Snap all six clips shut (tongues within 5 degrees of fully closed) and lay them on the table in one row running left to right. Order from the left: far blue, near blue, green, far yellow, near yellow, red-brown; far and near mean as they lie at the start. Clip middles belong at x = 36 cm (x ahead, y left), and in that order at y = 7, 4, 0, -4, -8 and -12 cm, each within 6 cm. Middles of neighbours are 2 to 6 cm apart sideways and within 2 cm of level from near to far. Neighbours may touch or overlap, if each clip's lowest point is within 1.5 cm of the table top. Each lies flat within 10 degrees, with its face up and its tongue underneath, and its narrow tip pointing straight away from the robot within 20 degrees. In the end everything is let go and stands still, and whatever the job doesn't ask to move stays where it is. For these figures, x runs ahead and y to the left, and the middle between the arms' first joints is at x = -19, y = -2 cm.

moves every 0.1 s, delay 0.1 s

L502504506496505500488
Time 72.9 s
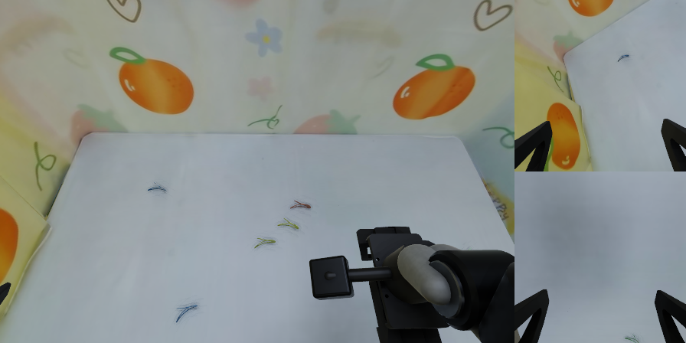C556 R544609269497600502498498600090e602523216 L436562265499562579587539470089e413511152

L505508511491509499488
L507513519484517500480
L509518524478523501488
L505520527476526505481
L505521526477528508488
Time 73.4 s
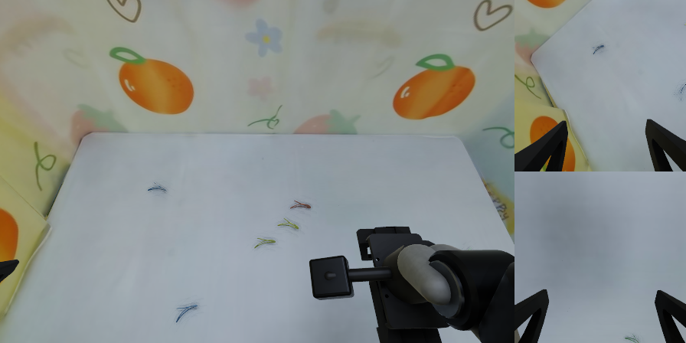C556 R544609269497600502498498600090e602523216 L437568273516579559576528442061e411500167

L505522525478529511480
L504521526478529513488e507486569
L504520526480530515494e511492568
L503524524481530516500
L502526522484526516500
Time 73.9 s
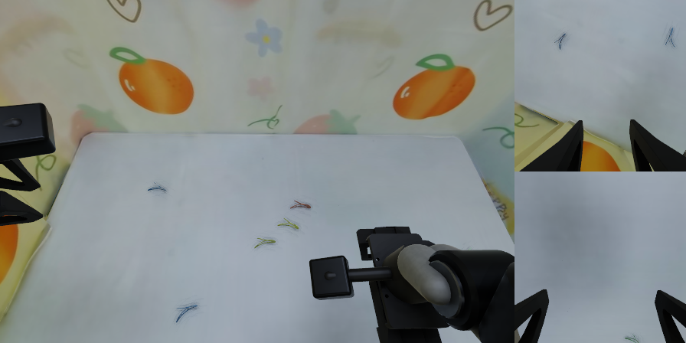C556 R544609269497600502498498600090e602523216 L436576288516597518533512406037e415490199

L504521526488522514500
L505517526493516509500
L503516524496511506500
L503511511497506503500
L503505503
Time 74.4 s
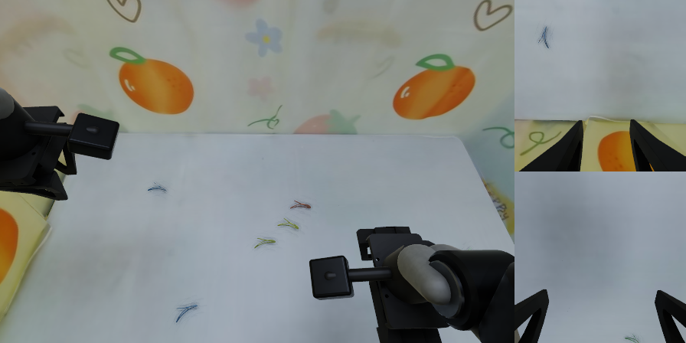C556 R544609269497600502498498600090e602523216 L435586299500600501505501400037e422492220

L504500500
L504499500
L504499500
L503499501
L502499500
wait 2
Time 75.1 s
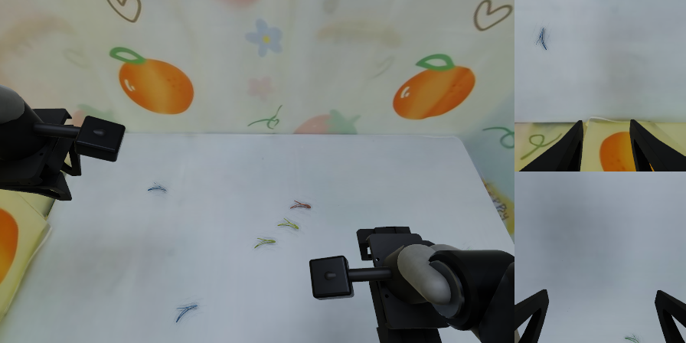C556 R544609269497600502498498600090e602523216 L436586299500600499503500400037e422493221

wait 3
L501501501e500501501
L502503503500502501500e500503505
L505507507499504503500e500507509
L507513509498506504500e501512515
L509517511498507505500e501516519
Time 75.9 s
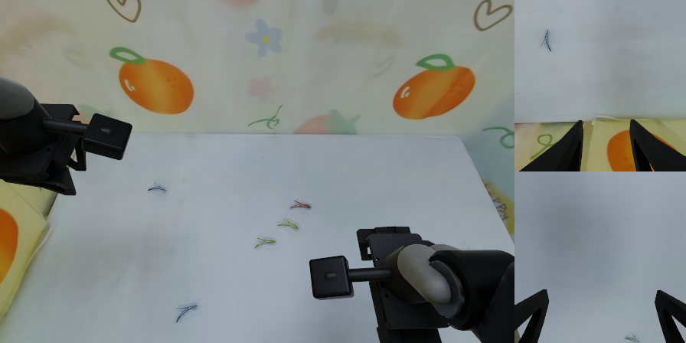C556 R544609269497600502498498600090e602523216 L438587302497600500498500400037e423495224

L508520514498508506500e501519521
L510521517498509506500e501524523
L512524519498509506500e501528525
L513526520499508506500e502532525
L513529521499507506500e503536524
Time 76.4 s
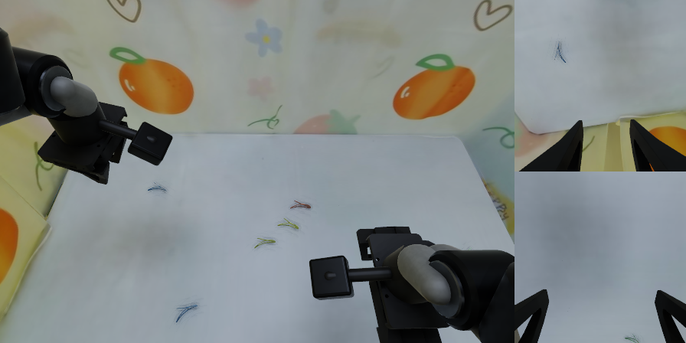C556 R544609269497600502498498600090e602523216 L444594311486599501481498402037e423505234

L513530521500505505500e503539523
L512530521501504505500e503541520
L510531519501502505500e504543517
L507531517501500504500e505544515
L504532514501498503500e505545511
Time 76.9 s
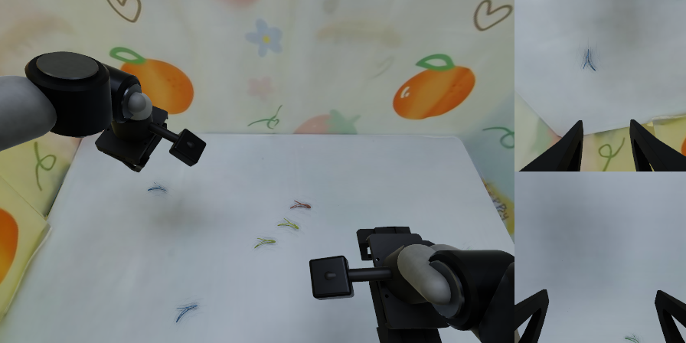C556 R544609269497600502498498600090e602523216 L450605324476597506473499404037e425523244

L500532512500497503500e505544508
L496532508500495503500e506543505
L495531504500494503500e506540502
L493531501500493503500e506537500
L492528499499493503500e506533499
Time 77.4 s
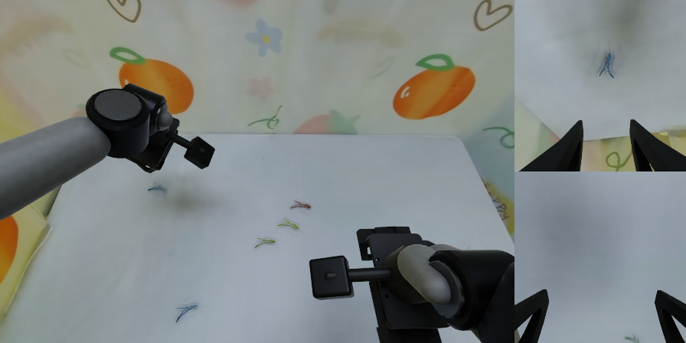C556 R544609269497600502498498600090e602523216 L448617331470595508478501402037e427543247

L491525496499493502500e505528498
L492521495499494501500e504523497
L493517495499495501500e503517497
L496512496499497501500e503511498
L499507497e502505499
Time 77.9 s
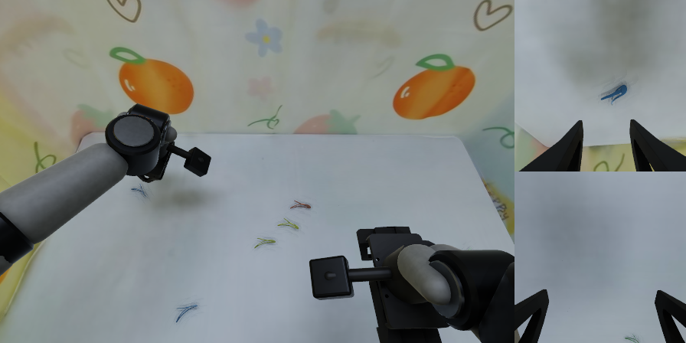C556 R544609269497600502498498600090e602523216 L445625330465594505487500401037e429554246

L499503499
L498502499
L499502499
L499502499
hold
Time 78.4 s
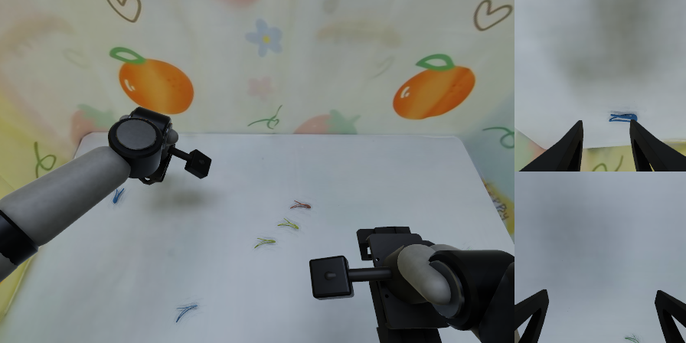C556 R544609269497600502498498600090e602523216 L445626330465594504487500401037e430555246

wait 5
L497500499500493497500
L493500498499486494500
L488501496500474490500
L486502495501467488500e505495506
L486504494502464487500e504494505
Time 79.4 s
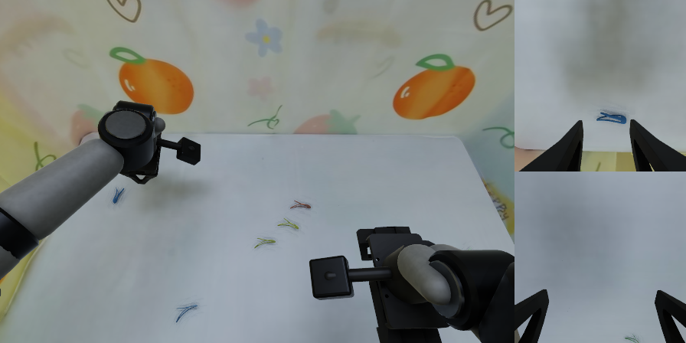C556 R544609269497600502498498600090e602523216 L440626329475597497516501401037e431556246

L485501498504465488500
L487499501507465488500
L486503498508465489500
L486509494509465490500
L486508496510465491500e497521491
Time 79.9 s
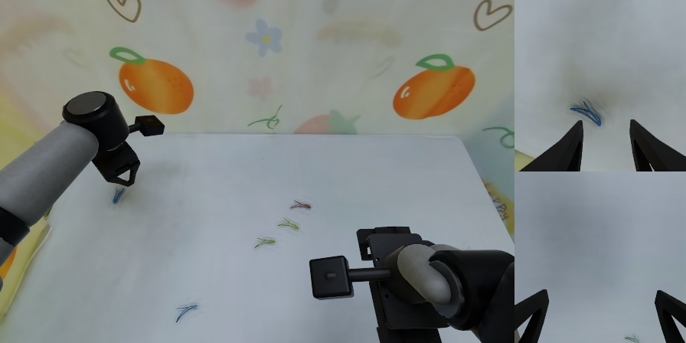C556 R544609269497600502498498600090e602523216 L432627328498600499573500432037e432559246

L485509497511464493500e502527490
L487509497511465495500
L494512496511466496500
L497515496512465497500
L501515497510471499500
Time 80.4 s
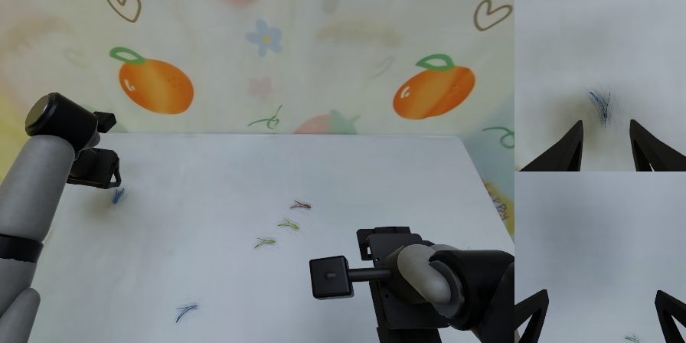C556 R544609269497600502498498600090e602523216 L422629327501598522600501491037e437573242

L507513498508477499500
L509507502506485500500
L507502504505490501500
L503499504503496501500
L501498503
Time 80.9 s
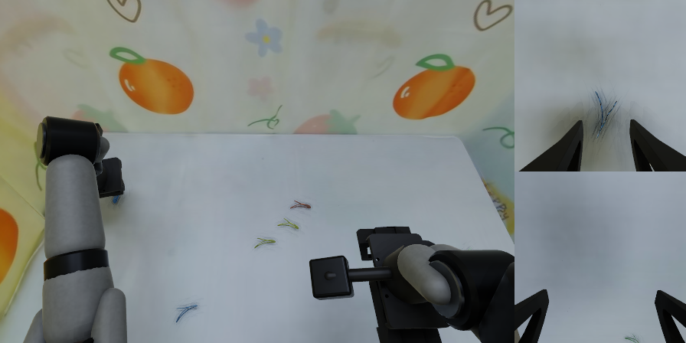C556 R544609269497600502498498600090e602523216 L424634326493595531597499523037e457584241

L498498502e505500501
L498497502e505500501
L501498502
L502498503
L500499502
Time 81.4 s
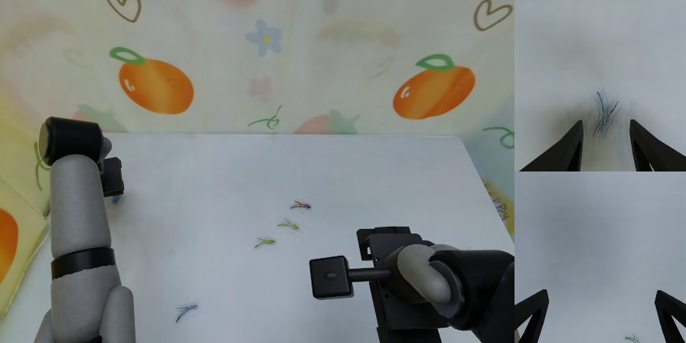C556 R544609269497600502498498600090e602523216 L423634326492595532597500524037e459583241

L499498501
hold
hold
hold
hold
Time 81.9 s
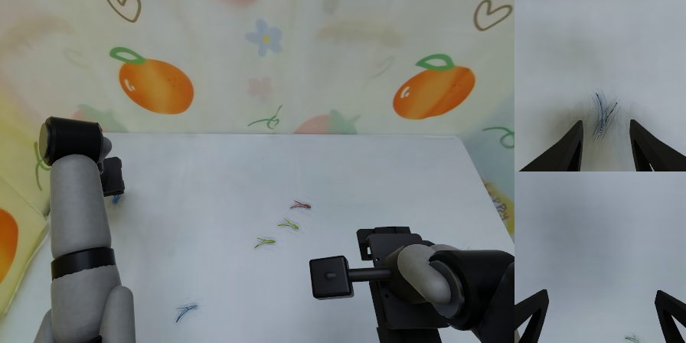C556 R544609269497600502498498600090e602523216 L423634326492594532597500524037e459583241

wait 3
L500503500
L499506500500502500500
L500506500
L500509498500502500500
L499510498
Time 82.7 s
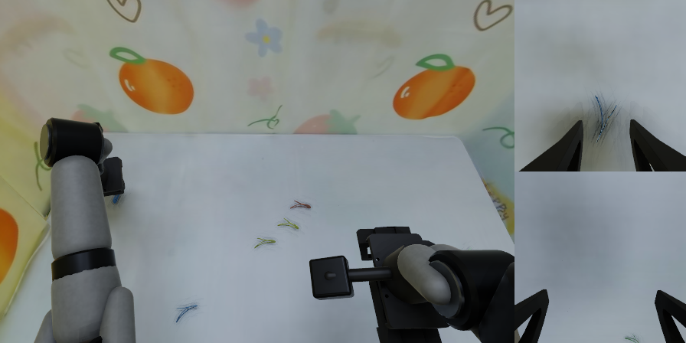C556 R544609269497600502498498600090e602523216 L423635327492594533597500522037e459584241

L500508498e506501500
L500506499500502500500
L501508500500503499500
L501508499
L501508498e508499502
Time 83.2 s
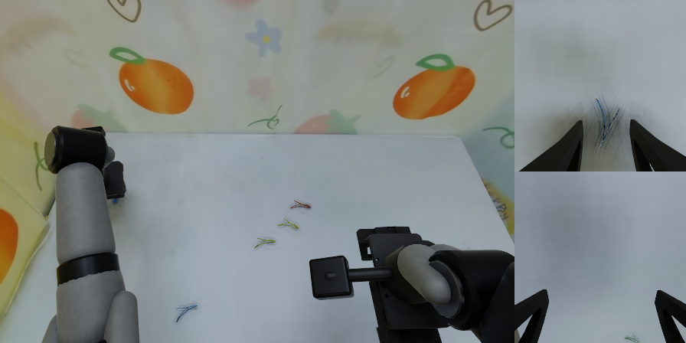C556 R544609269497600502498498600090e602523216 L423637327493594534598501519037e460585240

L501508499e511498503
L503509499
L505508501
L501507500
L500507499
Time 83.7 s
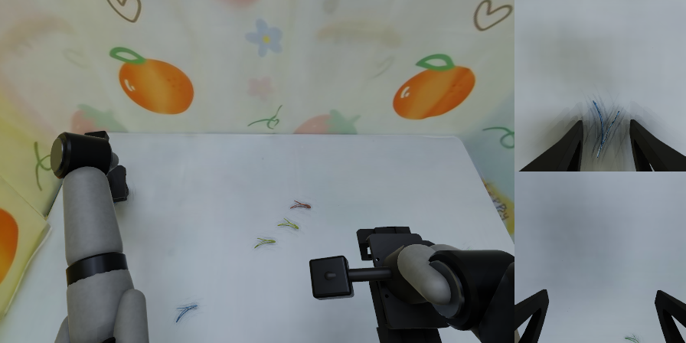C556 R544609269497600502498498600090e602523216 L423640327494594534598500518037e463584241

L501507500
L502508500e508496503
L500500500
L500500500500500500500
hold
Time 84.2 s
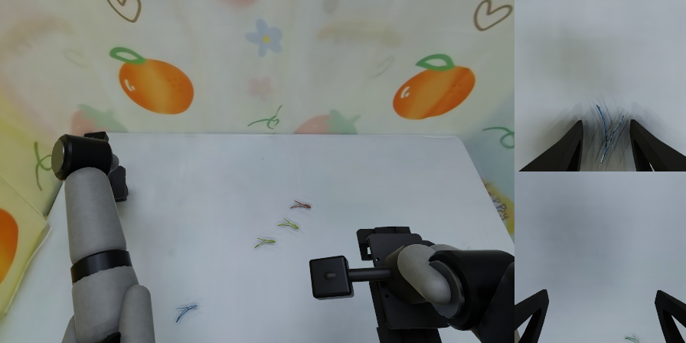C556 R544609269497600502498498600090e602523216 L422641327493594534598500518038e465583242

hold
hold
hold
hold
hold
hold
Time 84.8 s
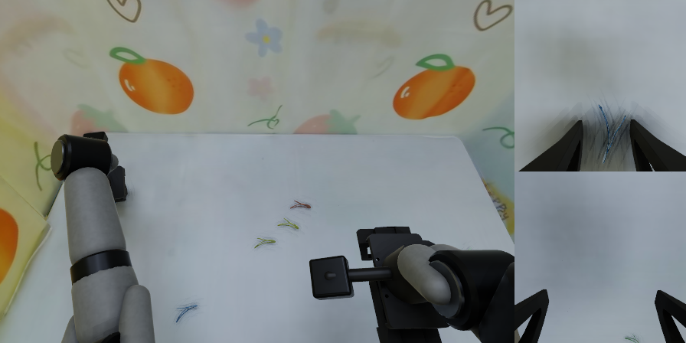C556 R544609269497600502498498600090e602523216 L422641327493594534598501518038e465583242

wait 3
L501501498
L502501496499500500500
L502502496498500500462
L501502497498500500462
L500501497499500500476
L500501498
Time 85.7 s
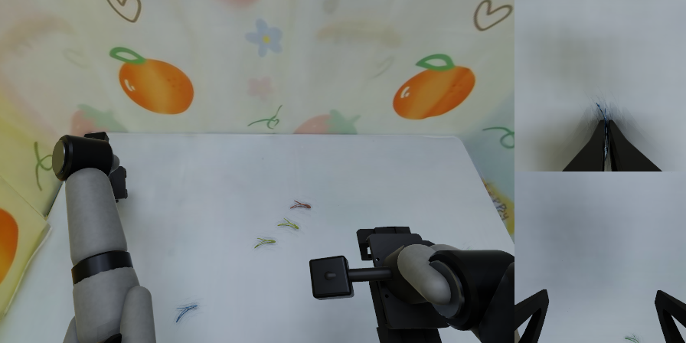C556 R544609269497600502498498600090e602523216 L422641327493594534598501518002e465584241

L500502497
L500501498
L500501498
L500497499
L500492499
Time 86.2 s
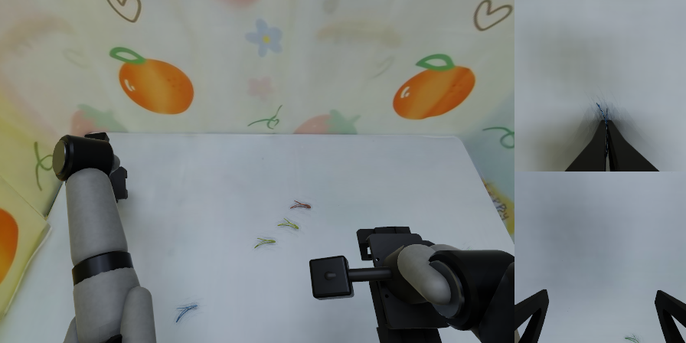C556 R544609269497600502498498600090e602523216 L423641327493594534598500518001e465584241

L499484500
L496477502e502497503
L496483503e504496504
L500491504
L503496504
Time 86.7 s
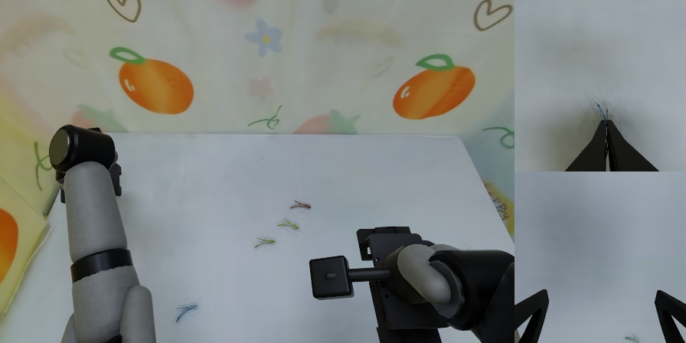C556 R544609269497600502498498600090e602523216 L422636325492594532598502519001e465584241

L501496504
L501496504
L501496504
L501497503
L501497503
L501498502
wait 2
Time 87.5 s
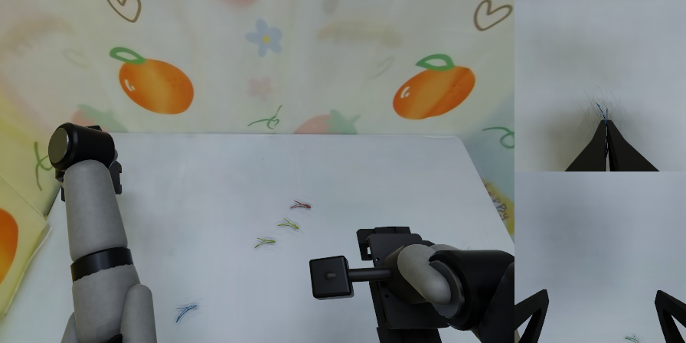C556 R544609269497600502498498600090e602523216 L422635326493594533598501519001e466584241

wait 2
R510502510500496500487 L513493500499503504499
R519503520500491500487 L526486501498506508499
R541507530500486499481 L546486501498510514499
R554510532500482499489 L555492498497511518499e537508487
R563514529500481498482 L566500497497512520499e548506484
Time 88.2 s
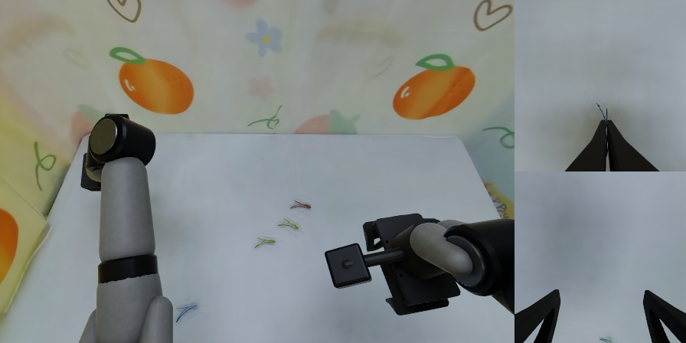C556 R552611278495600502479497598066e603522214 L436629328484593534599515507001e470586239

R562518522499480499488 L569501499499513519499
R560520519498480499481 L564506499500514519499
R561521519498480499488 L552509498501512521499
R559524516498479499494 L541513497501510518499
R554527513498479501500 L537515498501509513499
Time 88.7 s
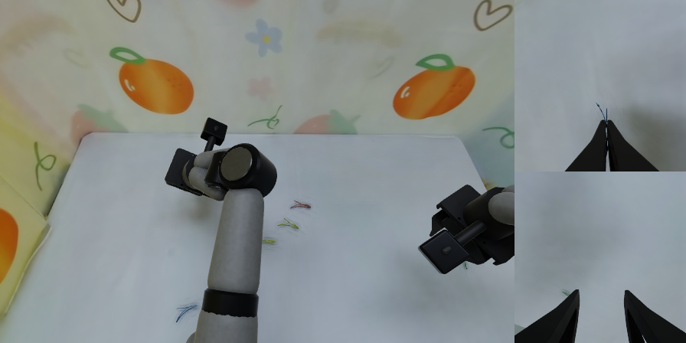C556 R584618290497600500445498584037e604524214 L468629329462583542587548485001e487587231

R546529508498479501500 L524516499501506509499
R539529504498479501500 L515518498501504506499
R521528498499482502500 L506516498500501503499
R510526493499486502500 L501515497e494502502
R501519491499489502500 L499510499e490503503
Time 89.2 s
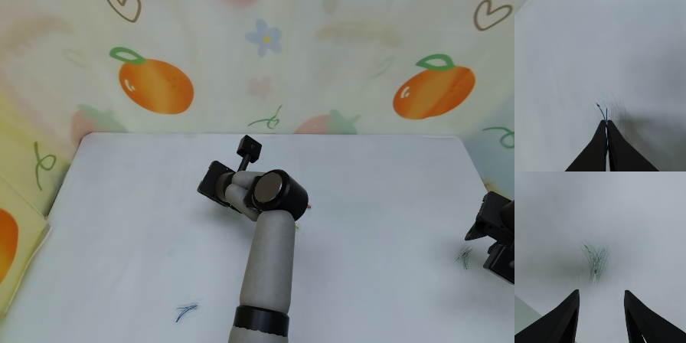C556 R605630293498600497420500559037e602538223 L478637329458578546580556479001e493587229

R498512494499494501500 L495505501
R498505498 L495504500
R498501501 L497505499
L498503499
L498501499e495502500
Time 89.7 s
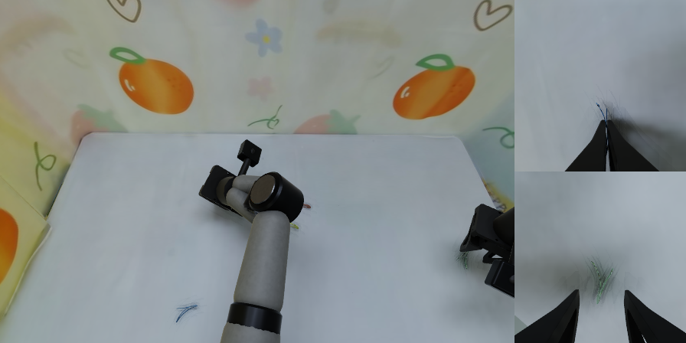C556 R605634291498600495415501552037e601542224 L478640329457578546579557479001e491587230

Le495502500
L496499499
L498500499
L498499499
hold
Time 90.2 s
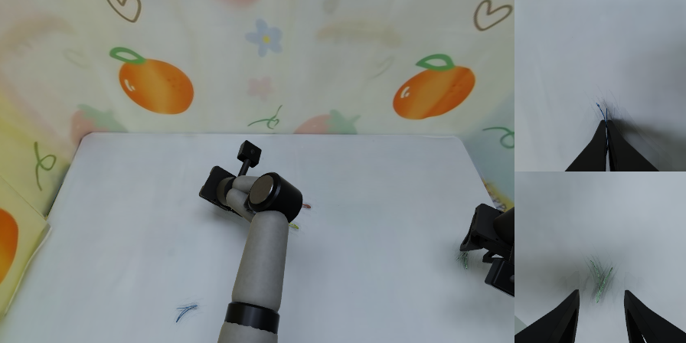C556 R605634291497600495415500553037e601542224 L477640329457578546580557479001e490588230

hold
hold
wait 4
L500500500500500500514
L500499500500500500509
L503497498500500500506
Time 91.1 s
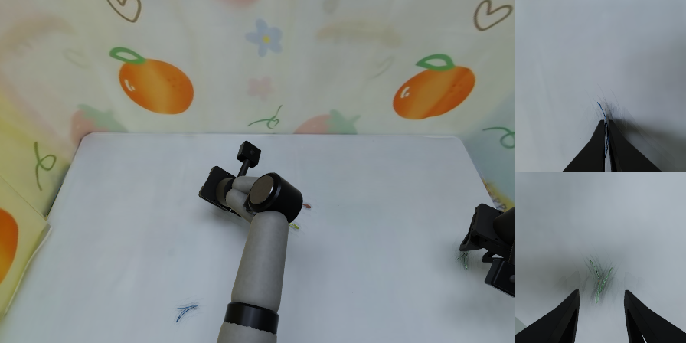C556 R605634291497600496415500553037e601542224 L477640329456577546579558479007e490588230

L507497496
L511494492
L514494487e498505493
L509483492501505499513e482512491
L500475496502510498513
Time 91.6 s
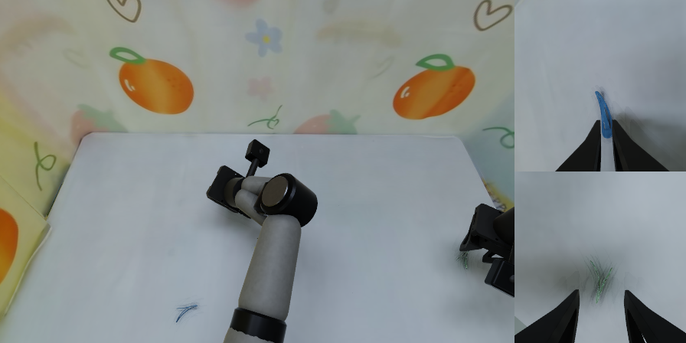C556 R605634291497600495415500553037e601542224 L482635326457577547579557478011e487589228

L484458503506516498521
L475449507508521498514
L463446511508523499521
L458449511507523498514e429499491
L459453512507524497521e445502481
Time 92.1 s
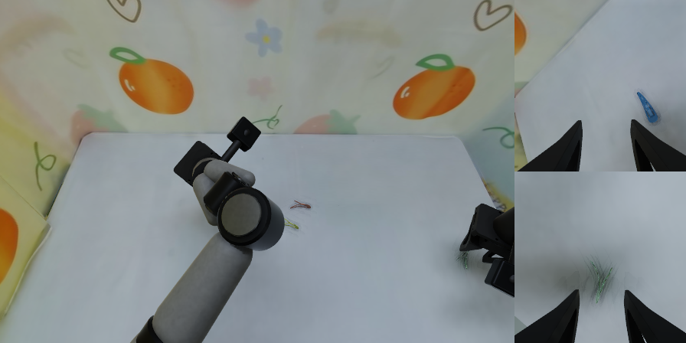C556 R605634291497600495415500553037e601542224 L477615328478574564574555462039e459593227

L459457511506523496514
L462465510504525494508
L460464510504524494500
L464468509503520495500
L469472509502517495500
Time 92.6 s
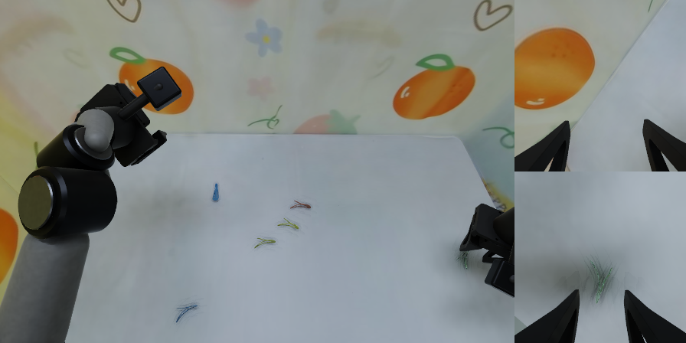C556 R605634291497600495415500553037e601542224 L454589336518565574557555439059e436593220

L476479508501512496500
L479483507501508498500
L490491504500505499500
L498499501
L501502499
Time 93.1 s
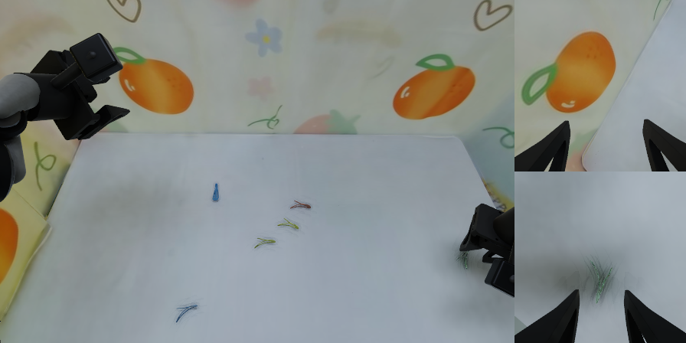C556 R605634291497600495415500553037e601542224 L444580340532562572550554432059e432589223

L501502499
L501502499
L501502499
hold
hold
hold
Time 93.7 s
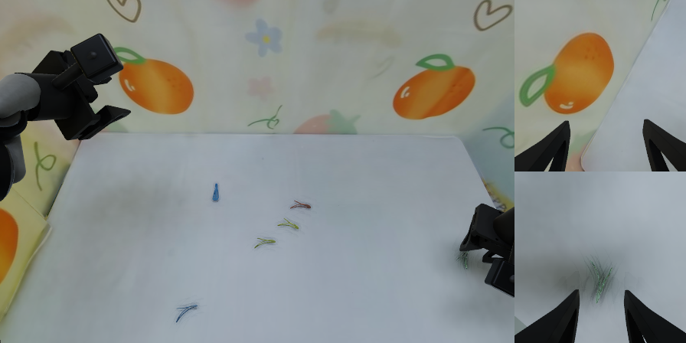C556 R605634291497600495415500553037e601542224 L444580339533562571549553431059e432589223

hold
R501502500
R501504501
R501506501
R500506501500499501500
R500506501
R500506501
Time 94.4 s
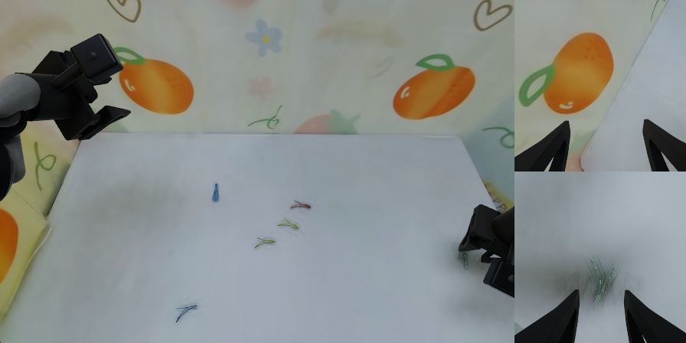C556 R605636291497600496415500552037e600543225 L444580339533562571549553431059e432589223

R499506500
R499506500500499500500
R500505501
R500505500
R499506500
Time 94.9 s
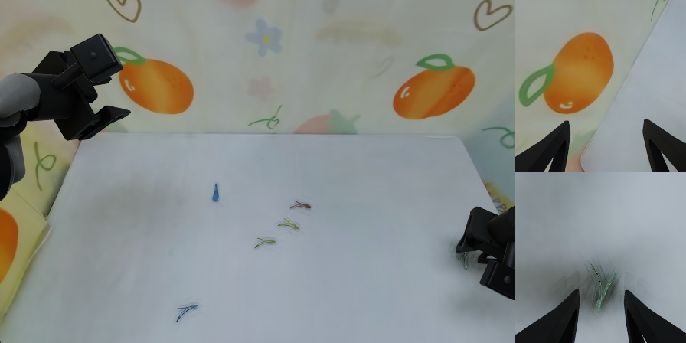C556 R606639292497600496414500551037e599546226 L444580339533562571549553431059e432589223

R500506500
R500505500
R499504500
R499505500
R500504500
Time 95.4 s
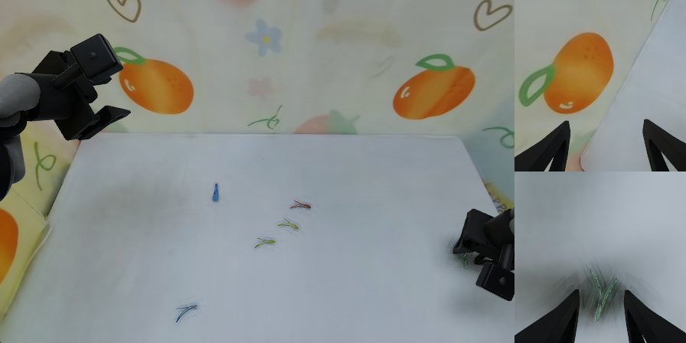C556 R606641292497600496414500551037e598547227 L444580339533562571549553431059e432589223

R500504499
R500504500
R499504500
R500500500
hold
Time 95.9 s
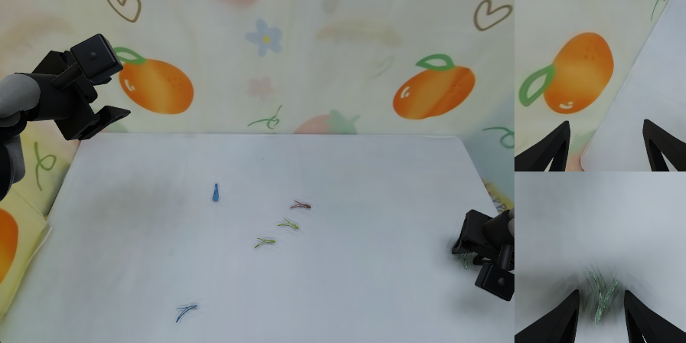C556 R606642292497600496414499551038e598548227 L444580339533562571549553431059e432589223

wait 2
R500501499
R499501499
R499501499500500499463
R499501499500499499463
R497501499500499500478
R497501499
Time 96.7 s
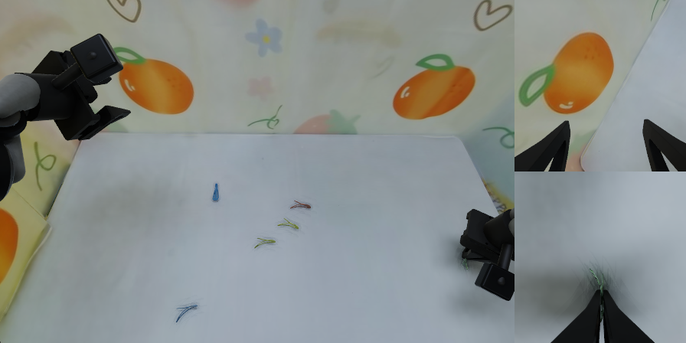C556 R606642292497600496414500552002e598548227 L444580339533562571549553431059e432589223

R498501498
R499501499
R499501499
R500496499
R501492498
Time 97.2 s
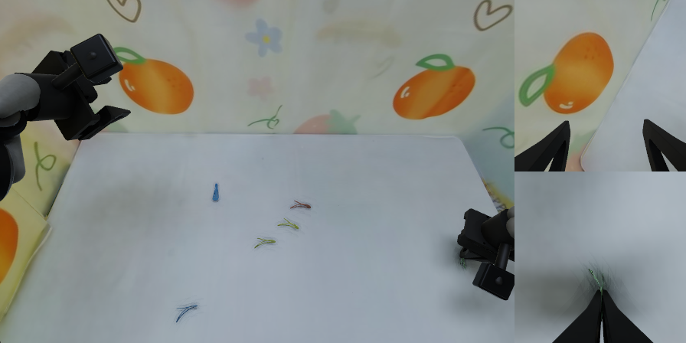C556 R605642292496600497414499551001e598548227 L444580339533562571549553431059e432589223

R501484500
R503478501
R504481505
R504489505
R503497502
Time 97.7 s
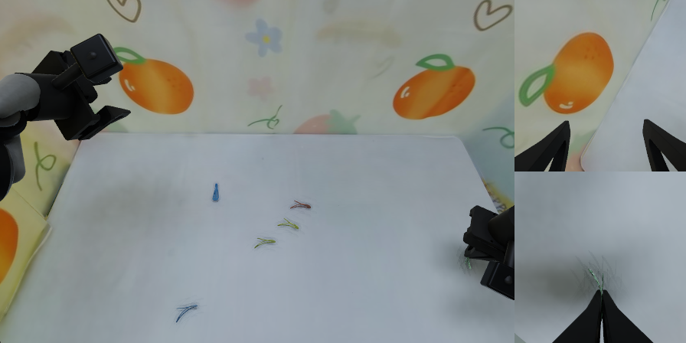C556 R604637291495600496414498551001e600544225 L444580339533562571549553431059e432589223

R502498501
R502498501
R502498501
R502498501
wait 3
R493496510498507499500
R486492519497514498500
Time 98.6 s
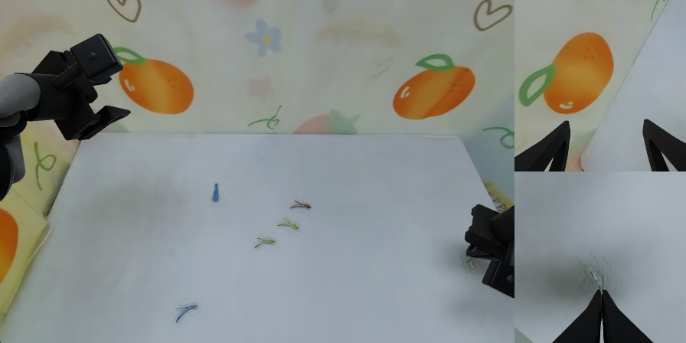C556 R605636291497600495415500553001e599544226 L444580339533562571549553431059e432589223

R467488529495525498500
R452488532493533498500
R444490530492535499500
R441490529493535500500
R441493525492535501500
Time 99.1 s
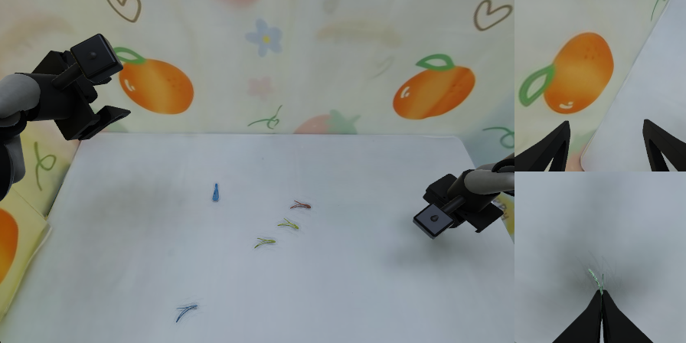C556 R588632304496599484454512588001e594542232 L444580339533562571549553431059e432589223

R439494523492535503500
R437496522492535504500
R436496521492535505500
R436496521493536506500
R439496522494537507500
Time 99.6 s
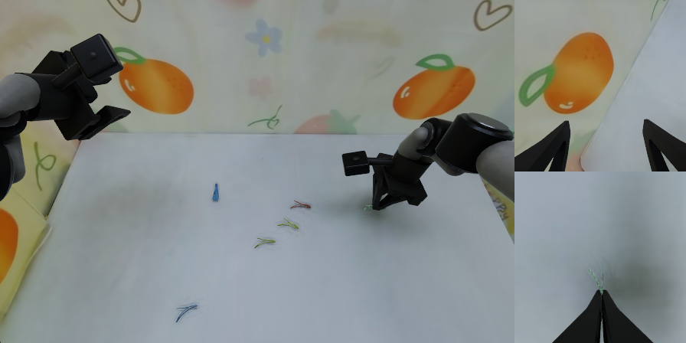C556 R560631314479595476516527595001e582547242 L444580339533562571549553431059e432589223

R439496523496537507500
R438498522497537508500e464512518
R437501518497537509500
R439505515497538509500
R438507512498538509500
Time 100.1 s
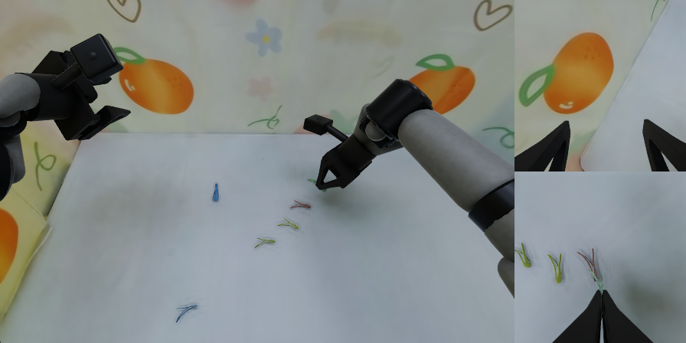C556 R532628325455589493568539562001e565555250 L444580339533562571549553431059e432589223

R435509509498537510500
R438512504499537511500
R441515500499537511500
R449516495500531510500
R454513494501526509500
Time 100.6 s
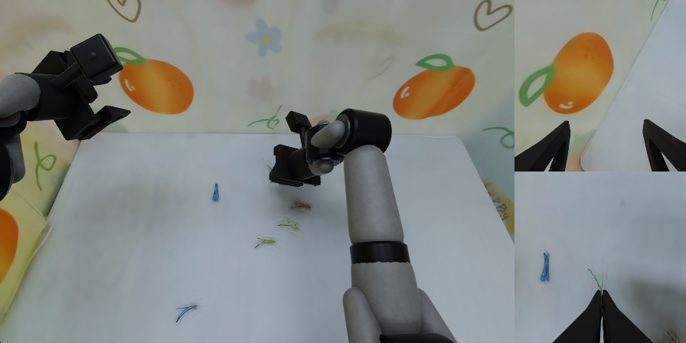C556 R506631331449581528585551509001e537581242 L444580339533562571549553431059e432589223

R472511494501519506500
R487512491500514504500e475510479
R496513494500507501500e493508488
R499514496
R501512499
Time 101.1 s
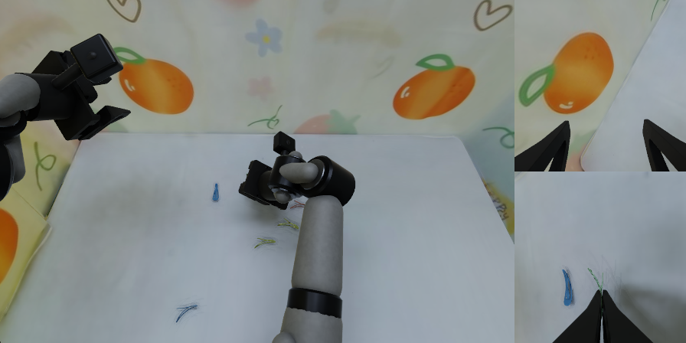C556 R496635328451576542581558490001e518588231 L444580339533562571549553431059e432589223

R501509500
R500507500
R501505500
R501503501
R500502501
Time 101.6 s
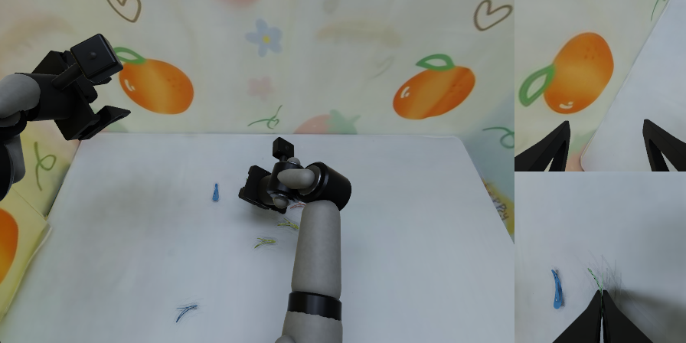C556 R496639328451577542581558489001e519589231 L444580339533562571549553431059e432589223

hold
hold
hold
R501500500500500500514
R501499500500500500509
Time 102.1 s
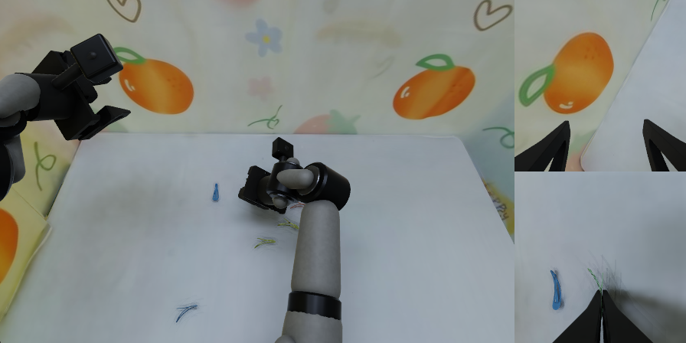C556 R496640328451577542581557489002e519589231 L444580339533562571549553431059e432589223

R504498499500500500507
R507496497
R513492494
R516490491
R506488493499493500507
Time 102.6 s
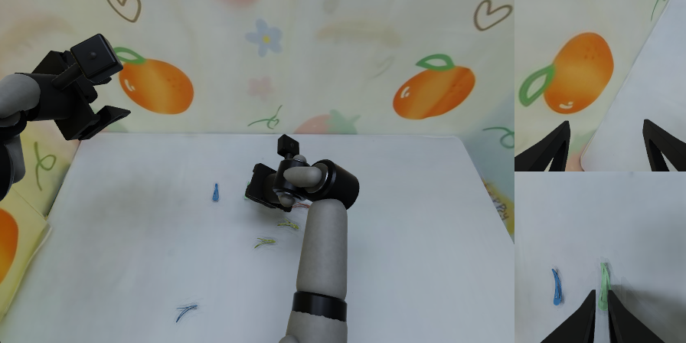C556 R499637327452577543581557490010e521589231 L444580339533562571549553431059e432589223

R495486497499487500507
R483480490500476499511
R476477480501468498508
R479487470501465497512
R486496466501467495508
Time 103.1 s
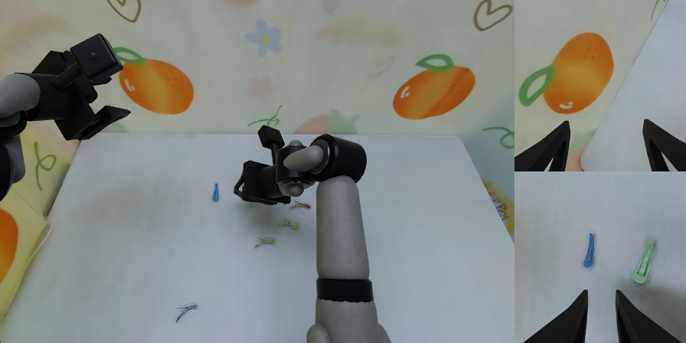C556 R491628320440576522580557520025e532587235 L444580339533562571549553431059e432589223

R488500464501467493512
R488499465503467493508
R489497467505467493505
R490499467506467493500
R490500467507467494500e520452521
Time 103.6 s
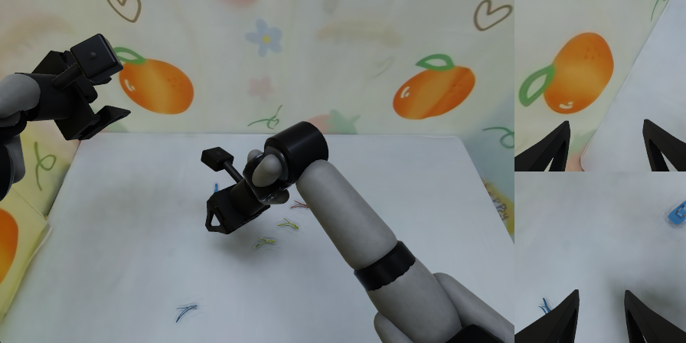C556 R481627301444582489558548566038e553575244 L444580339533562571549553431059e432589223

R491500468509467494500e511455517
R492501469510467495500
R490502468512466496500
R488504464513466498500
R488505463514466500500
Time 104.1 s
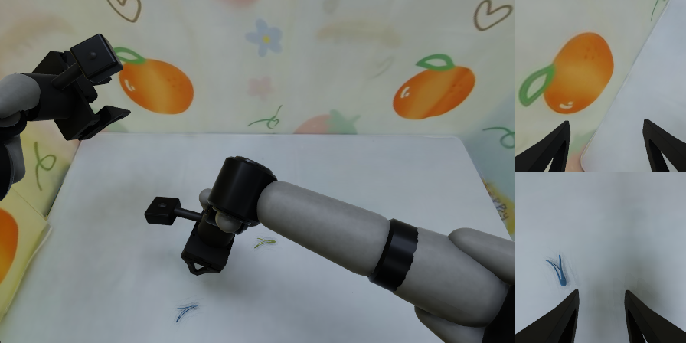C556 R474630283462589475511531595038e558557251 L444580339533562571549553431059e432589223

R493508467514466501500
R496509471514466503500
R500508480513472504500
R503508483510478504500
R504507490507485503500
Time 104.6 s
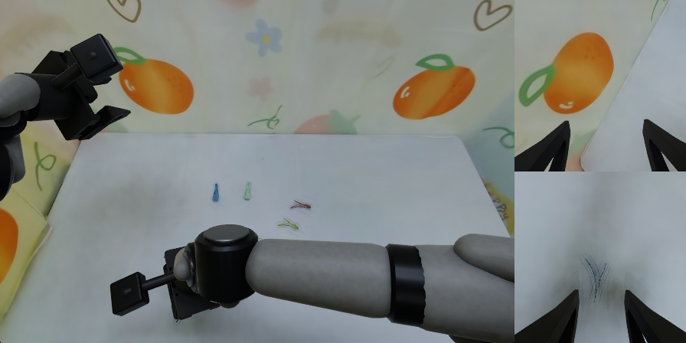C556 R471633269471593479460508591038e560551251 L444580339533562571549553431059e432589223

R503505493505490502500
R501502496503495501500
R500501497
R499500498
R499500498
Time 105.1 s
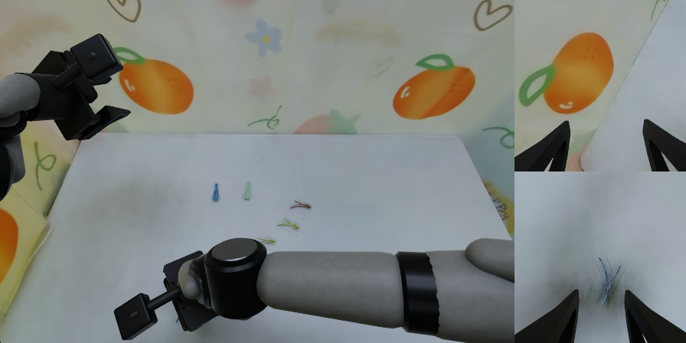C556 R472636266471594481446501584038e561549250 L444580339533562571549553431059e432589223

R499500498
R499500498
hold
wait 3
R495505501500501500500
R490508502500502501500
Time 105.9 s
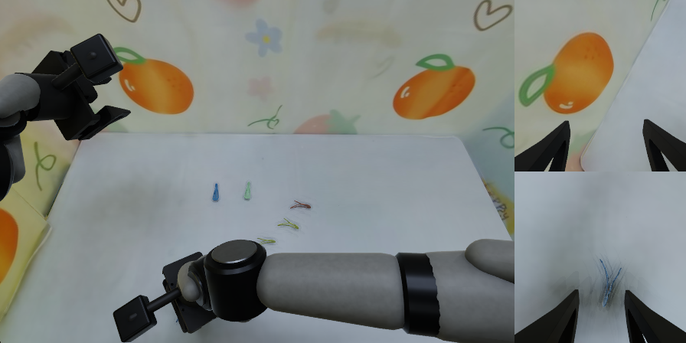C556 R472636266471594481446500584038e561549250 L444580339533562571549553431059e432589223

R493511503
R496510500
R499509502
R499508501
R498507500
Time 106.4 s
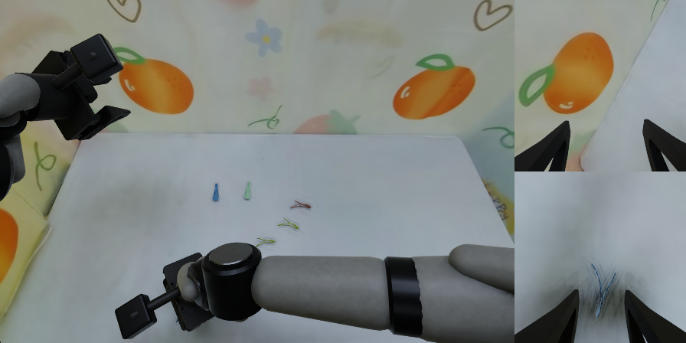C556 R471640267471594482447499585038e560552250 L444580339533562571549553431059e432589223

R499507500
R499506500
R499505499
R500504499499500499462
R500503499499500499462
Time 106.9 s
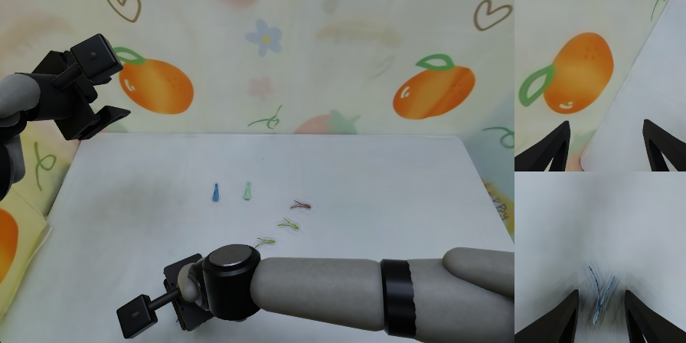C556 R470641267470594482447499585031e559553250 L444580339533562571549553431059e432589223

R500503499500500500477
R501503500
R500503499
R500503498
R501503499
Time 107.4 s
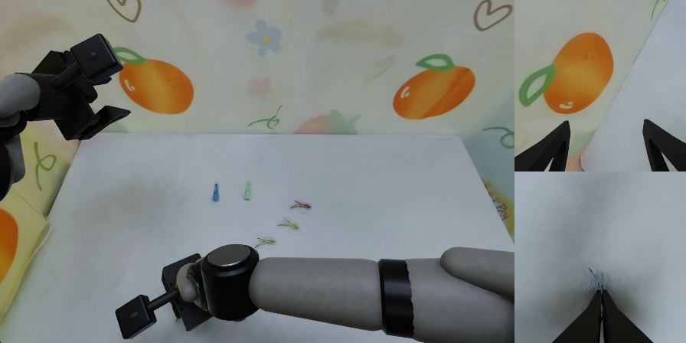C556 R470641267470594483447499585001e559553250 L444580339533562571549553431059e432589223

R501498499
R502494499
R501486499
R500479499
R501484503
R501493502
R501497502
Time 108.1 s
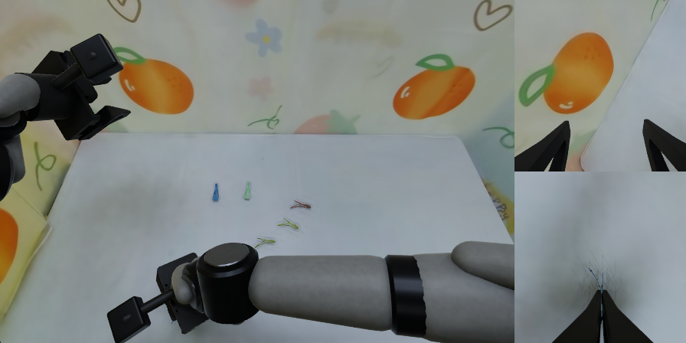C556 R469636266470594483446498584001e560551251 L444580339533562571549553431059e432589223

R500497501
R500498501
hold
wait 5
R502495506498508499500
R503490511496515498500
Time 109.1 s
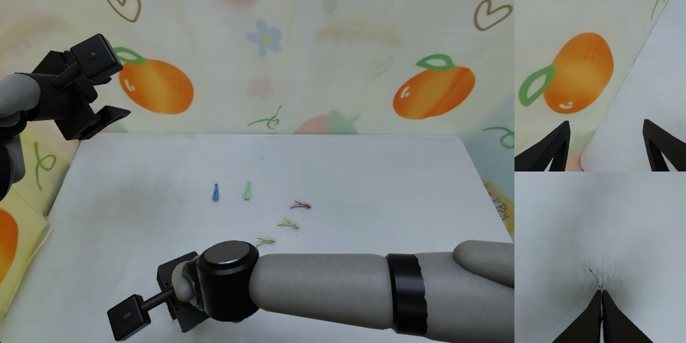C556 R470636267470594482449500586001e560551251 L444580339533562571549553431059e432589223

R505490522495525498500
R507492528493532498500
R509496532492536499500
R509499531491536499500
R510503531490537500500
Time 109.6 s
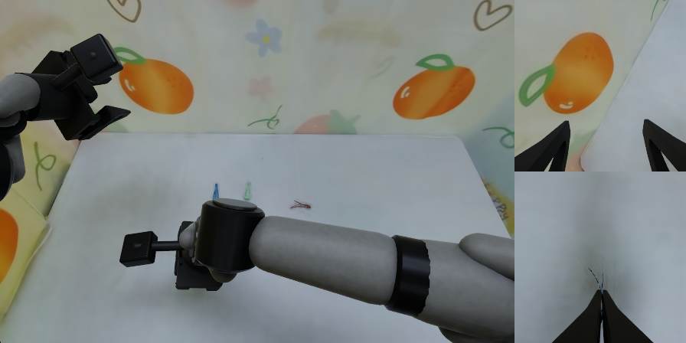C556 R474629281465593487497512599001e560556250 L444580339533562571549553431059e432589223

R508503530490536501500
R507504528491536503500
R507506528491536504500
R506508526491535505500
R504508525491535506500
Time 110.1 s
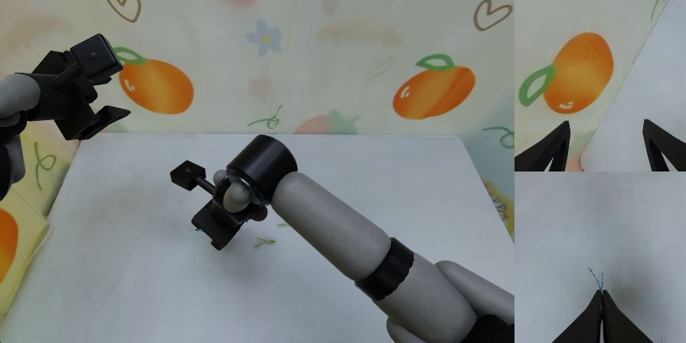C556 R480627300456590500557527578001e553573244 L444580339533562571549553431059e432589223

R503507525493535507500
R502508525493535508500
R501508526495536509500
R500506529496536510500
R500507527498536511500
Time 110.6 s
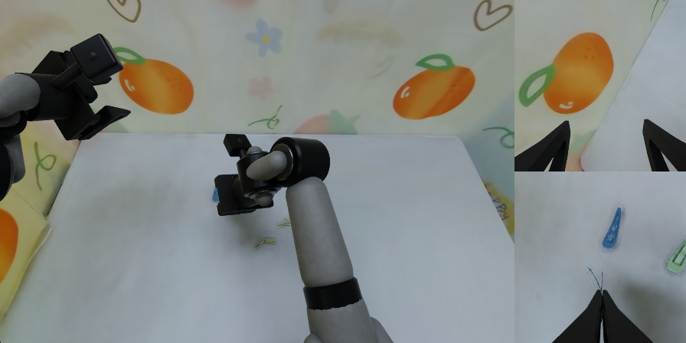C556 R485629314452585519585541532001e532588235 L444580339533562571549553431059e432589223

R502508525499536510500
R501511518499531508500
R502512514499525507500
R501511508500517505500
R501512503499512502500e482494494
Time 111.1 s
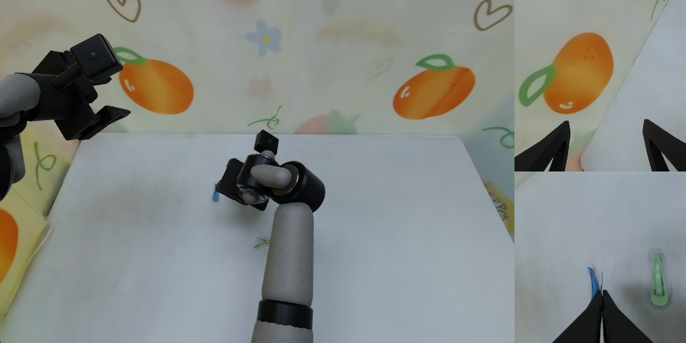C556 R487633328457577547580557482001e511587228 L444580339533562571549553431059e432589223

R500515499498506500500e488496497
R497512499
R497511499
R498510499
R499508499
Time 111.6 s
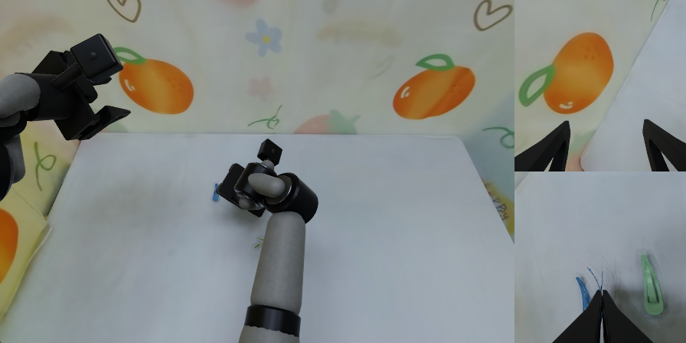C556 R487637328459577550577558474001e507586227 L444580339533562571549553431059e432589223

R499506499
R500504499
R500504499
R499503500
R499502500
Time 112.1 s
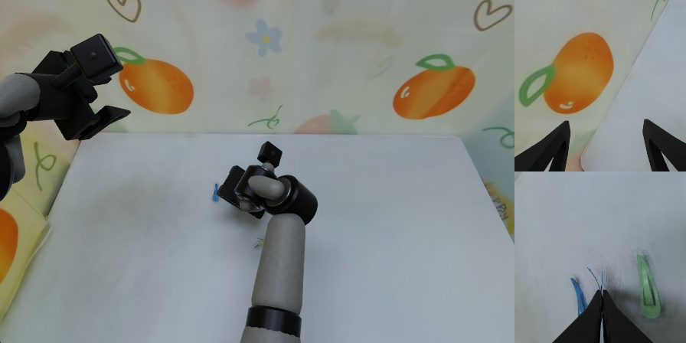C556 R487639328459577550577558474001e508586227 L444580339533562571549553431059e432589223

R499502500
R499502499
hold
hold
hold
R499500500500500500514
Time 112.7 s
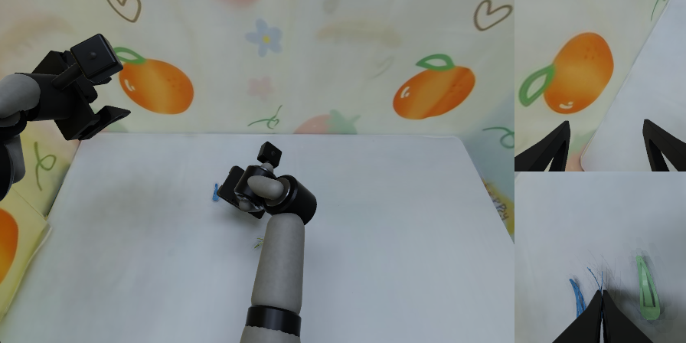C556 R487640328460577550578557474001e508586227 L444580339533562571549553431059e432589223

R499499500500500500509
R502497497500500500506
R506496495
R511492492
R514489489
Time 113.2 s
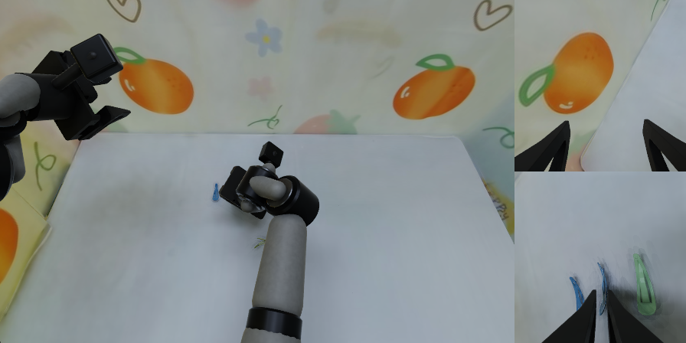C556 R489638328459577550577558474009e508587227 L444580339533562571549553431059e432589223

R511487496500493499508
R507486504500486499508
R512478510501476498512
R520472510501468496508e558490540
R533478503502465493512
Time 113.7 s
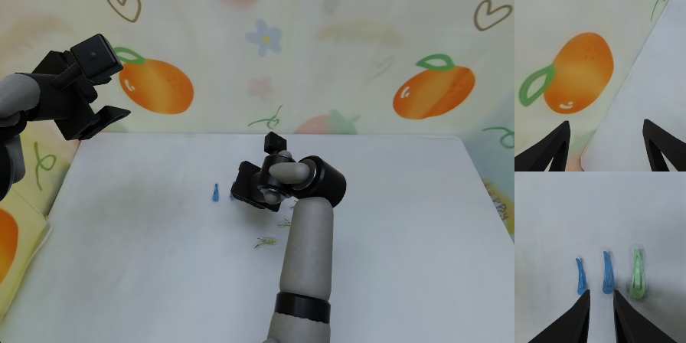C556 R492632326449577537582557495021e519587231 L444580339533562571549553431059e432589223

R541485496503465490508
R542496487504465487512
R545504483504466485508
R543507482508466485505
R542507482511467485500
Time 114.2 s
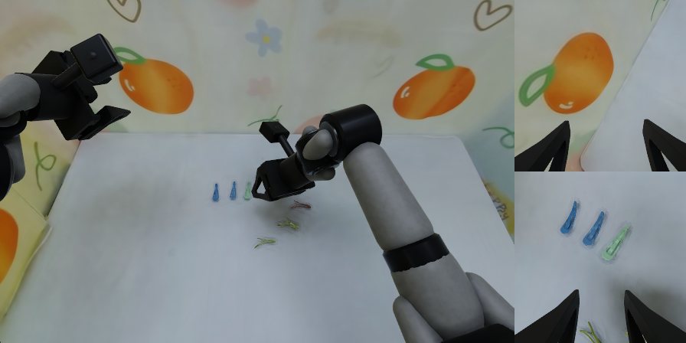C556 R505629319448585507575542551038e557575243 L444580339533562571549553431059e432589223

R533508483514466486500
R525509484517466486500e537467493
R516507487517471489500
R511505491515476492500
R507503495511484495500
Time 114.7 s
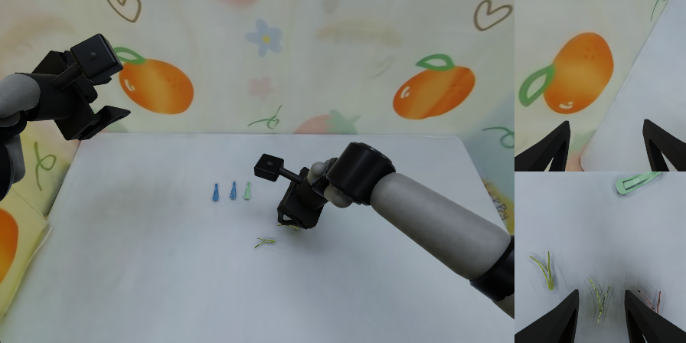C556 R517635311465593506540509591038e577560241 L444580339533562571549553431059e432589223

R502503494507489498500
R500500498504495499500
hold
hold
R498499499
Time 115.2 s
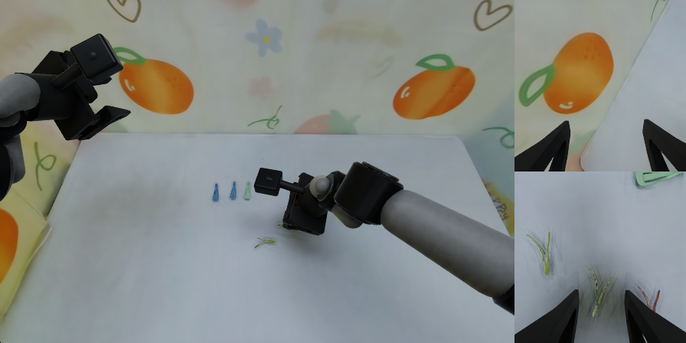C556 R518636309466594509528501596038e581558239 L444580339533562571549553431059e432589223

R498499499
hold
hold
hold
R502505499
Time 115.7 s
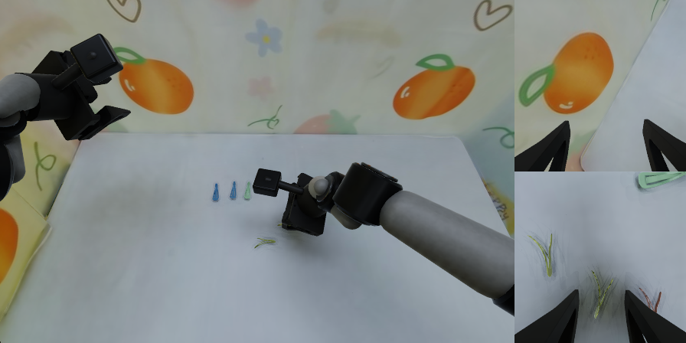C556 R518636309466594509527500596038e581558239 L444580339533562571549553431059e432589223

R505511498500501500500
R505515498
R502516498
R502512499
R500508500
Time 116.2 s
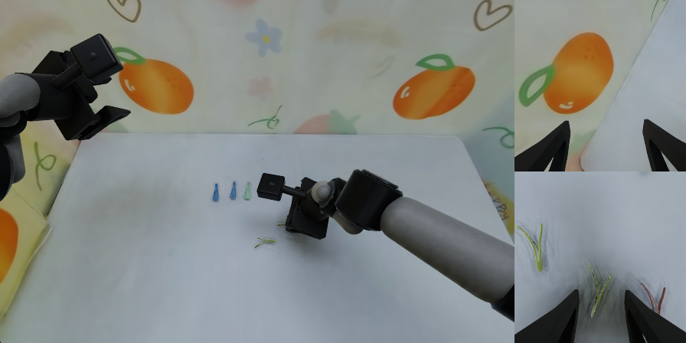C556 R520640309468594510528500596038e581559239 L444580339533562571549553431059e432589223

R498505501
R499506500
R500504500500501501462
R500504500500501501462
R500503499500500501477
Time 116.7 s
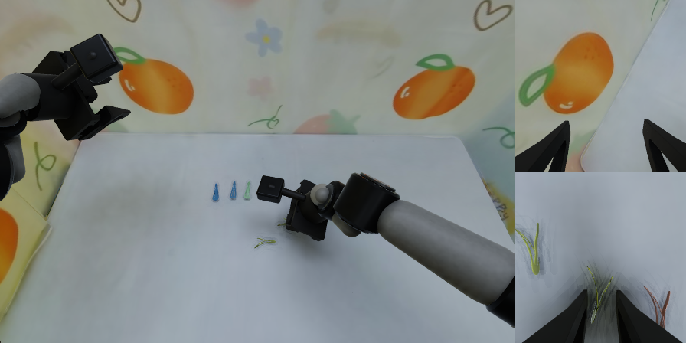C556 R520641309467594510528499596013e581560239 L444580339533562571549553431059e432589223

hold
hold
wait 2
R500497500
R500492500
R500484500
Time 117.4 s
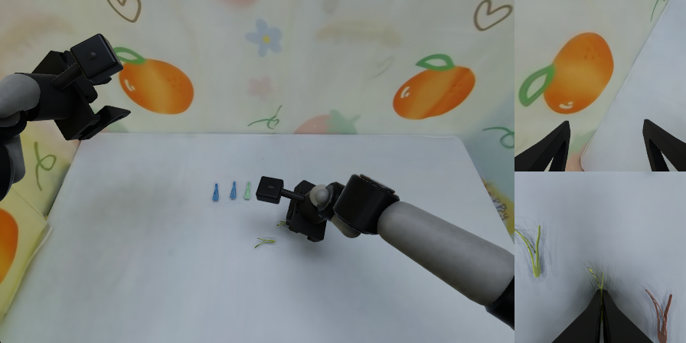C556 R519641309467594510528499596002e581560238 L444580339533562571549553431059e432589223

R499478501
R501482503
R500490503
R500496500
R500498499
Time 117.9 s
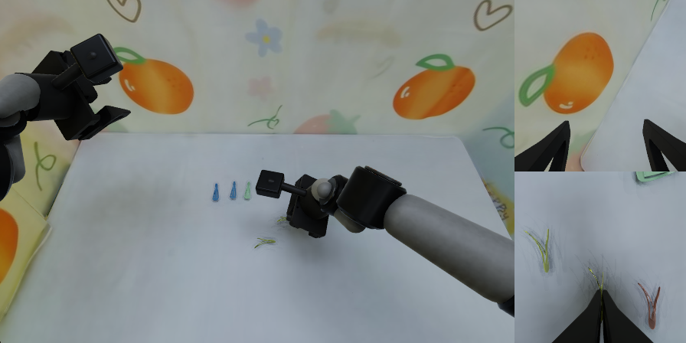C556 R519636309467594511528499596002e582558238 L444580339533562571549553431059e432589223

R500498500
R499497500
R499498500
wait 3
R499494502497507500500
R498490503495514501500
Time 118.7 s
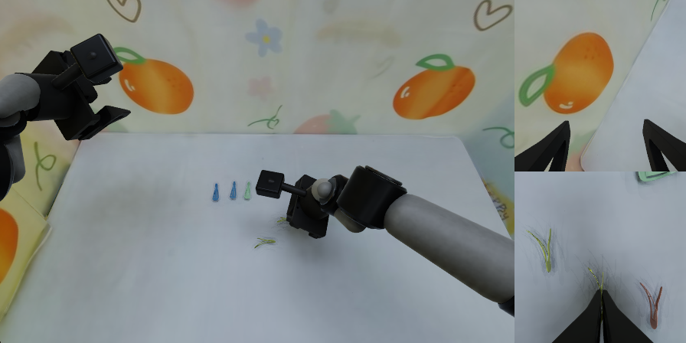C556 R520636308467594510530501595001e581559239 L444580339533562571549553431059e432589223

R491487511493524504500
R484488514491531507500
R481495513489534509500
R482501512489534509500
R481505512490534511500
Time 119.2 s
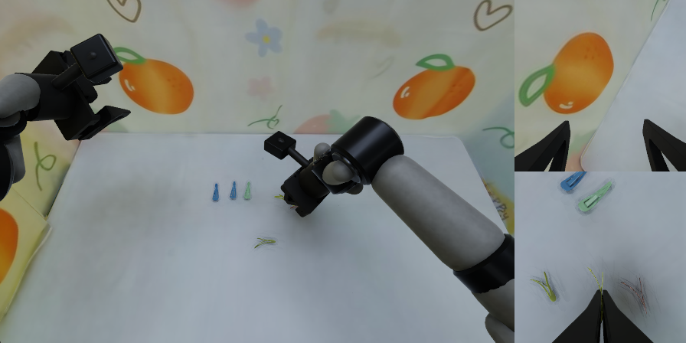C556 R517628317464592514571517568001e571568241 L444580339533562571549553431059e432589223

R477506512491534513500
R477510510493534514500
R475512510494533514500
R478514509496534514500e425519482
R480511510498534515500
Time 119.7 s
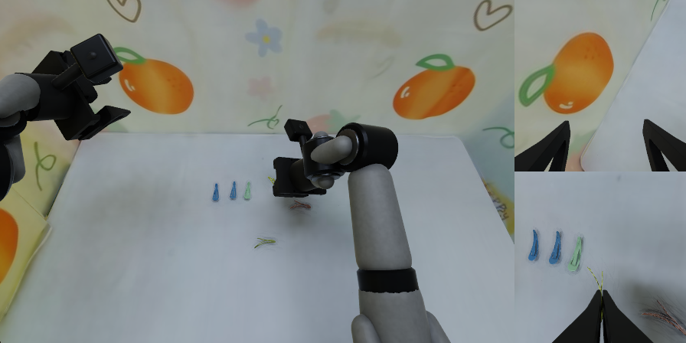C556 R511630325457585530590541513001e540587236 L444580339533562571549553431059e432589223

R484511506500529513500
R490514502500524510500
R496512500500517506500
R500511499500512504500e475497491
R501511499500506501500e483496496
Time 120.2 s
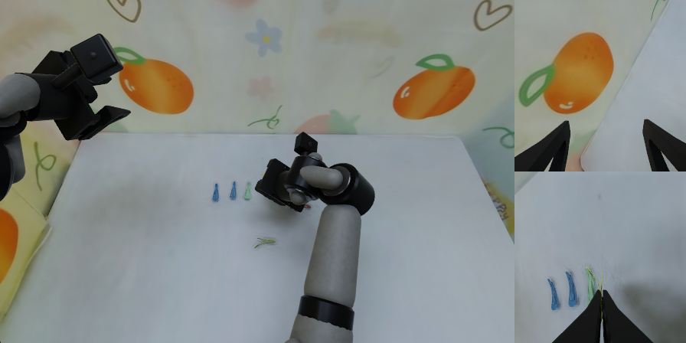C556 R506635328459577548580556478001e518590229 L444580339533562571549553431059e432589223

R497510500
R498510500
R499511498
R500509498
R500508499
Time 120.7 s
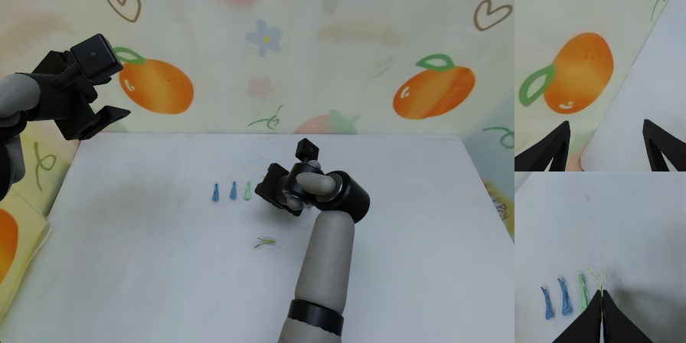C556 R506637329459576551578558475001e515589228 L444580339533562571549553431059e432589223

R500506499
R500504498
R500503498
R500503499
R499502499
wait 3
R500501500500500500514
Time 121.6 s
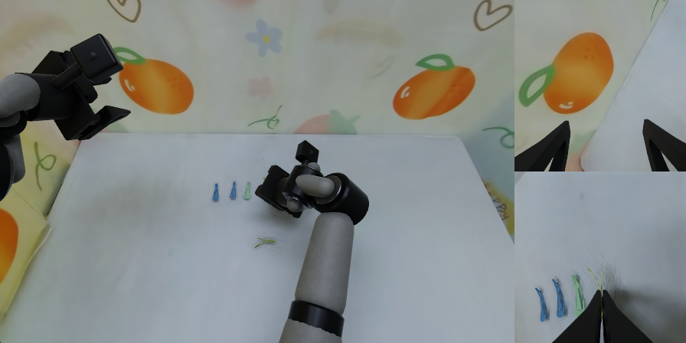C556 R506639329460577550578557475001e515589228 L444580339533562571549553431059e432589223

R500501500500500500509
R502498497500500500507
R505496495
R511492491
R514488490
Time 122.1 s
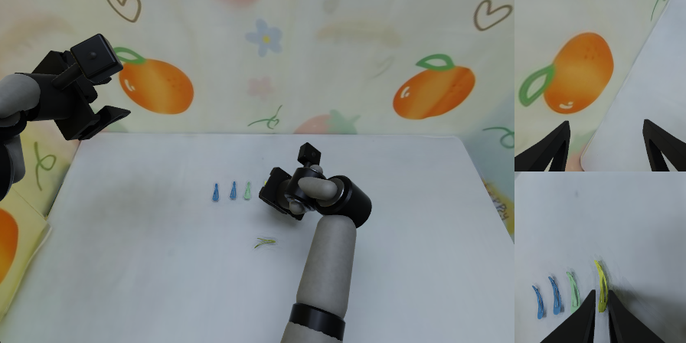C556 R508639327460577550578557474011e516590228 L444580339533562571549553431059e432589223

R509487496500493500506
R501488503500487500506
R497481507501476499512
R498475506501469498509
R500479497501466495512
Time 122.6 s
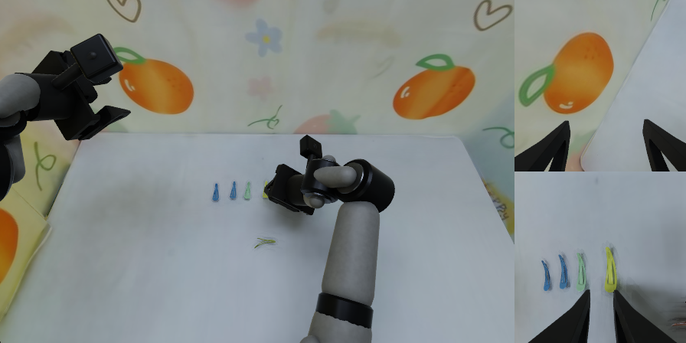C556 R508633325449577538581558493021e527590231 L444580339533562571549553431059e432589223

R499482489502466494508
R501492481502466492512
R506499479503466491508
R507500481505467491500
R509499482506468490500
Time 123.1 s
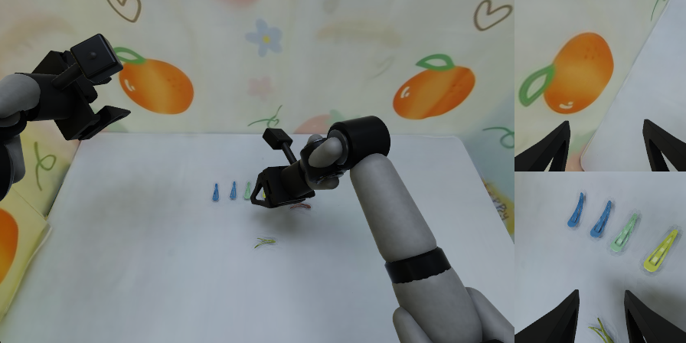C556 R503629316442581505574549546038e557578241 L444580339533562571549553431059e432589223

R508500483509467491500
R507501484511467491500
R508503484512467492500
R505503484514467493500e516470501
R503503485516466495500
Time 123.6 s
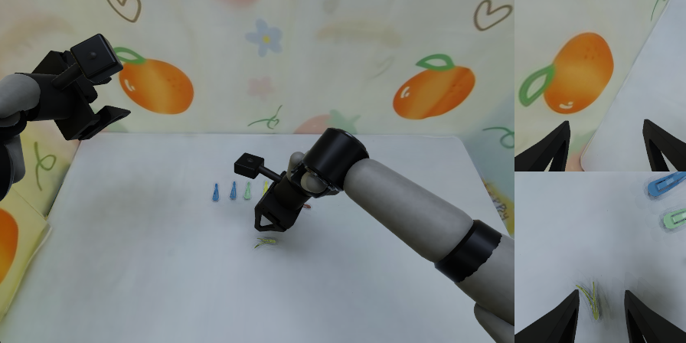C556 R504633305457590489538529588038e571560245 L444580339533562571549553431059e432589223

R505503488517466496500
R505502492515472498500
R503502493513478499500
R502501496509485500500
R502500497506489500500
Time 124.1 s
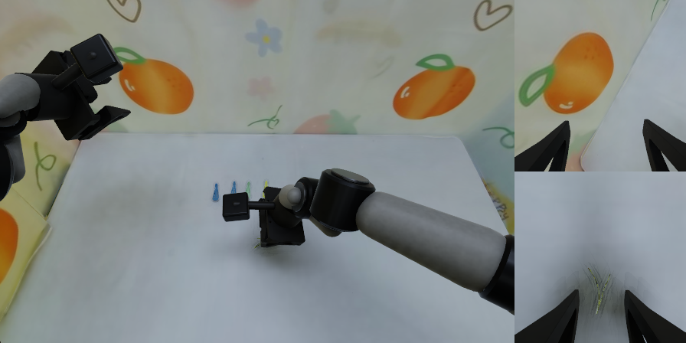C556 R505636299465594493492505600038e577553243 L444580339533562571549553431059e432589223

R501498500504495500500
R499498500
R498498500
R498498500
R498498500
R498498500
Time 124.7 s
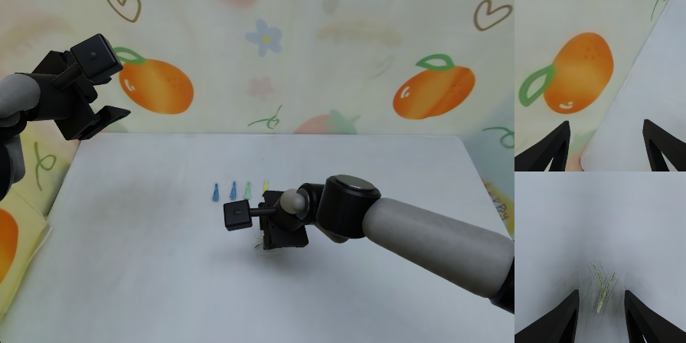C556 R506636298466594494485501599038e579552243 L444580339533562571549553431059e432589223

R499498501
hold
hold
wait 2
R501506501500499500500
R501513501500497500500
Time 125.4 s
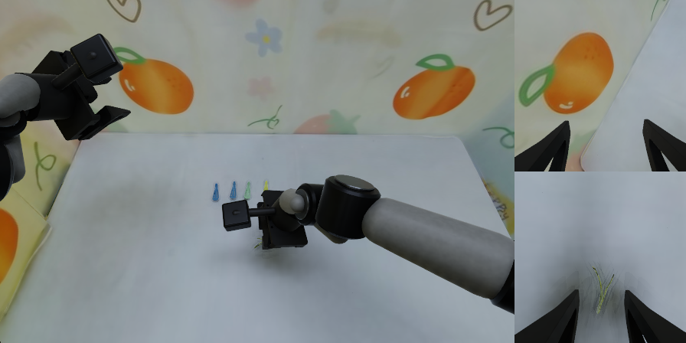C556 R505635298466594495484500599038e578552243 L444580339533562571549553431059e432589223

R501516501
R500515498
R497511496
R499508498
R500507499
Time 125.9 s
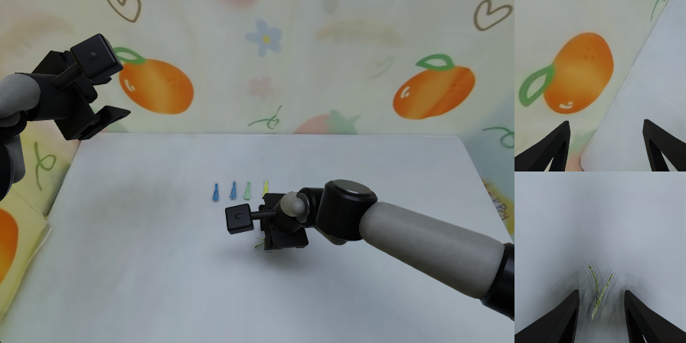C556 R506640299466594495483499598038e577553243 L444580339533562571549553431059e432589223

R500506499
R499505499499500500463
R500503499499501500463
R500502499499500500477
R499502499
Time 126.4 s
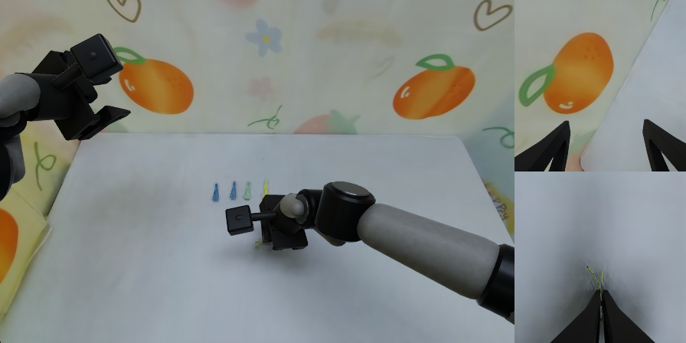C556 R506641299466594495483500598002e577554243 L444580339533562571549553431059e432589223

R500502499
R500502499
R501502499
R501497500
R501493500
R500485499
R498477499
R499482502
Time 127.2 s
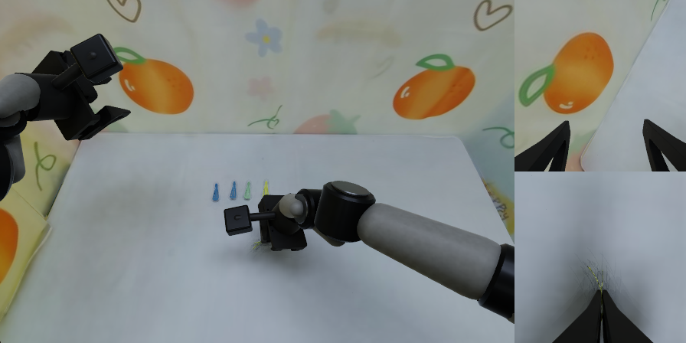C556 R505639298466594494483500598001e577554243 L444580339533562571549553431059e432589223

R501491502
R501496500
R500497499
R499497499
R499497499
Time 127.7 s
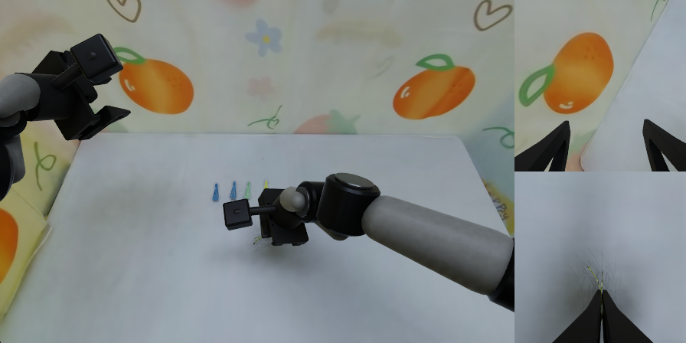C556 R506636300466594495482499598001e578551243 L444580339533562571549553431059e432589223

R499497499
hold
hold
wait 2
R501496502499507500500
R501492504497514500500
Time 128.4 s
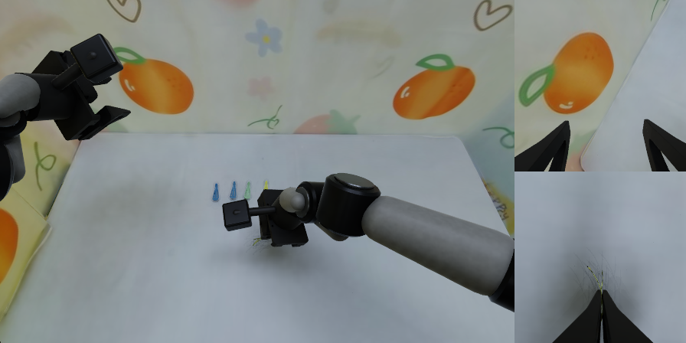C556 R506636298466594493484501599001e578552243 L444580339533562571549553431059e432589223

R502489512494524501500
R504488519493532501500
R504492519491535502500
R501496517491535503500
R503499518491535505500
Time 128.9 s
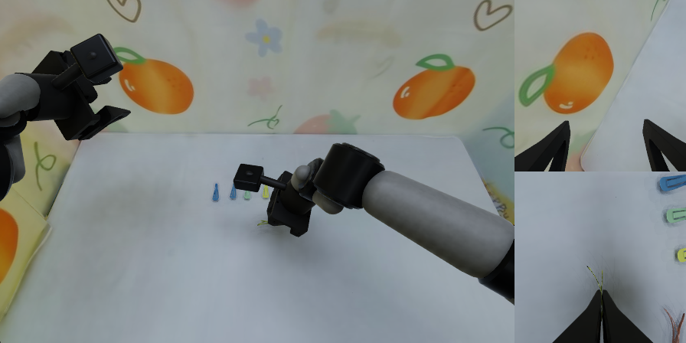C556 R509629305463593498532515594001e576556243 L444580339533562571549553431059e432589223

R506502518491535505500
R506505517491535506500
R503506516492535507500
R502508515493535509500
R500510513494534510500
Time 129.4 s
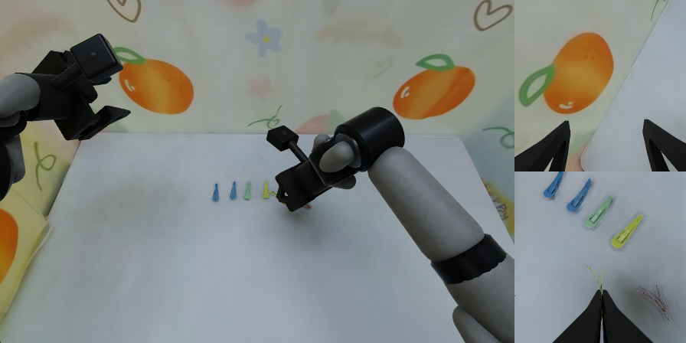C556 R514627317456589513578531554001e565573241 L444580339533562571549553431059e432589223

R497510512495534511500
R496509514496534511500e436531484
R496511512498534512500e434522483
R496512511499535512500
R496513506500530510500
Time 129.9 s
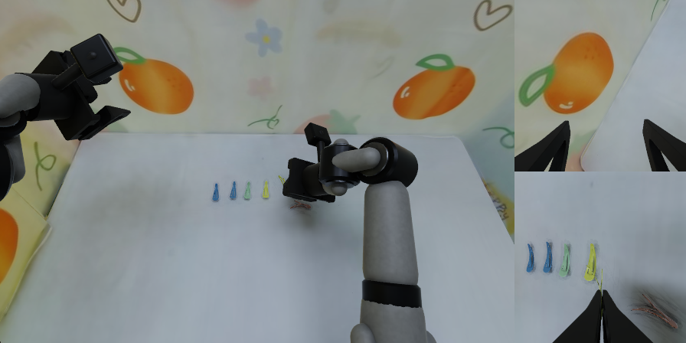C556 R516631325455582537587548499001e539590233 L444580339533562571549553431059e432589223

R497513504500525508500
R500511502500517505500
R503512499499512503500e473497493
R502511499499506501500e481496497
R498509500500503502500
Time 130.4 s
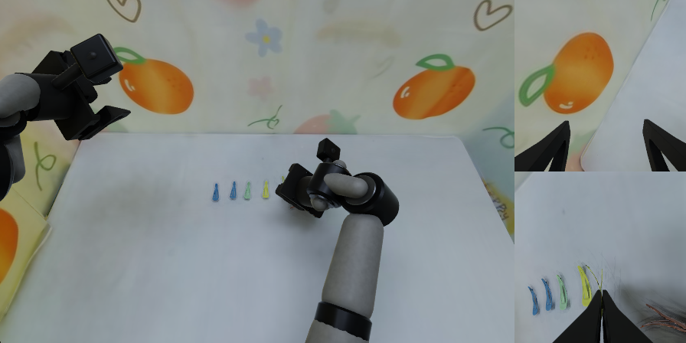C556 R516636327462577551578557473001e521592228 L444580339533562571549553431059e432589223

R499510500
R500513498
R500512497
R502510497
R501507497e494498500
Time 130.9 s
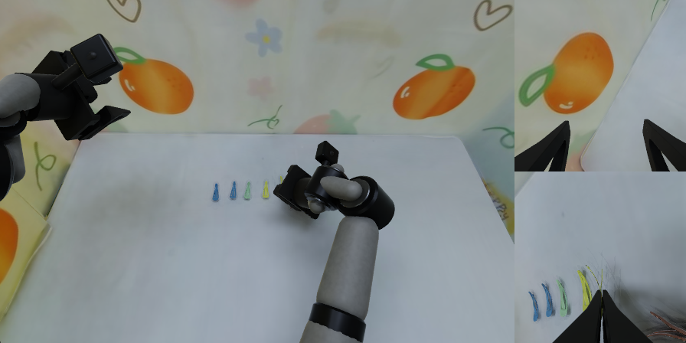C556 R515637328461576552576558472001e519591228 L444580339533562571549553431059e432589223

R501506498e494498500
R499505498
R500502499
R500502499
R501502499
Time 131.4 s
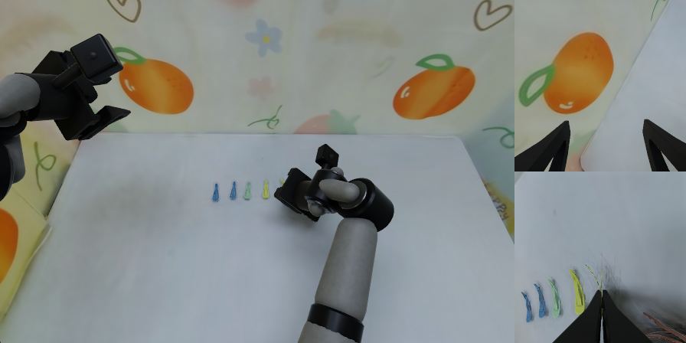C556 R516639328462576552577558472001e519591227 L444580339533562571549553431059e432589223

hold
hold
hold
hold
R501500500500500500514
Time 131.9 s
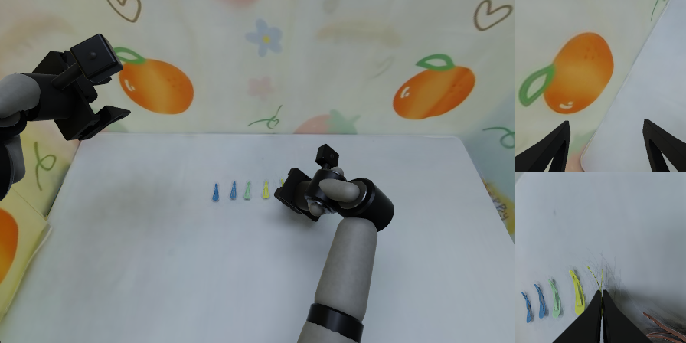C556 R516639328462576552577558472001e518591227 L444580339533562571549553431059e432589223

R500500500500500500509
R503498497500500500507
R505496495
R510492491
R512489489
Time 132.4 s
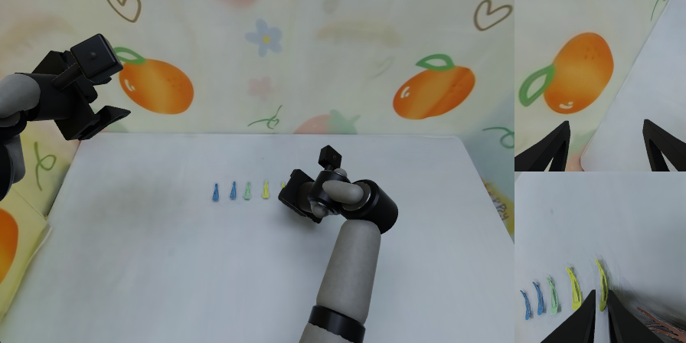C556 R518639326462577552576558471010e519592227 L444580339533562571549553431059e432589223

R508490492500493498507
R503494495499486495507
R501492498499475491511
R499485502500467490508
R505485502501464488512
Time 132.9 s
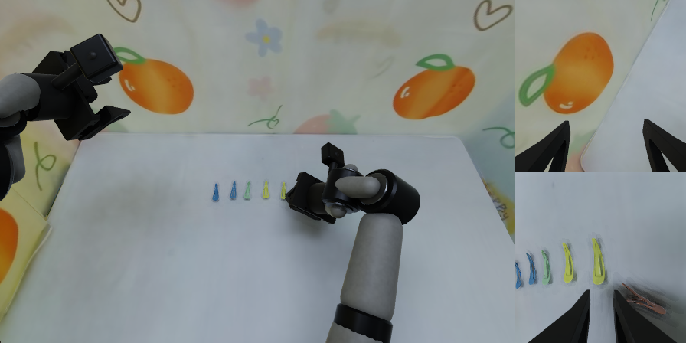C556 R519636322456581540585551489021e530592228 L444580339533562571549553431059e432589223

R511488499502465486508
R514491497503465486512
R516492498505465487508
R520495500506466488505
R523496501507467488500
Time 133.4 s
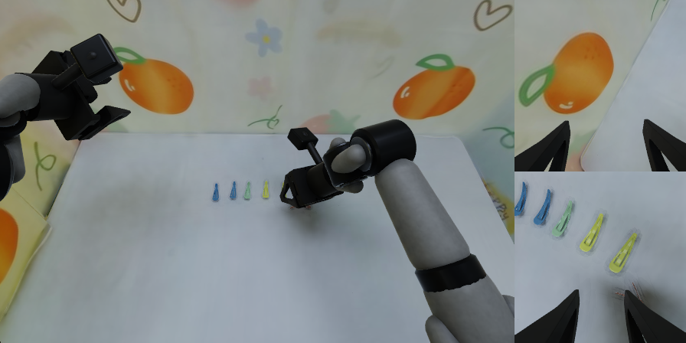C556 R519632320455588517584535542038e563580238 L444580339533562571549553431059e432589223

R522501502509467489500
R517503503510466490500
R512506501510466492500e510469504
R508506500509466494500
R508504501508472495500
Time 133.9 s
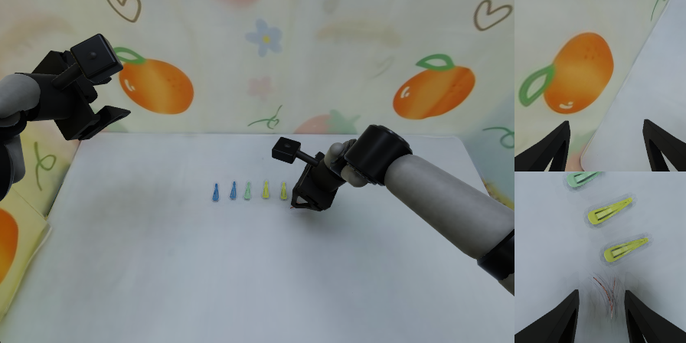C556 R523634320463593506540511591038e576557244 L444580339533562571549553431059e432589223

R507503501507477496500
R504504498505484498500
R505504497502490499500
R505503497501495499500
R504503497
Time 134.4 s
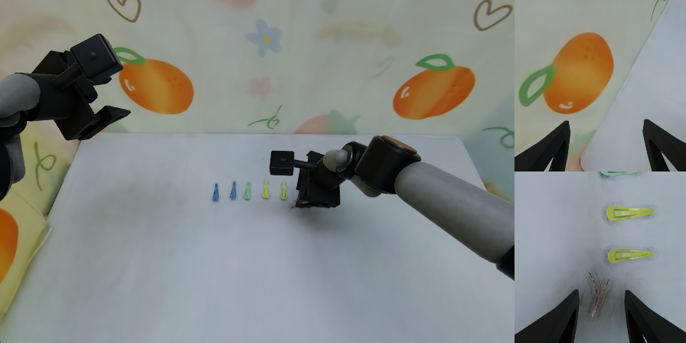C556 R525635321464593505511499599038e578554244 L444580339533562571549553431059e432589223

R502502497
R501501498
R501501498
R502501498
R502501499
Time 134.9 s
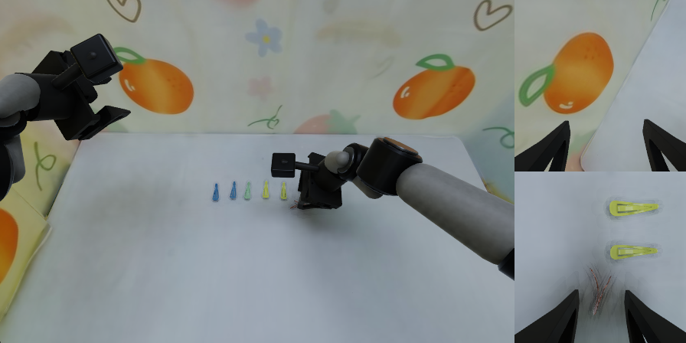C556 R525635320465594504510499599038e578553243 L444580339533562571549553431059e432589223

hold
hold
hold
R500506499
R500512498
R501515498
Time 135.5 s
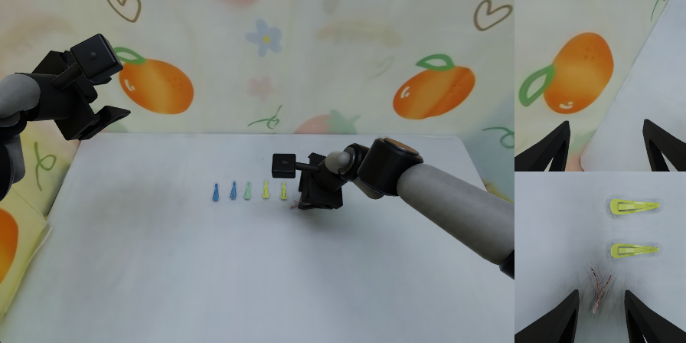C556 R526636320466594504509499600038e578554243 L444580339533562571549553431059e432589223

R500515498
R498511500
R499507501
R499506501
R500505502
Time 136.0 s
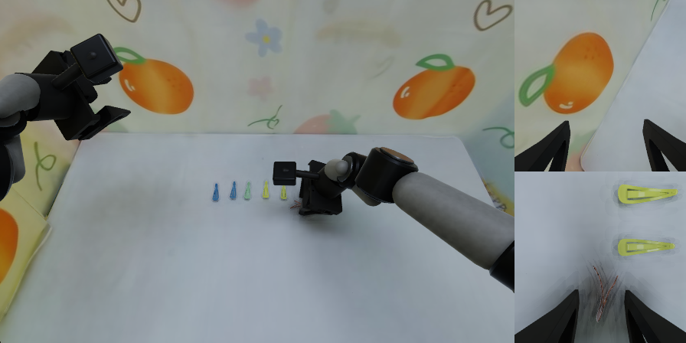C556 R527641319466594503509500600038e577555243 L444580339533562571549553431059e432589223

R500503502500501500462
R500501502500501500462
R500502502500502500477
R500499501
hold
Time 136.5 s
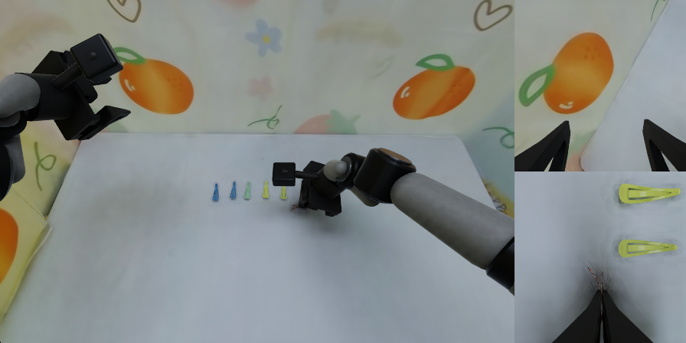C556 R526641319466594503509500600001e576556244 L444580339533562571549553431059e432589223

hold
hold
R499495501
R499491500
R501484501
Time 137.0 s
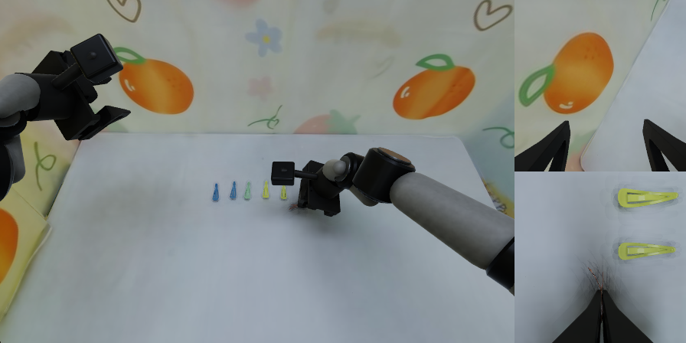C556 R526640319466594503510500600001e577555243 L444580339533562571549553431059e432589223

R502480501
R501485501
R501495500
R501501498
R501502497
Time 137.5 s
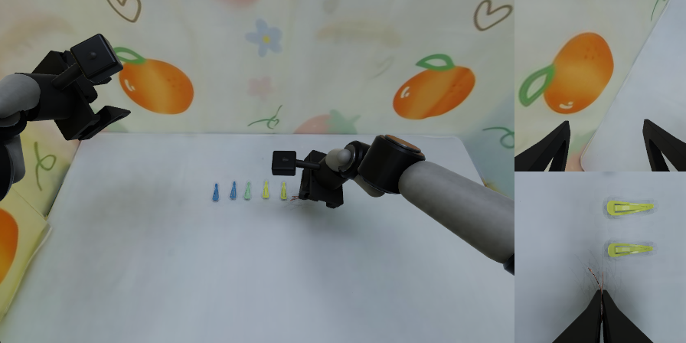C556 R526634320466594505510498599001e579552243 L444580339533562571549553431059e432589223

R501502497
R501502497
R501502498
R501501499
hold
hold
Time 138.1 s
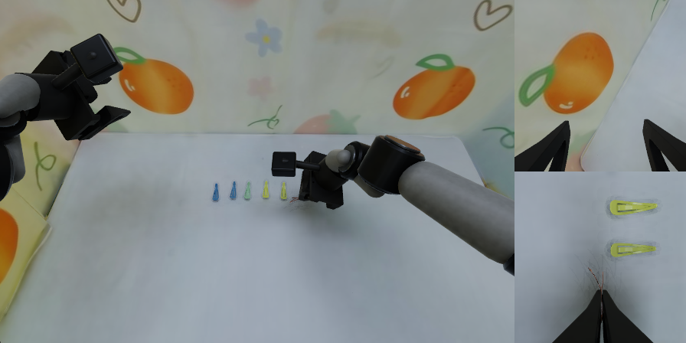C556 R526634320466594504510499599001e578553243 L444580339533562571549553431059e432589223

hold
R500498500498506501500
R500495500496513501500
R499491503493523502500
R497486508492530504500
R496486511492533505500
R493489510492533507500
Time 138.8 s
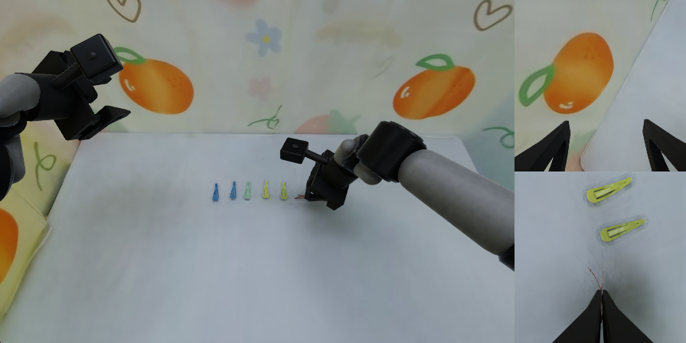C556 R528632320465593504545513588001e577554244 L444580339533562571549553431059e432589223

R494495510492533508500
R495499511493533508500
R494505509493533509500
R495510506494533510500
R495515503495533511500
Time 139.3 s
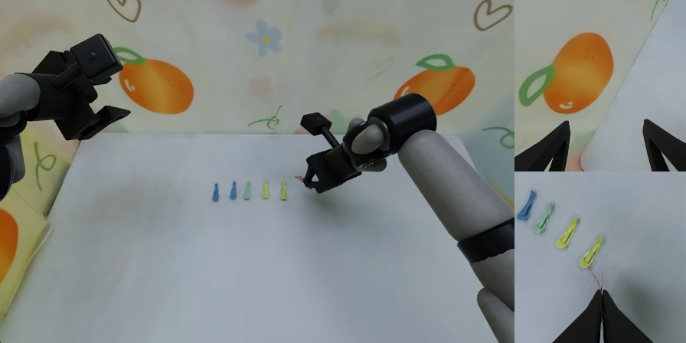C556 R528628326458589515581530550001e570566244 L444580339533562571549553431059e432589223

R492516501496533512500
R491515499497533513500
R490512499498533514500e436535476
R492510499500528512500
R495508500501524509500
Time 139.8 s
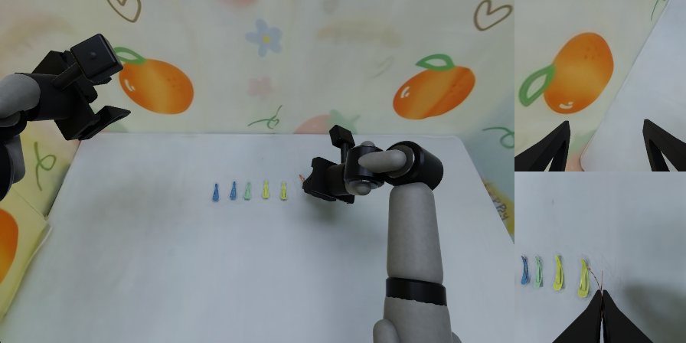C556 R527634328455581539586551493001e544589234 L444580339533562571549553431059e432589223

R499506500501517506500
R501505500500512503500e470501494
R504507500500507501500e480499498
R500508501501503502500
R501509500
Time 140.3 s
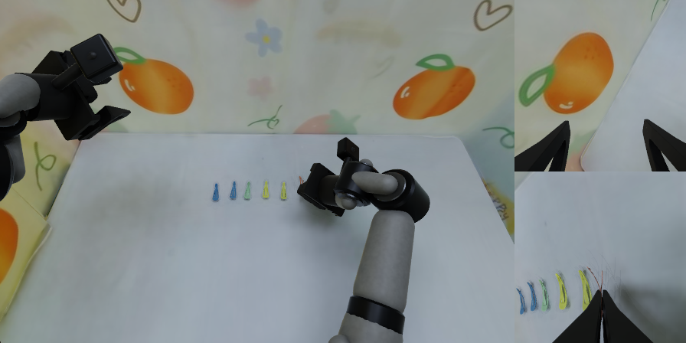C556 R526636328459576550578558476001e530593230 L444580339533562571549553431059e432589223

R503510499
R503510498
R502508499e494498501
R502505499e493497502
hold
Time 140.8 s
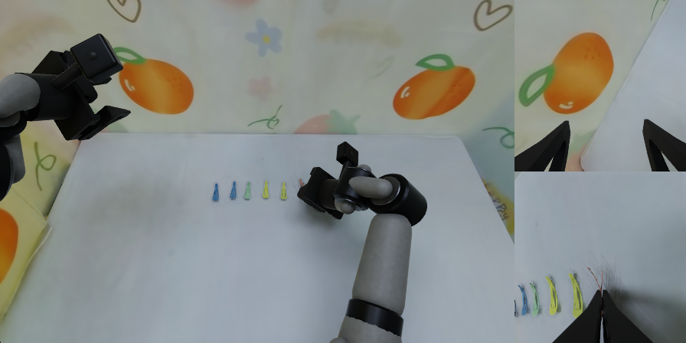C556 R527639328459577550579557476001e530593229 L444580339533562571549553431059e432589223

hold
R503501500
R503501500
R503501500
hold
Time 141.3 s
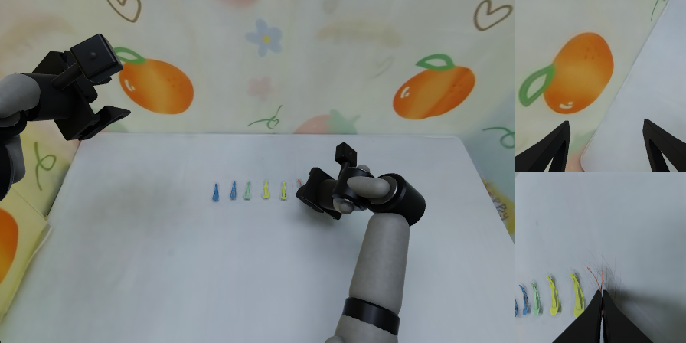C556 R526640328459576550578558476001e529592230 L444580339533562571549553431059e432589223

hold
hold
hold
R500500500500500500514
R500499500500500500509
R503497498500500500506
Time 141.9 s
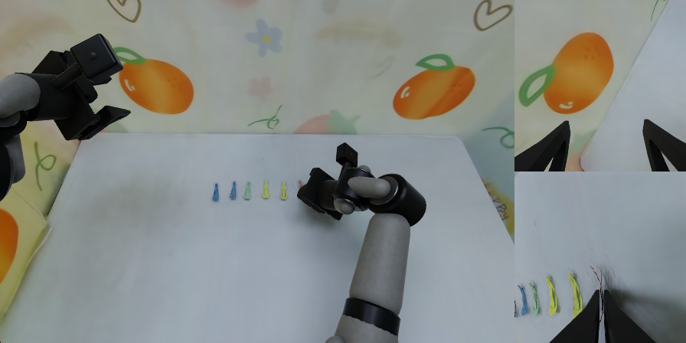C556 R526640328459577550578558475007e529593229 L444580339533562571549553431059e432589223

R505496495
R510494491
R513493487
R509489492500494499511
R503489496500488497511
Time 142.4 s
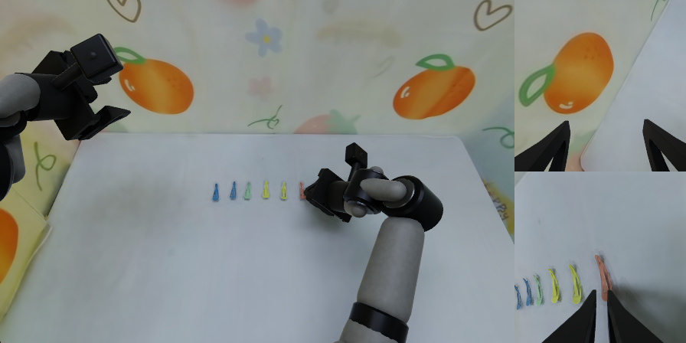C556 R530636325458576550578558476011e530593228 L444580339533562571549553431059e432589223

R499485500500483495517
R493477504502480495511
R495476504502479495516
R497479502502479494511
R502482502502480492517
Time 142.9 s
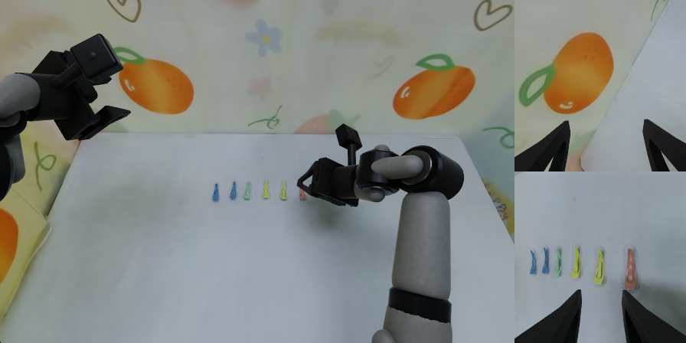C556 R527627325449577538584554503036e546591232 L444580339533562571549553431059e432589223

R498480504503479494512
R498482504502485496506
R502485504501492497500
R501493502500497498500
R498501498
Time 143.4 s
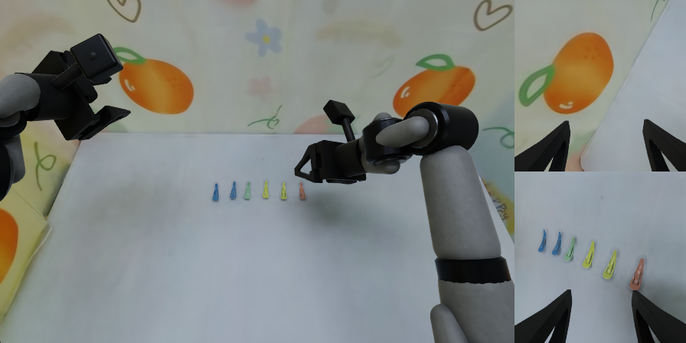C556 R526618327447580528584547526050e561581238 L444580339533562571549553431059e432589223

R499503498e505497500
R499504497e506497500
R503505498
R503502500
hold
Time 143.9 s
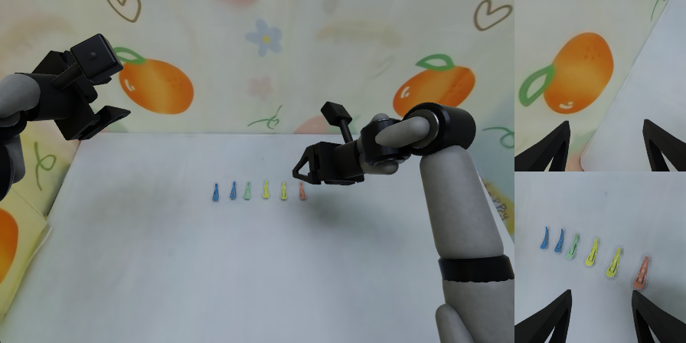C556 R525619326446580527584548526050e562580238 L444580339533562571549553431059e432589223

hold
hold
hold
hold
hold
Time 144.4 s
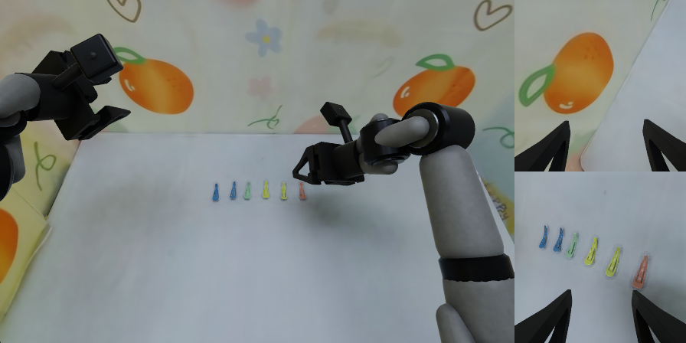C556 R525619326446580526584548526050e563580239 L444580339533562571549553431059e432589223

hold
hold
hold
hold
hold
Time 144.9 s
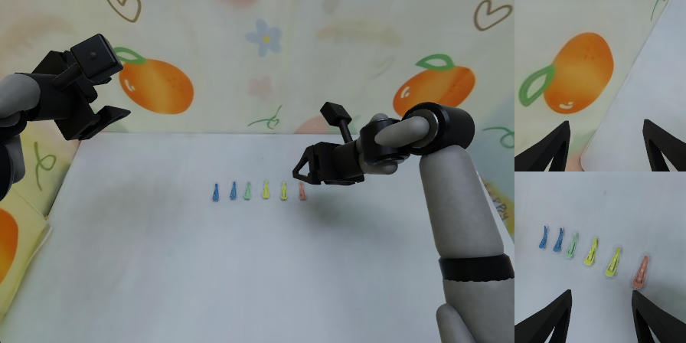C556 R525619326446580526584548526050e563580239 L444580339533562571549553431059e432589223

hold
hold
hold
hold
hold
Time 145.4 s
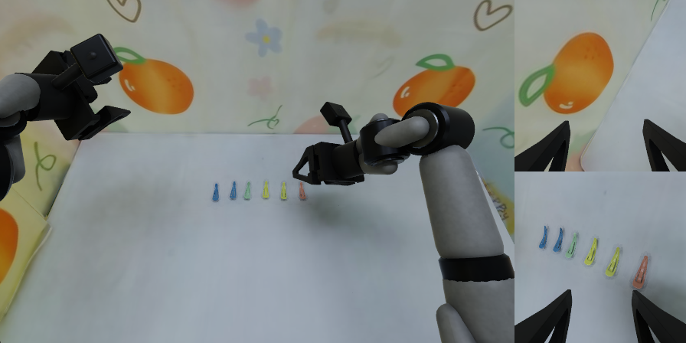C556 R525619326446580526584548526050e563580239 L444580339533562571549553431059e432589223

hold
hold
hold
hold
hold
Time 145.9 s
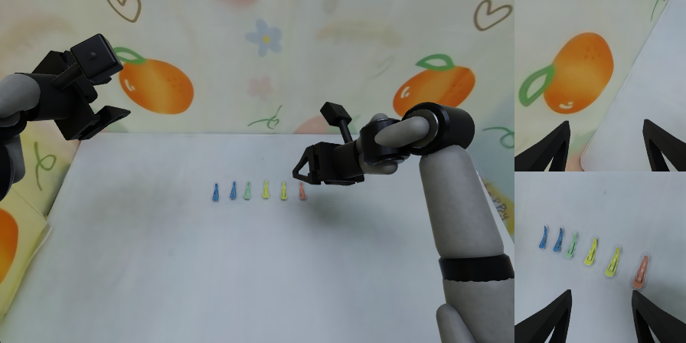C556 R525619326446580526584548526050e563580239 L444580339533562571549553431059e432589223

done
